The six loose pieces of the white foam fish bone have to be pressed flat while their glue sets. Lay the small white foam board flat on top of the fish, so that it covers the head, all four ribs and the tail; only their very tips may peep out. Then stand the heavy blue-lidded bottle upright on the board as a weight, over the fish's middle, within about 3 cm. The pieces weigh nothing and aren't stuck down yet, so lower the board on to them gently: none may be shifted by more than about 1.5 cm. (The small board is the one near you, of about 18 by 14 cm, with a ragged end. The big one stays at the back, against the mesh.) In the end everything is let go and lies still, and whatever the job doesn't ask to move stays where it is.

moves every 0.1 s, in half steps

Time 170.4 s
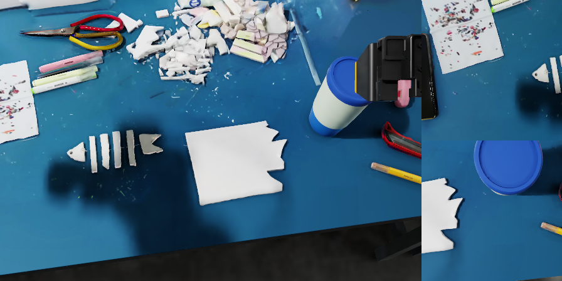C563 R567599327497588547600501506093 L432599322499588547600499503093

R483522511498498500500
R467546520
R454566530496496500500
R467546524
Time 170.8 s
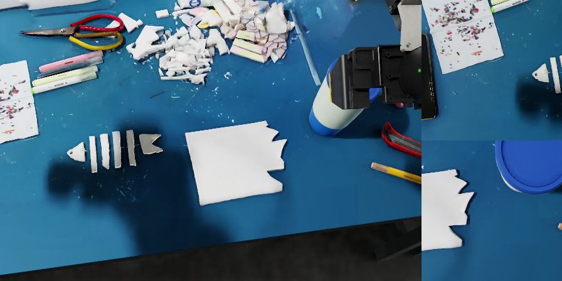C563 R561607329494591542599502511093 L432599322499588547600499503093

R472536531506504498500
R468540534506504496500
R458558536
R470542528504504498500
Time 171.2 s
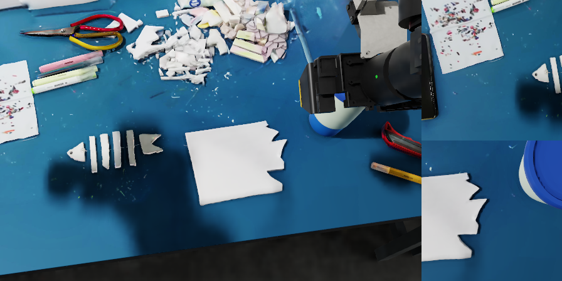C563 R555615333493591541599501514093 L432599322499588547600499503093

R472542535504506498500
R468548538504506498500
R456564540500502498500
R468552532
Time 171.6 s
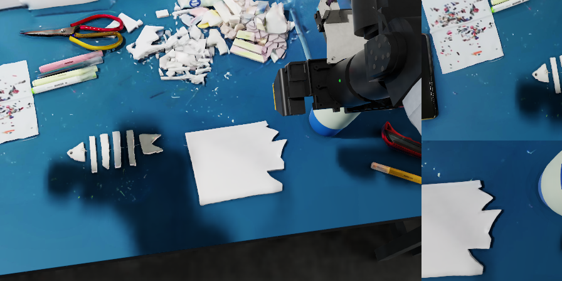C563 R548624337493591540599501516093 L432599322499588547600499503093

R470548534
R468548536504504498500
R458562538
R468552530
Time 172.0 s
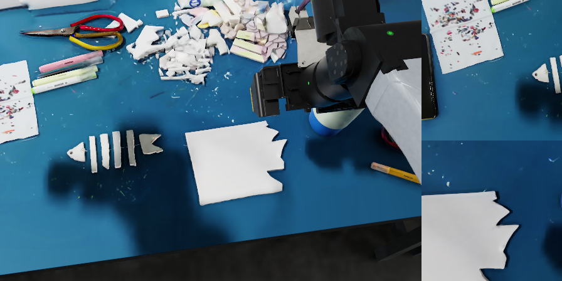C563 R542633341493592539598500518093 L432599322499588547600499503093

R468552532502504498494
R464550536502504498494
R456562540500502498500
R466554528
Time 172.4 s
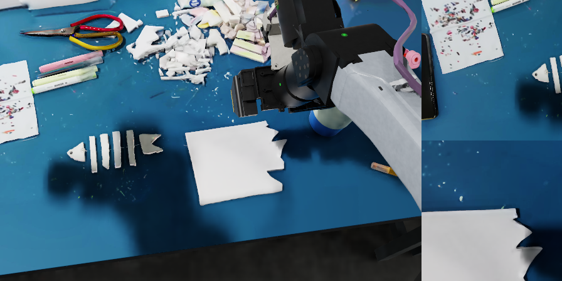C563 R536641345492592537598500520088 L432599322499588547600499503093

R469554526500502498500
R464554530
R454566534500500498500
R465558524
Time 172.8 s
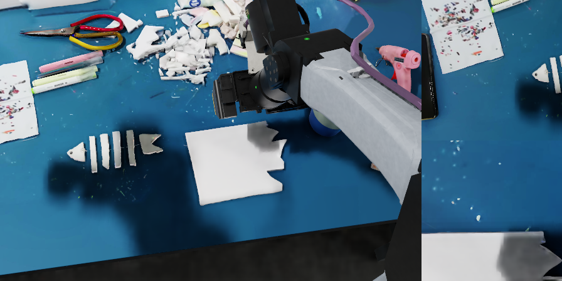C563 R529650349492593536598500522088 L432599322499588547600499503093

R467556526
R466552528502504498500
R462556530500502498500
R466552528
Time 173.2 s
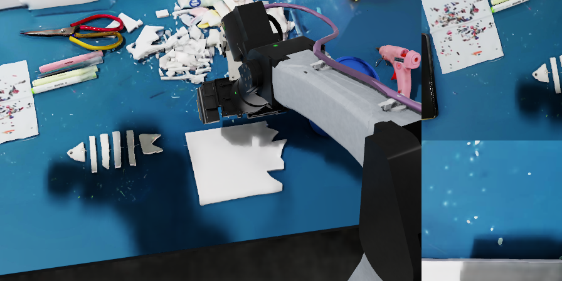C563 R524660352492594533597500523088 L432599322499588547600499503093

R479528525
R485514525506504500500
R487510525508504500500
R489516523506504500500
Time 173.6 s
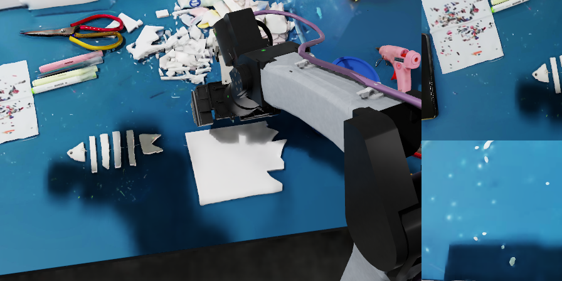C563 R522665354491594533597500524088 L432599322499588547600499503093

R491520520504504498500
R493520516
R493518514
R493518512
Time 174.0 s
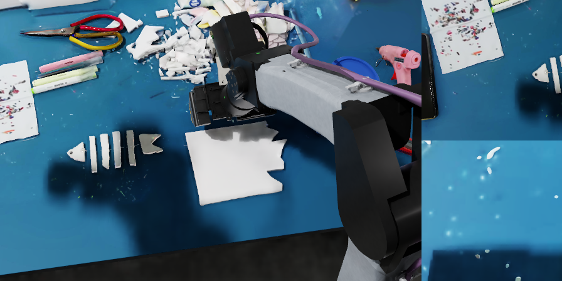C563 R521668355491594534597500524088 L432599322499588547600499503093

R495520510
R496518508
R498514506
R500512502
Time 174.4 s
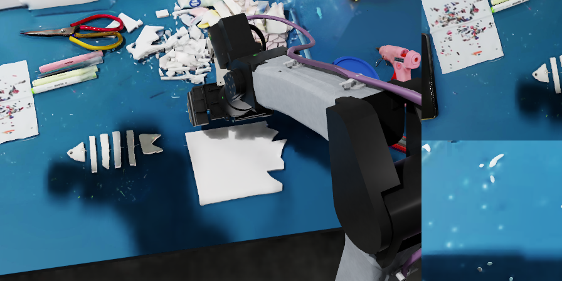C563 R520669356491593535597501524088 L432599322499588547600499503093

R500508502
R500508500
R502508500
R502508500
R500508500
R500508500
R502508500
R502508500
R500508500
R502510500
R500508500
R500508500
R500510500
R502508500
R502510500
R502508500
R502508500
R502508500
R502508500
R502508500
R500508498
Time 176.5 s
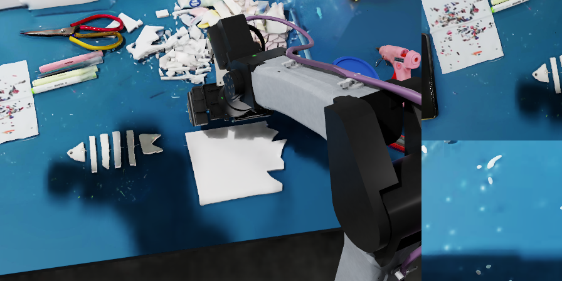C563 R520670356492593535597500523088 L432599322499588547600499503093

R500504500
hold
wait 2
R500506500
R500512500
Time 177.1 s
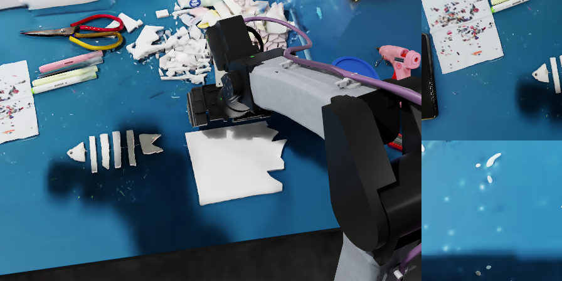C563 R520670356493593535598499522088 L432599322499588547600499503093

R500516500
R500518498
R500520496
R502522494
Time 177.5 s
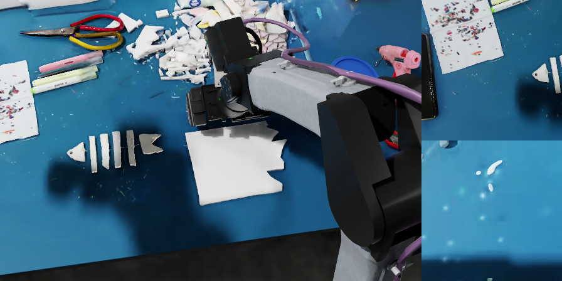C563 R520672357493593536598499522088 L432599322499588547600499503093

R502524492
R502524492
R502522492
R502520492
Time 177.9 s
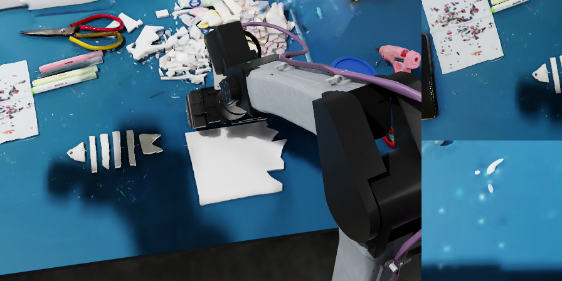C563 R520674358492593536598500522088 L432599322499588547600499503093

R503524490
R500500500500500500500
R500500500
hold
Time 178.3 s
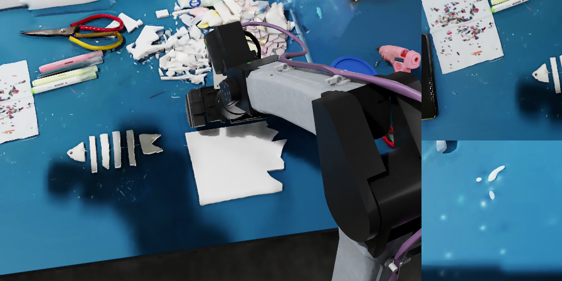C563 R520674358492593537598500522088 L432599322499588547600499503093

hold
R505500474498502500500
R513502451496504500500
R518502427496506498500
R523502409492508498500
R523502401490512497500
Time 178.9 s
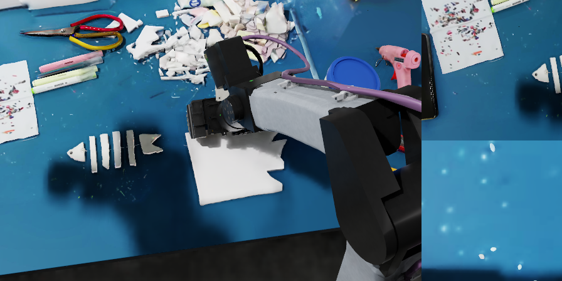C563 R521674351493592539598500519088 L432599322499588547600499503093

R523502401490514497500
R523500401490518497500
R523500401492520498500
R521500401492522498500
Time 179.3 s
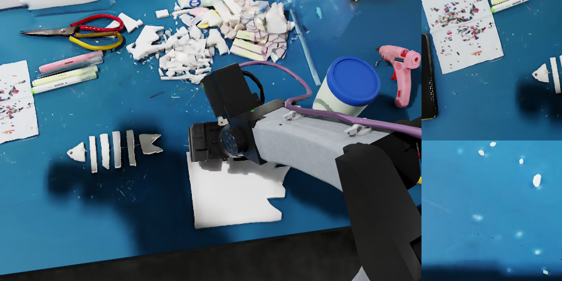C563 R522673339495592539599500512088 L432599322499588547600499503093

R521500401492524498500
R521498405494522498500
R521498409494522498500
R520498415494522498500
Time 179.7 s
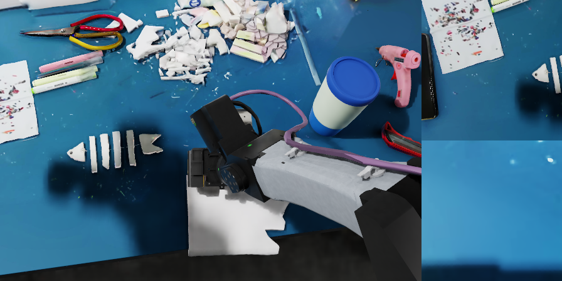C563 R522673326498592538600500504088 L432599322499588547600499503093

R520498421494520498500
R521498441494516498500
R522498461496512498500
R524486503496510498500
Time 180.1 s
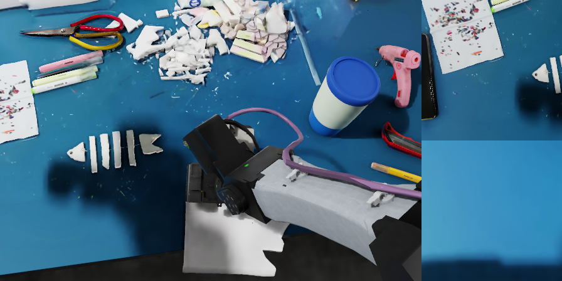C563 R522673320500593537600500498088 L432599322499588547600499503093

R524474535496506496500
R518474533
R511444517500494492500
R507422480501484486500
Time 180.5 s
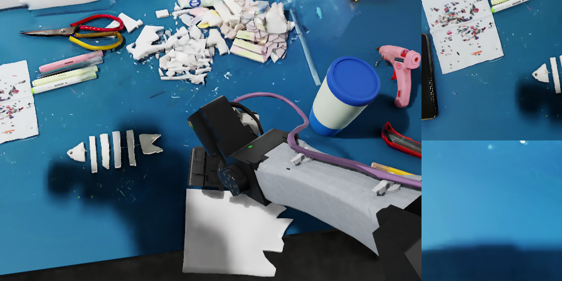C563 R523669325502593537600500495088 L432599322499588547600499503093

R510428458505476474500
R509436450514468467500
R515462445516464461500
R525482445516466455500
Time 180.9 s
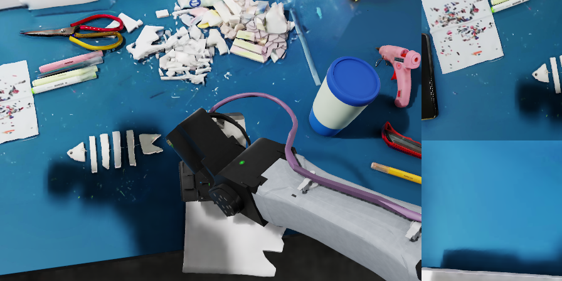C563 R520661319506589545599489510088 L432599322499588547600499503093

R533490444517466453500
R535492444519468453500
R533488448520468453500
R533484452522468453500
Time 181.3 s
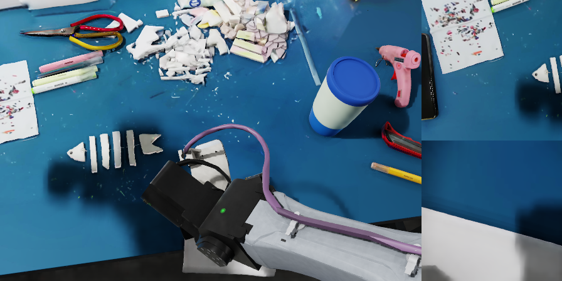C563 R519662309513583554591469527088 L432599322499588547600499503093

R532484454524468453495
R534484454524470453495
R536484456524470453500
R538484458524472455500
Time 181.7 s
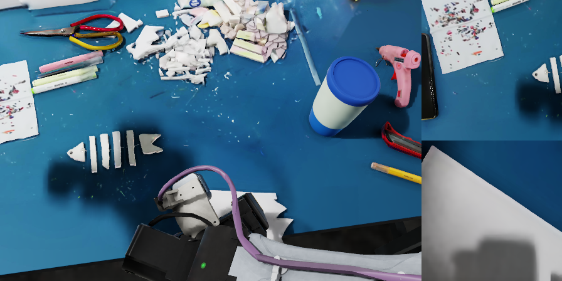C563 R518661301514574565577450540083 L432599322499588547600499503093

R540486458524474453500
R542490458525474451500
R542488460527474449500
R542486462529474451500
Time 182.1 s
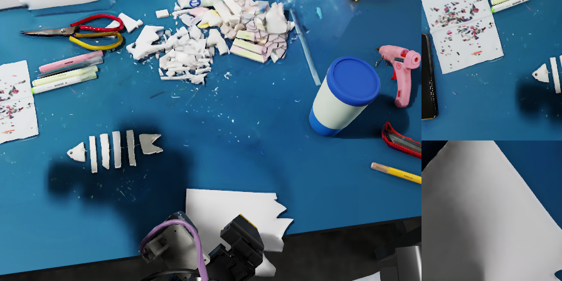C563 R517662292514565575559434546083 L432599322499588547600499503093

R542482464529474451500
R538478466529474451500
R536474468530474454500
R530470470530472456500
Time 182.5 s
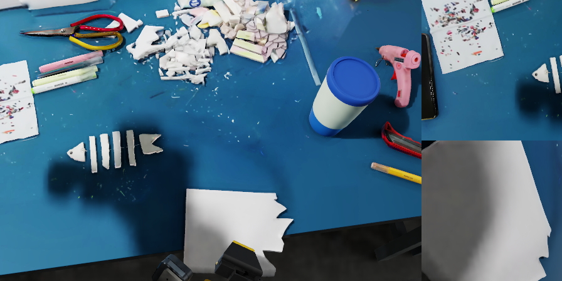C563 R519663283513554584535419547083 L432599322499588547600499503093

R522466469530472458500
R516464469530470458500
R515480475528472457500
R517494483528476459500
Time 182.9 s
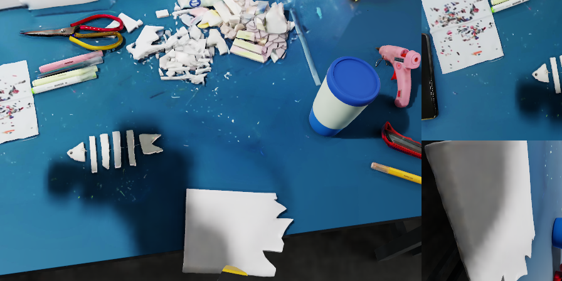C563 R519665276505543590514410542083 L432599322499588547600499503093

R516494495524484467500
R514496505517492477500
R509496511511496487500
R507500512509498490500
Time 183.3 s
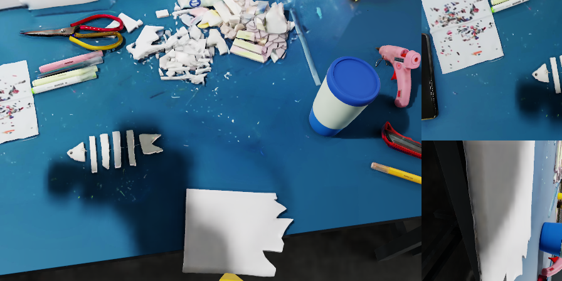C563 R520668275504538592505408538083 L432599322499588547600499503093

R507502512509498490500
R509500513509498490500
R511498513509498490500
R511498515509498490500
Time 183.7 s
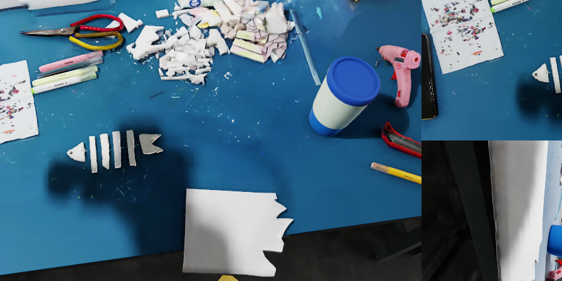C563 R520671275503538592506408538083 L432599322499588547600499503093

R513498515509498488500
R513494515509498486500
R515488517509498486500
R515482517511498487500
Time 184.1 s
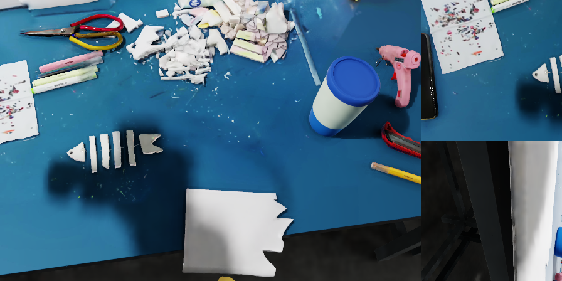C563 R519674275503539592507408539083 L432599322499588547600499503093

R517480517511498485500
R519478517511498485500
R517478517511498485500
R517476517511500485500
R519476517511500485500
R519476517511500485500
R519476517511500485500
R519476517511500485500
R519476517511500485500
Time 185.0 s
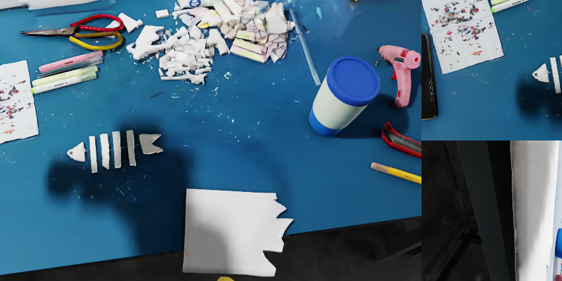C563 R519674275502539592507408538083 L432599322499588547600499503093

R519478517511500485500
R517478515509500484500
R513482511507500486500
R512484507507498488500
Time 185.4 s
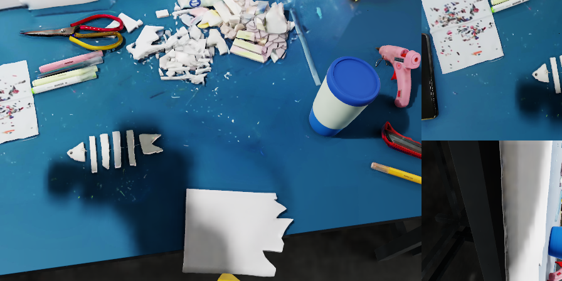C563 R520673276503537593505407537083 L432599322499588547600499503093

R512486507505498488500
R512486507505498488500
R510486505505498490500
R508486504505498490500
R508486504505498490500
R508486504505500490500
R508486504505500490500
R508486504505500490500
R508486504505500490500
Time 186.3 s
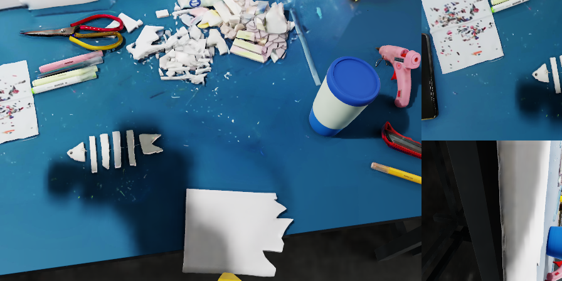C563 R520673276503536593504407536083 L432599322499588547600499503093

R508486504505500490500
R506490502502500492500
R506490502502500494500
R504492502502500494500
R504492502502500494500
R501492528502496494500
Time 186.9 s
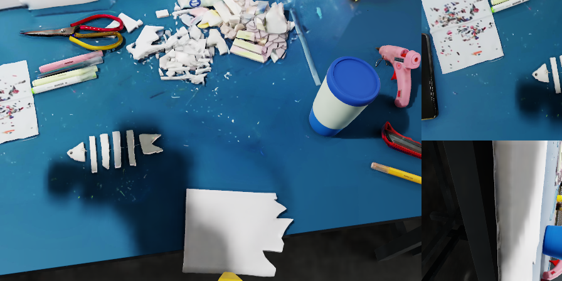C563 R521672277504535594503406535083 L432599322499588547600499503093

R497494554502494494500
R494496568500494496500
R487498563498492502500
R473498555498488506500
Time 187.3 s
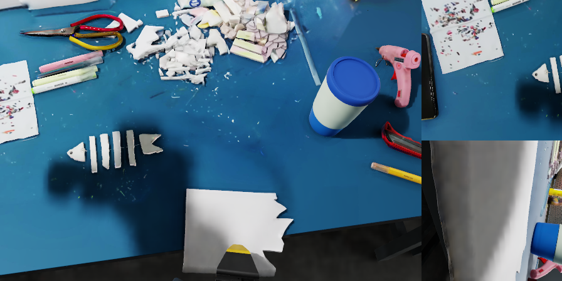C563 R525671288509534594499406534083 L432599322499588547600499503093

R467500552498486508500
R466500532500486508500
R465498514502488508500
R462480500502488508494
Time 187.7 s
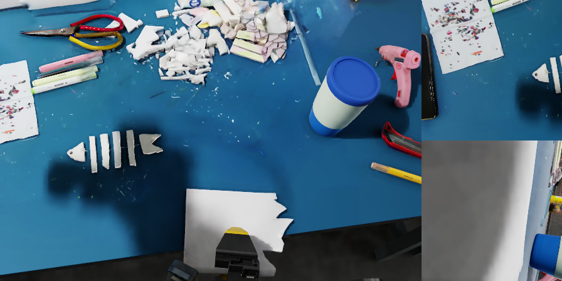C563 R524672294507535593497406535082 L432599322499588547600499503093

R470462498502492508494
R474452497501492510488
R478448497502494506488
R482460499502494502488
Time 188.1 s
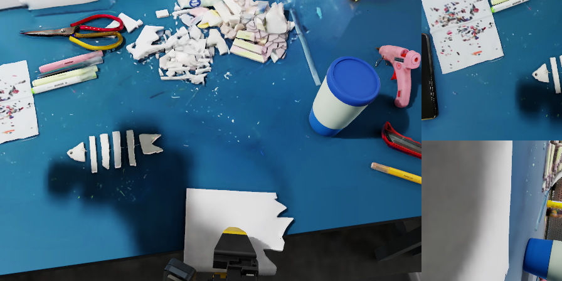C563 R523667294505535593500406535066 L432599322499588547600499503093

R484474501502496500488
R484480503502496502488
R482482503502496504488
R482482505502496506488
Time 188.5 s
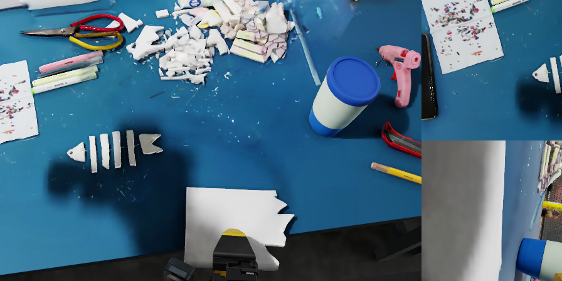C563 R523665294505535594497406535048 L432599322499588547600499503093

R482484503502496506488
R482486503502496508488
R482488501502496508488
R476450505499498510488
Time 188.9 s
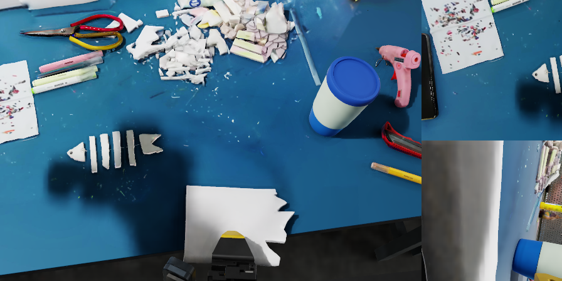C563 R522665294505535594495406535030 L432599322499588547600499503093

R469414510499498512488
R445414525497500510488
R426436538496500504488
R417464546494500496490
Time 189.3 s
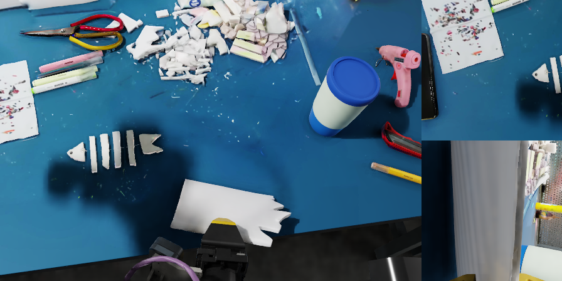C563 R517654299507537593501407537011 L432599322499588547600499503093

R428478532496498500492
R416484534494496506495
R408486537492496508495
R397484547489500511500
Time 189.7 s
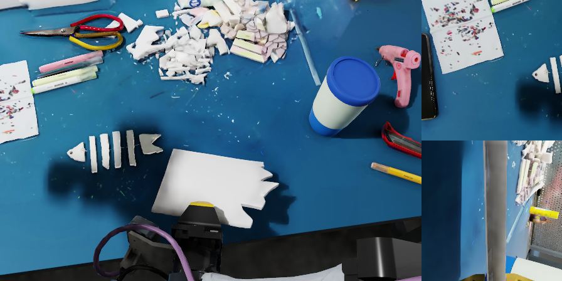C563 R509653305511539592497408539005 L432599322499588547600499503093

R408486535491498516500
R406486535491498516504
R406488537489498515500
R395486547489500515500
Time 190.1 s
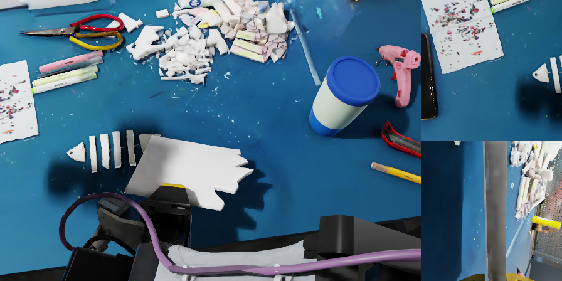C563 R499652311513542590497410543005 L432599322499588547600499503093

R414484538491498516500
R414484536491498516500
R412486539491498514500
R397484549489500513500
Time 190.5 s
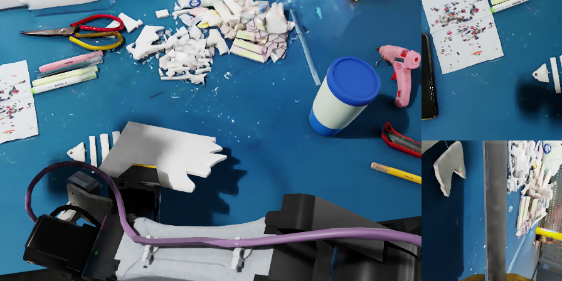C563 R487651318514545588501411545005 L432599322499588547600499503093

R418486538491500512500
R424486536489500509500
R428488532490498507500
R424488536490498507500
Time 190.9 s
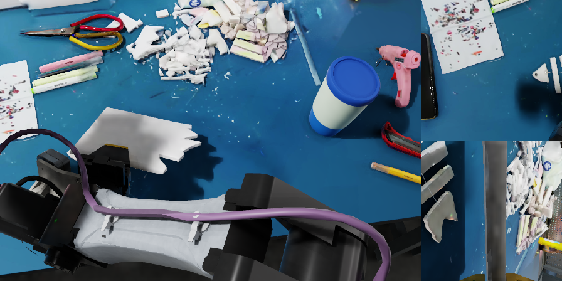C563 R477649324515548586504412548005 L432599322499588547600499503093

R432490532490498507500
R447492523492498508500
R455502518492498508500
R461510512494498508500
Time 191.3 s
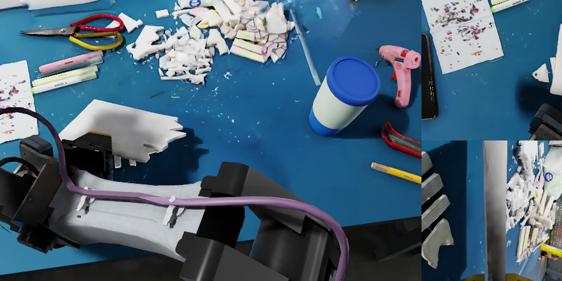C563 R472650327517550585504414550005 L432599322499588547600499503093

R463514512494498508500
R465512512495498510500
R465506512497498512500
R463504512497498514500
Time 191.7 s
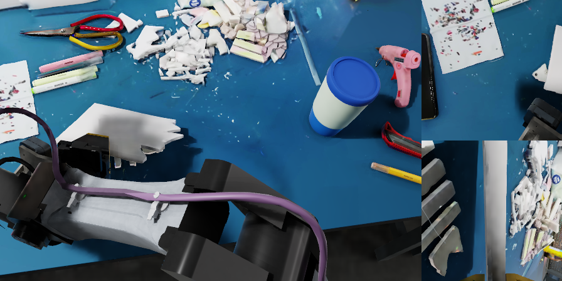C563 R471653328518551584502415552005 L432599322499588547600499503093

R461504512497498514500
R461504514497498514500
R463500510499498514500
R468496508499498514500
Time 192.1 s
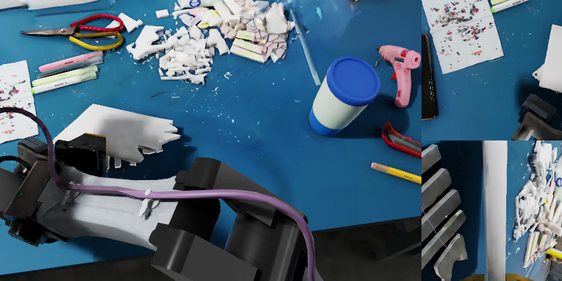C563 R470655329519552583502415553005 L432599322499588547600499503093

R470492508499496516500
R470490506499496516500
R470490506499496516500
R472490507499498514500
R472490507499498514500
R472490507499498514500
R470490506499496516500
R470490508499498516500
R470490506499498516500
R470490506499498516500
R470490508499498516500
R470490506499498516500
R470490508499498516500
R470490506499498516500
R470490506501496516500
R470488508501498516500
R470490506499498514500
R472490507499498514500
R470490508501498516500
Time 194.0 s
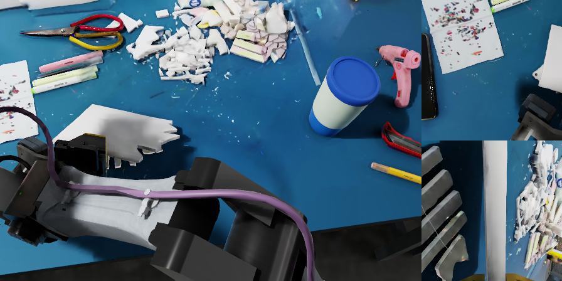C563 R469655329519552583502415553005 L432599322499588547600499503093

R472490507499498514500
R472490507499498514500
R472490507499498514500
R472490507499498514500
R470496506501492522500
R474502505503486526500
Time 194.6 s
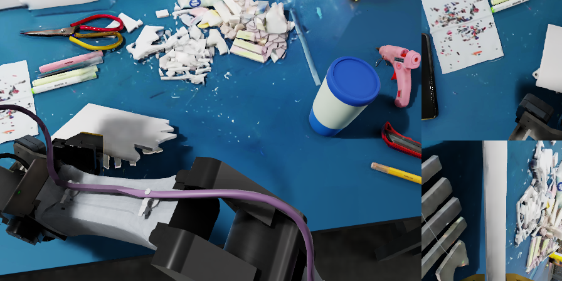C563 R468656329516553583504415553005 L432599322499588547600499503093

R480508503505482528500
R482498503506480530500
R478484503503482528500
R472480503501486524500
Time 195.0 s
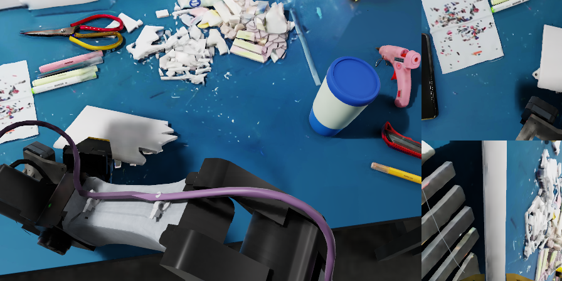C563 R469659330509551585507414551005 L432599322499588547600499503093

R472478501499488520500
R476478497499490516500
R484478497499492514500
R486478497499494514500
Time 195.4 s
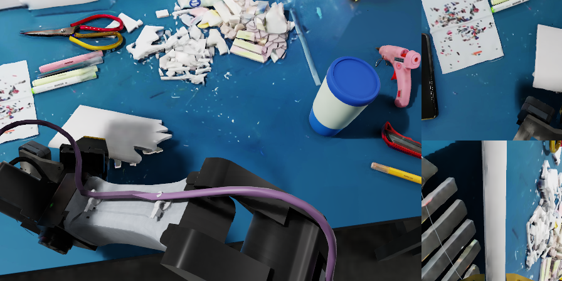C563 R467659330506552585507415552005 L432599322499588547600499503093

R488478495499494514500
R488478495499494512500
R488478495499494512500
R488478497499494512500
R488478497499494512500
R488478495499494512500
R488478495499494512500
R488478497499494514500
R488478497499494514500
R488478495499494512500
R488478495499494512500
R490478495499494512500
R490478495499494512500
R490478495499494512500
R490478495499494512500
R490478495499494512500
R488478497499496512500
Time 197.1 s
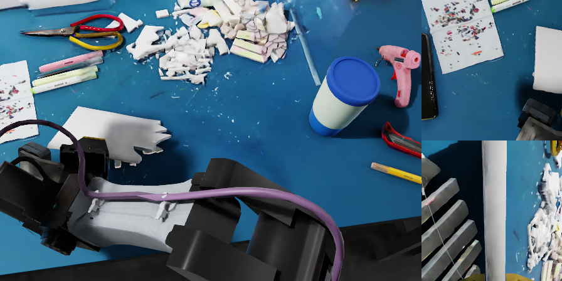C563 R467658329503553585508416553005 L432599322499588547600499503093

R488482499501498510500
R492486502504500508500
R496490502
R498490502
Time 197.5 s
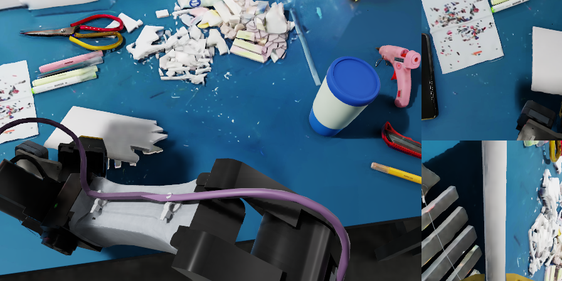C563 R466658329501554584509416554005 L432599322499588547600499503093

R498490502
R498488502
R498488502
R506488506504502500500
R512488509502504496500
R512494509
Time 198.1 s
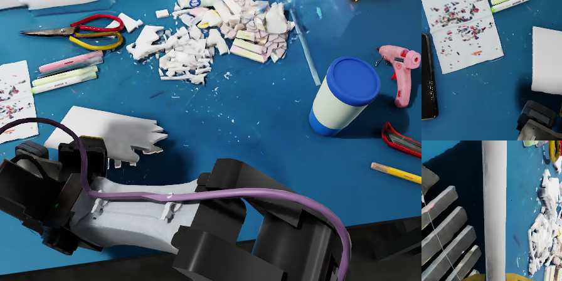C563 R466658330501554584509416554005 L432599322499588547600499503093

R512498509
R510498507
R508498504
R508498502502502496519
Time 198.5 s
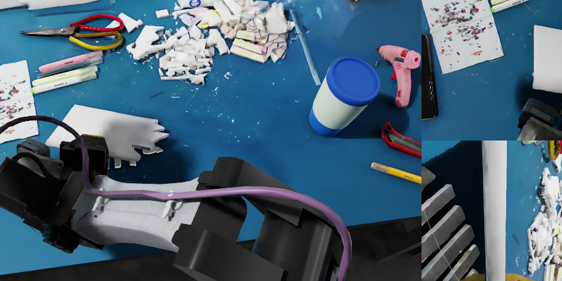C563 R466658330501554584510416553008 L432599322499588547600499503093

R508498502502502496519
R508498502502502496512
R508498502
R508498502
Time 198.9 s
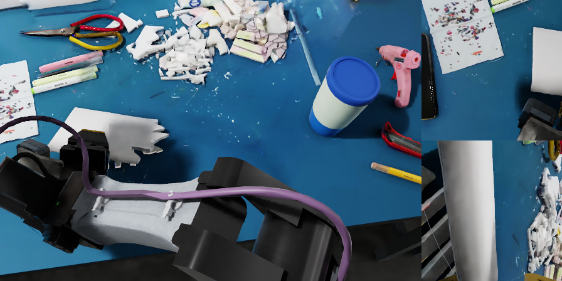C563 R466658330501554584509416553023 L432599322499588547600499503093

R508498502
R508498502502504498523
R508498502502502498523
R506498502502502498512
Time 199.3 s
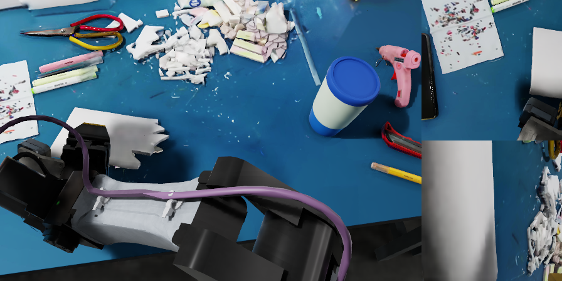C563 R467658330502554584509416554045 L432599322499588547600499503093

R506498502
R504498502
R504498502
R502514496
R500532492
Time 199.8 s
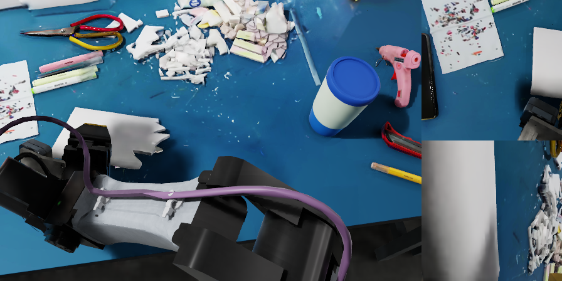C563 R468658330502554584509416554045 L432599322499588547600499503093

R497536480
R492536470
R486532459
R483532447
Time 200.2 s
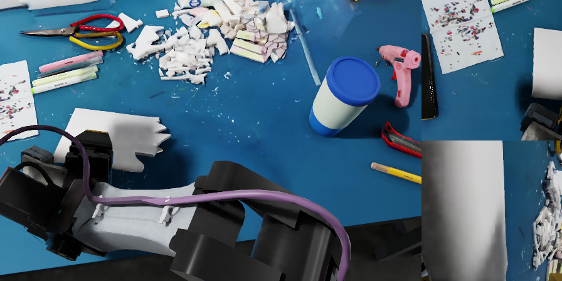C563 R467659327502553585509416553045 L432599322499588547600499503093

R485534439492502502500
R491534437482502501500
R495498450478504501500
R490460457478502503500
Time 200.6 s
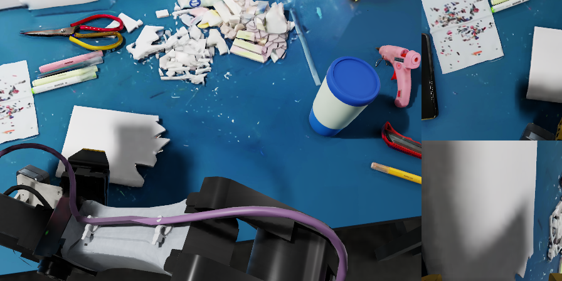C563 R467660320503558582508418557045 L432599322499588547600499503093

R515438473487508515506
R549430483495514528506
R575448492500518536507
R584480498502520536505
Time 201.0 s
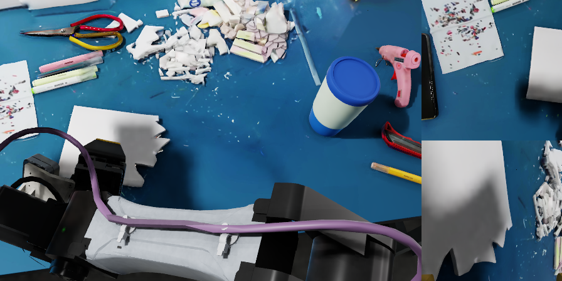C563 R476649318501558581520420557054 L432599322499588547600499503093

R572504508502520534500
R561506515504520538505
R555498515508520544500
R547490517508518544500
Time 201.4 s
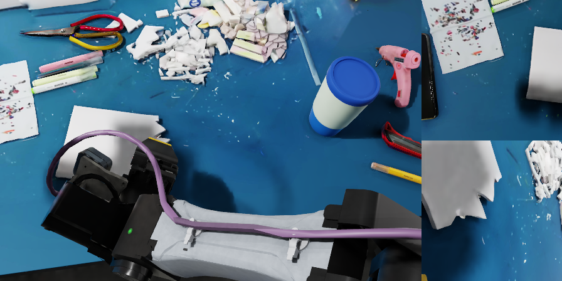C563 R491650319503557582534422553059 L432599322499588547600499503093

R547486519509520549500
R549486519509520549500
R547490517510518545500
R549490517510518547509
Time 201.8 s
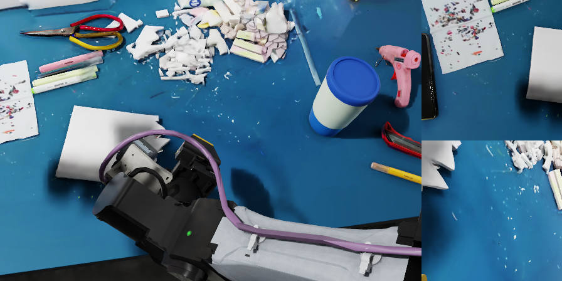C563 R504649322503553585551426544062 L432599322499588547600499503093

R549490519509516549509
R545490516510514547500
R545488518510514547500
R545486520511514549500
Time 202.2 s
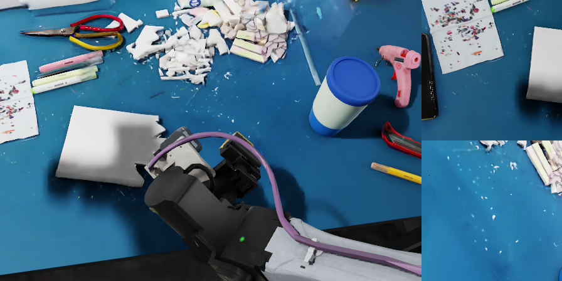C563 R517648324504549587567434534068 L432599322499588547600499503093

R543488518510514545500
R545488518510514547508
R545486520512512547508
R543488520512510545505
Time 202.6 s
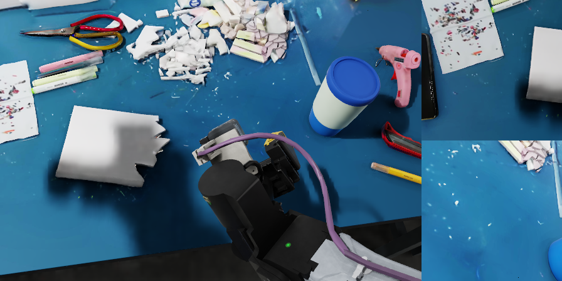C563 R530647326507546589580444522076 L432599322499588547600499503093

R543488520512508545505
R543486522514508547505
R537484520512506543500
R539484520514504543505
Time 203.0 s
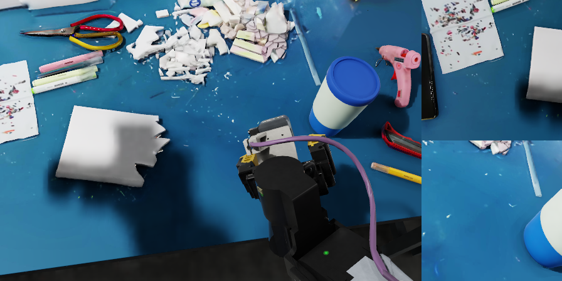C563 R543647328511543590589457510081 L432599322499588547600499503093

R539482524514504545500
R539484522514504543500
R537482524516502543500
R533480524518500543500
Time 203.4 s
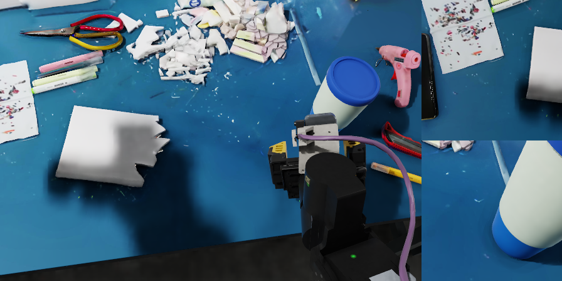C563 R556647330515542590595470498085 L432599322499588547600499503093

R531480526518500541500
R505476522516492533500
R497474524516490531508
R497476522517490529508
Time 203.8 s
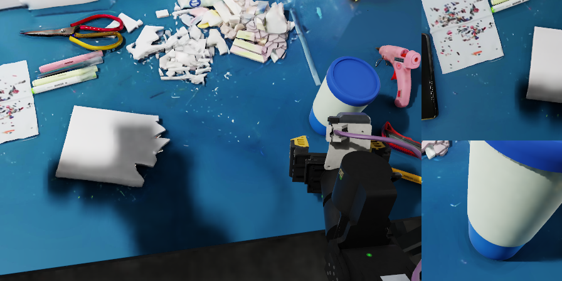C563 R563646332516541590598482491090 L432599322499588547600499503093

R505476522517494527505
R501478520517494523500
R495482520515492521500
R493484518513492519500
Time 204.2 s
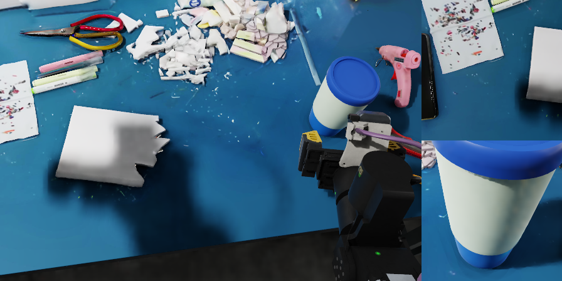C563 R568646332516539591599489487093 L432599322499588547600499503093

R493484518513492517500
R495482518513492517500
R497484518511492517500
R493484518511492515500
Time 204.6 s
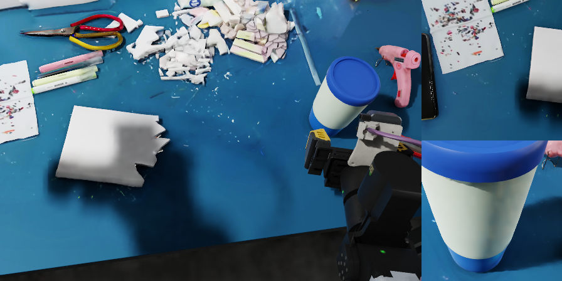C563 R570646333516538591599493485093 L432599322499588547600499503093

R485482517511490513500
R479480517511490511500
R481480517512490509500
R483480517512492509500
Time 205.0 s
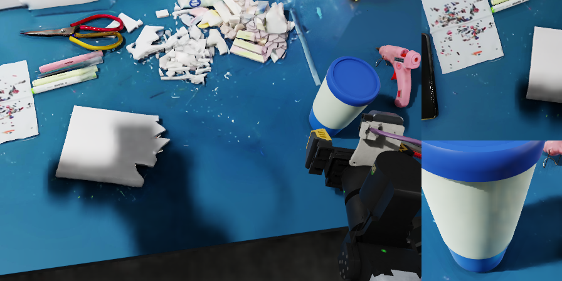C563 R570646333515538591599495485093 L432599322499588547600499503093

R483480517512492509500
R483480515512492509500
R483482515510492507500
R483482515510492507500
R483482515510492507500
R483482515510492507500
R483482515510492507500
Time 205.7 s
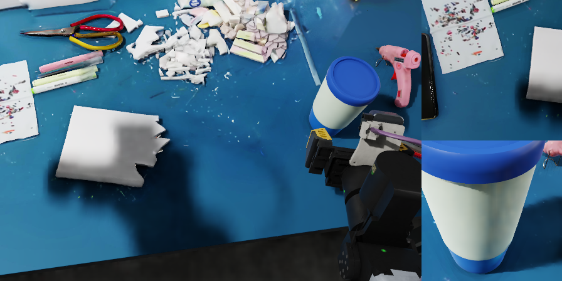C563 R570646333515538591599495485093 L432599322499588547600499503093

R483482515510492507500
R485482513510492507500
R487482511510494505500
R492486508506496504500
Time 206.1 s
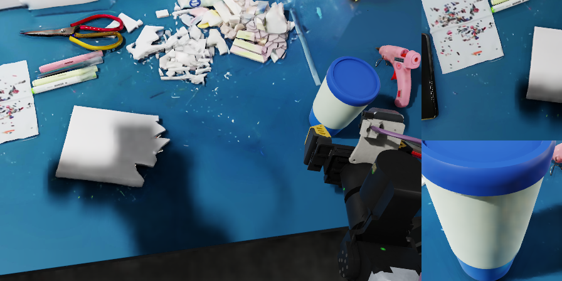C563 R569645334513536592599498487093 L432599322499588547600499503093

R494490506504496502500
R494492506
R496492506
R496492504
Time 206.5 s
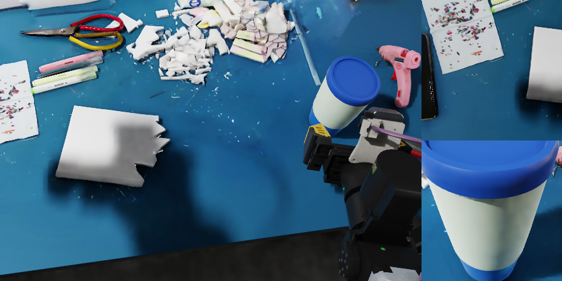C563 R569644334512536593599499488093 L432599322499588547600499503093

R496492504
R496492504
R496492504
R496492504
R496492504
R498492504
R500508530514498499500
R503522554524498497500
R506530570528498497500
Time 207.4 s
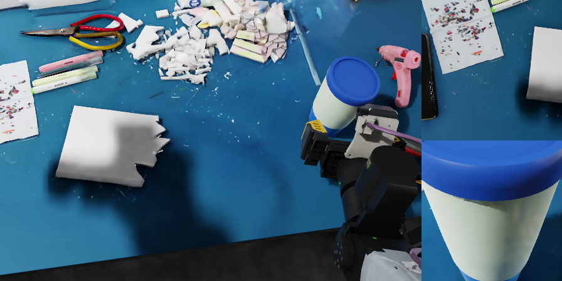C563 R569652339511537592599499488093 L432599322499588547600499503093

R506508572534498498500
R508446583546498494500
R509420591546500494500
R511426593536500496500
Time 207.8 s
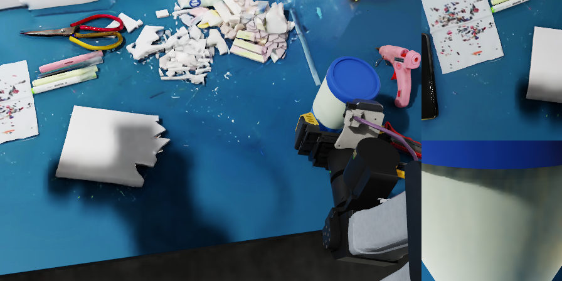C563 R570655349511529595599499489093 L432599322499588547600499503093

R510452585524500497500
R507480552512500499500
R503494526
R501496510
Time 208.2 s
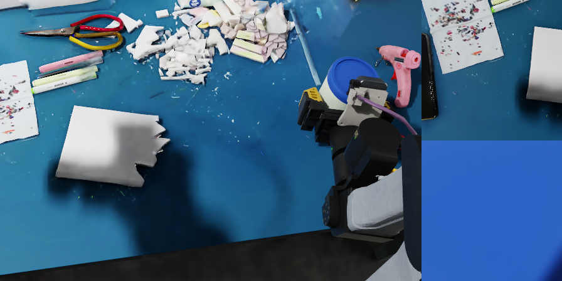C563 R571651357511522597599499489093 L432599322499588547600499503093

R502498508
R502498508500500500494
R502498508500500500494
R502498508500500500489
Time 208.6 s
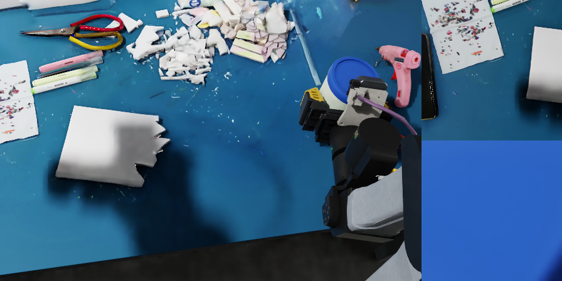C563 R571651357511522597599499489086 L432599322499588547600499503093

R502498508500500500489
R502498508500500500489
R502500508500500500491
R502498506500500500492
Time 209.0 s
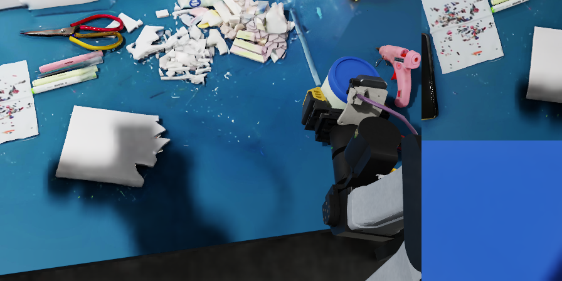C563 R571651357511522597599499489078 L432599322499588547600499503093

R502500504500500500494
R502500504502500500504
R502488504504500500500
R502478506508500498500
R502448508516500499500
R503418510524500497500
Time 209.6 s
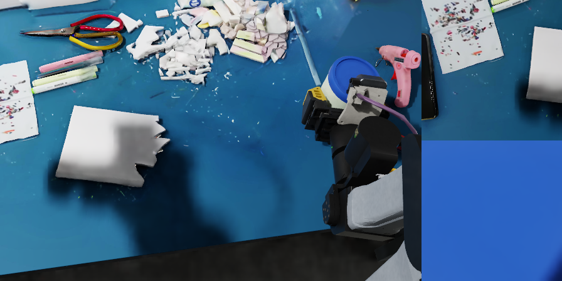C563 R571651357511522597599499489078 L432599322499588547600499503093

R501384510528500497500
R501350510532500496500
R476346509532494498500
R450362503528486497500
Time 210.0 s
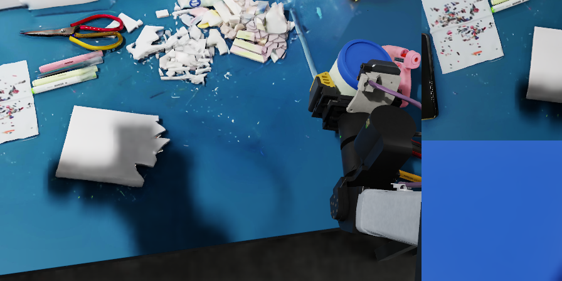C563 R570638357510516598600499490078 L432599322499588547600499503093

R440400497520484499500
R424436492514480499500
R418448492514480501500
R410446489516478501500
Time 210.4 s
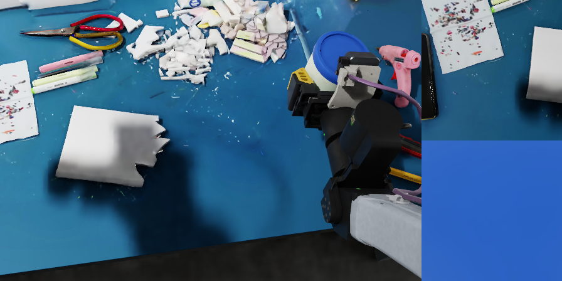C563 R557635356497518598600499503078 L432599322499588547600499503093

R436440491520484501500
R443434489522486501500
R437434487524486503500
R419436484524482503500
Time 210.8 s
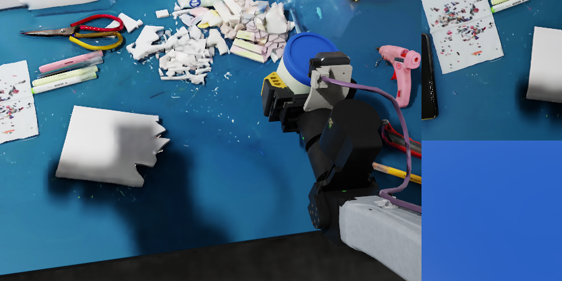C563 R545635354486519597599499515078 L432599322499588547600499503093

R437436487524486503500
R445436487524490505500
R443436487524490505500
R427434484524486507500
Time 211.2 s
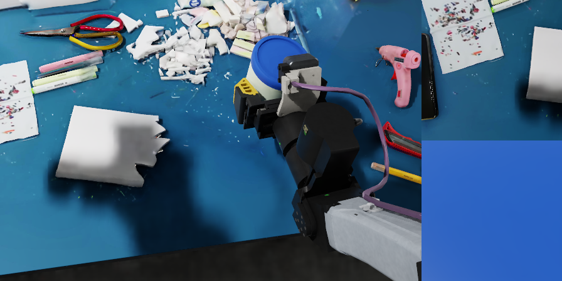C563 R533635351475519595597499526078 L432599322499588547600499503093

R441434489524488507500
R442432493522490509500
R438430495522490509500
R420430494522484509500
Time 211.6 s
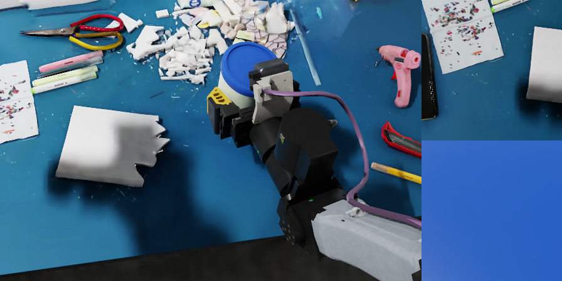C563 R522635348465519592593499536078 L432599322499588547600499503093

R438428501523488511500
R438432503521490511500
R432434500521488511500
R412430497521482513500
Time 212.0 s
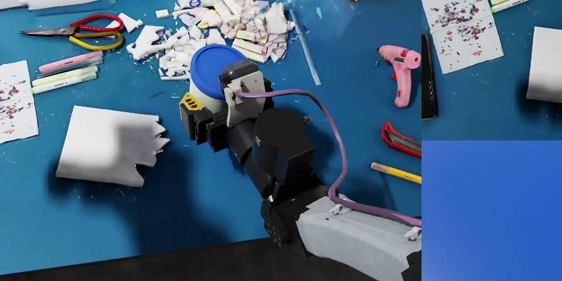C563 R510634345456520588589498545078 L432599322499588547600499503093

R434430503521488513500
R434428503521488515500
R428430500521486515500
R410430495521482515500
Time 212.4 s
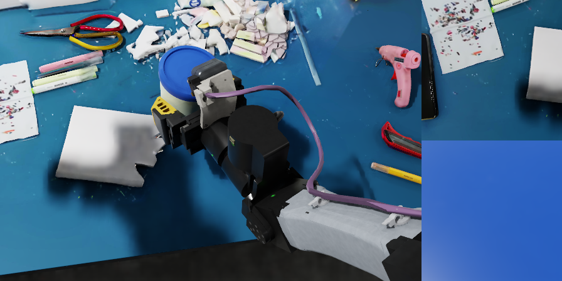C563 R499634344447520583584498554078 L432599322499588547600499503093

R428428498521486517500
R430426498521486517500
R424424498521484519500
R404424493521478519500
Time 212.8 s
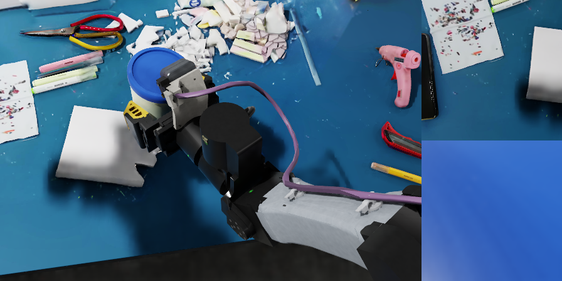C563 R489634342441520578579498561078 L432599322499588547600499503093

R422426494519482519500
R422428492519482519500
R424430492519482519500
R418434492517480519500
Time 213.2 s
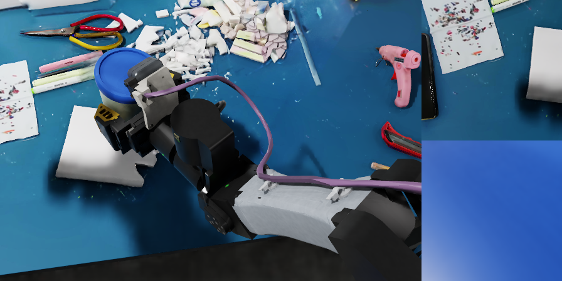C563 R478634341434519572574499568078 L432599322499588547600499503093

R424434490517480519500
R446432493517486519500
R462442498517490519500
R472452499517494519500
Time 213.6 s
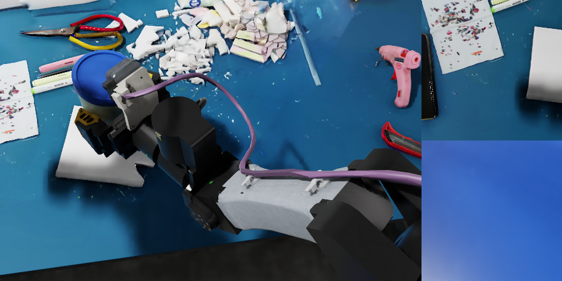C563 R472635339429520568569499572078 L432599322499588547600499503093

R474458501517494519500
R474452501519494521500
R476442499521494523500
R476436499523496525500
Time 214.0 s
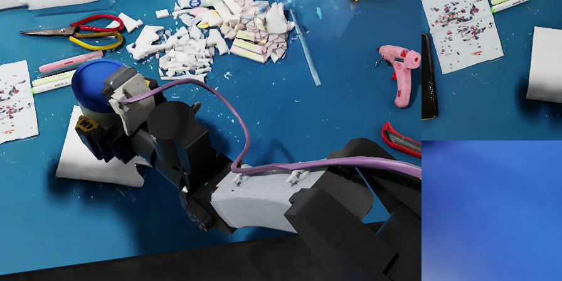C563 R471640340429522567569499573078 L432599322499588547600499503093

R476438499523496523500
R476442497521496523500
R480440499521496523500
R484434499521496523500
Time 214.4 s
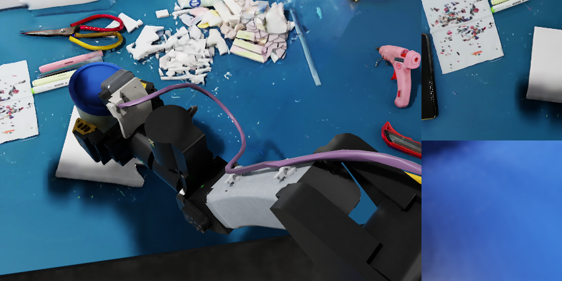C563 R469641339428521567568499573078 L432599322499588547600499503093

R486430499521496523500
R486430499519496521500
R486432499519498521500
R486434499519498521500
R488434499519498521500
R488434499519498521500
R488434499519498521500
R488434499519498519500
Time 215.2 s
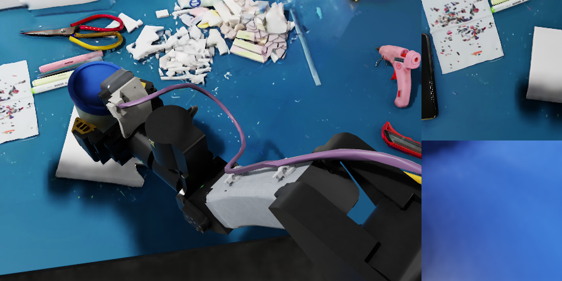C563 R469640339428520566568500574078 L432599322499588547600499503093

R488434499519498519500
R488438499517498519500
R488438499517498519500
R488440499517498519500
R488440499517498519500
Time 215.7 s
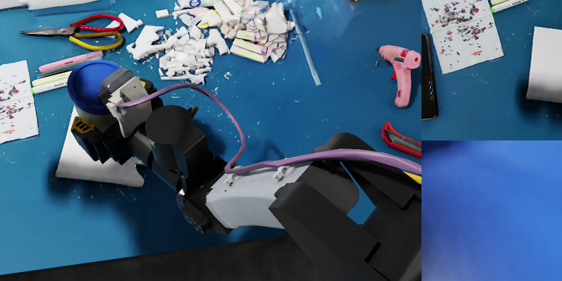C563 R469640339428519567568500574078 L432599322499588547600499503093

R488440499517498517500
R490442499515498517500
R490442499515498517500
R490442499515498517500
R490442499515498517500
R490442499515498517500
R490444499515498517500
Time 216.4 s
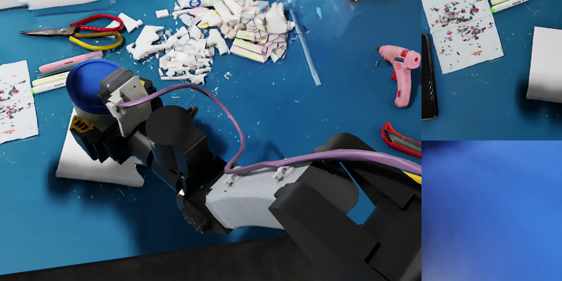C563 R468638339427517567567500574078 L432599322499588547600499503093

R492450500513498515500
R494458502511500513500
R496464502509500511500
R496468502508500508500
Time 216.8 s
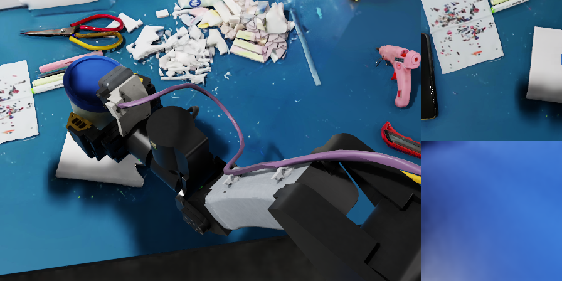C563 R468636339427513567567500574078 L432599322499588547600499503093

R496470502508500508500
R496472502508500506500
R496472502508500506500
R500492500504500504500
R502512498502500500500
R506530496498500498500
R508550492496500494500
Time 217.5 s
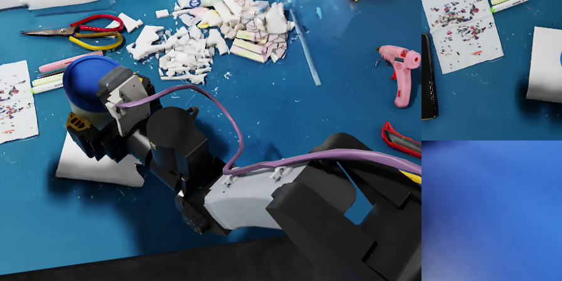C563 R468637339426513567567500574078 L432599322499588547600499503093

R510558493494500492500
R511560491494500494500
R513556491494500492500
R513552489494500492500
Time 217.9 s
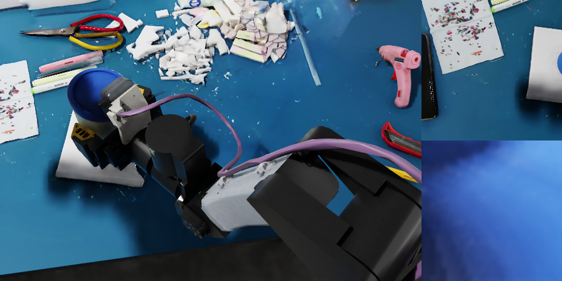C563 R468644339427518566567500574078 L432599322499588547600499503093

R515554487491500489500
R517560487489500487500
R517568485487500483500
R519576483485500481500
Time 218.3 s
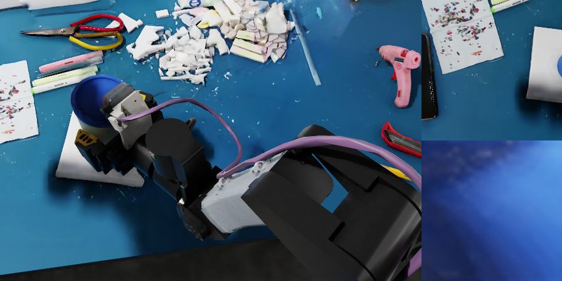C563 R469648338427521566567500574078 L432599322499588547600499503093

R519578483483500481500
R521582481481500479500
R521582481483500479514
R521582481483500479512
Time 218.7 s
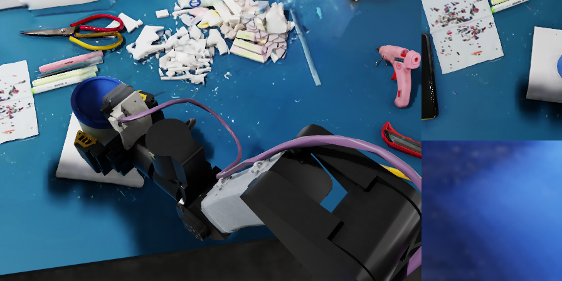C563 R469648338427521566567500574085 L432599322499588547600499503093

R521582481483500479507
R521582481481500479500
R521584481481500477500
R521578483481500479500
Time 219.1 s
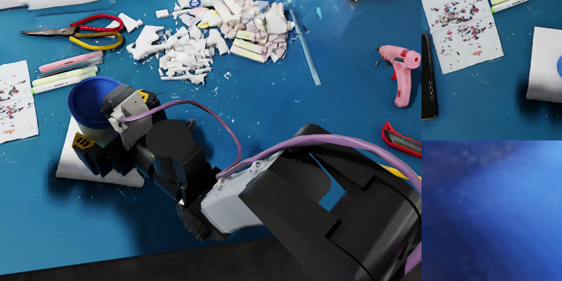C563 R469648338427521566567500574089 L432599322499588547600499503093

R538574466481500479504
R557570451481500479500
R576564434481500479500
R578530432487500485500
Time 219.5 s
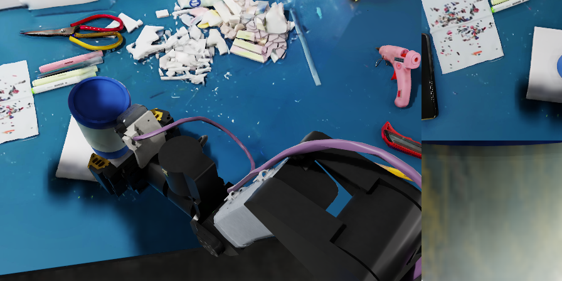C563 R476655332429529564567499574092 L432599322499588547600499503093

R571480438491500489500
R569454440491500487500
R561430447485500481500
R559432451475500473500
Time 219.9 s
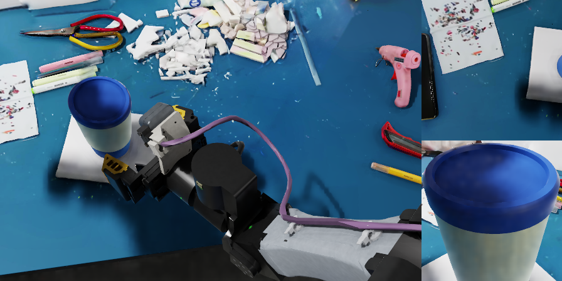C563 R484635325428521566567500574092 L432599322499588547600499503093

R555448453466500462500
R550456457462500456500
R542510464462500456500
R538562470464500460500
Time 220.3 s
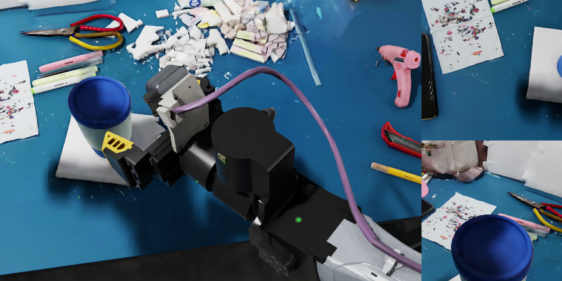C563 R488615321428526565567500574092 L432599322499588547600499503093

R529598476468500462500
R525586479474500469500
R521564485481500477500
R517554487485500481500
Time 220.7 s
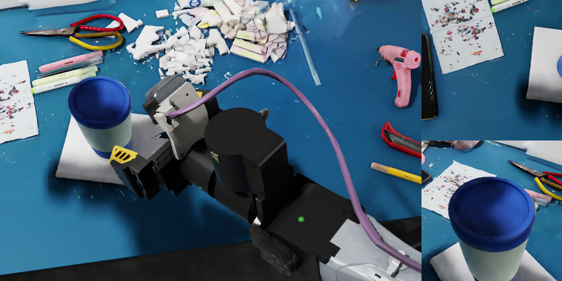C563 R489620320431536562567499574092 L432599322499588547600499503093

R515548489487500483500
R515546489487500485500
R515546489487500485500
R515546489487500485500
R515546489487500485500
R515546489487500483500
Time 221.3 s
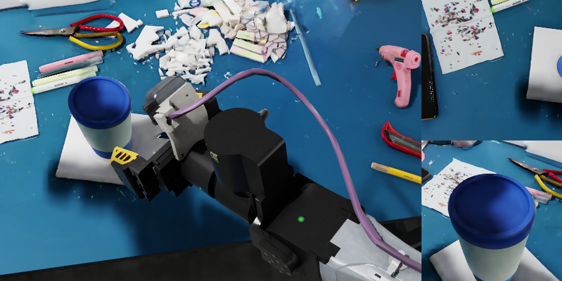C563 R490621320431538562567499574092 L432599322499588547600499503093

R515542491487500485500
R512536493489500487500
R510530493493500490500
R508526494492500492500
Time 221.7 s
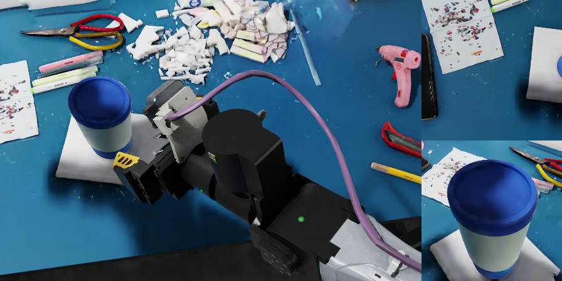C563 R490623319432541561567500575092 L432599322499588547600499503093

R510524497494500492500
R508524494494500492500
R508526494494500492500
R508524494494500492500
R510526497494500492500
R510524497494500492500
R510524497494500492500
R508524494494500492500
R508524494494500492500
R508524494494500492500
R510526497494502492500
R510524497494502492500
R510524497494502492500
R510522497494502492500
R508522496494502494500
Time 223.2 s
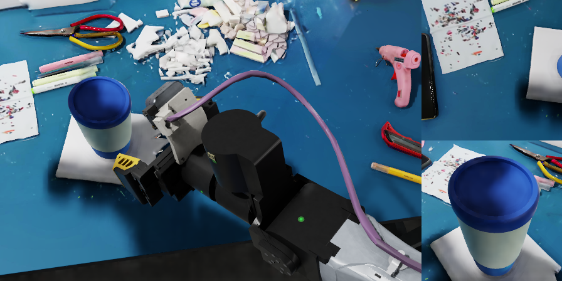C563 R490624319432542561566500575092 L432599322499588547600499503093

R508520498494502494500
R508518498496502494500
R508518498496502494500
R508518498496502494500
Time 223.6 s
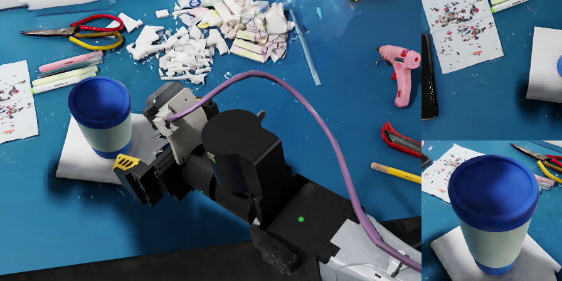C563 R490624319432542560566500575092 L432599322499588547600499503093

done
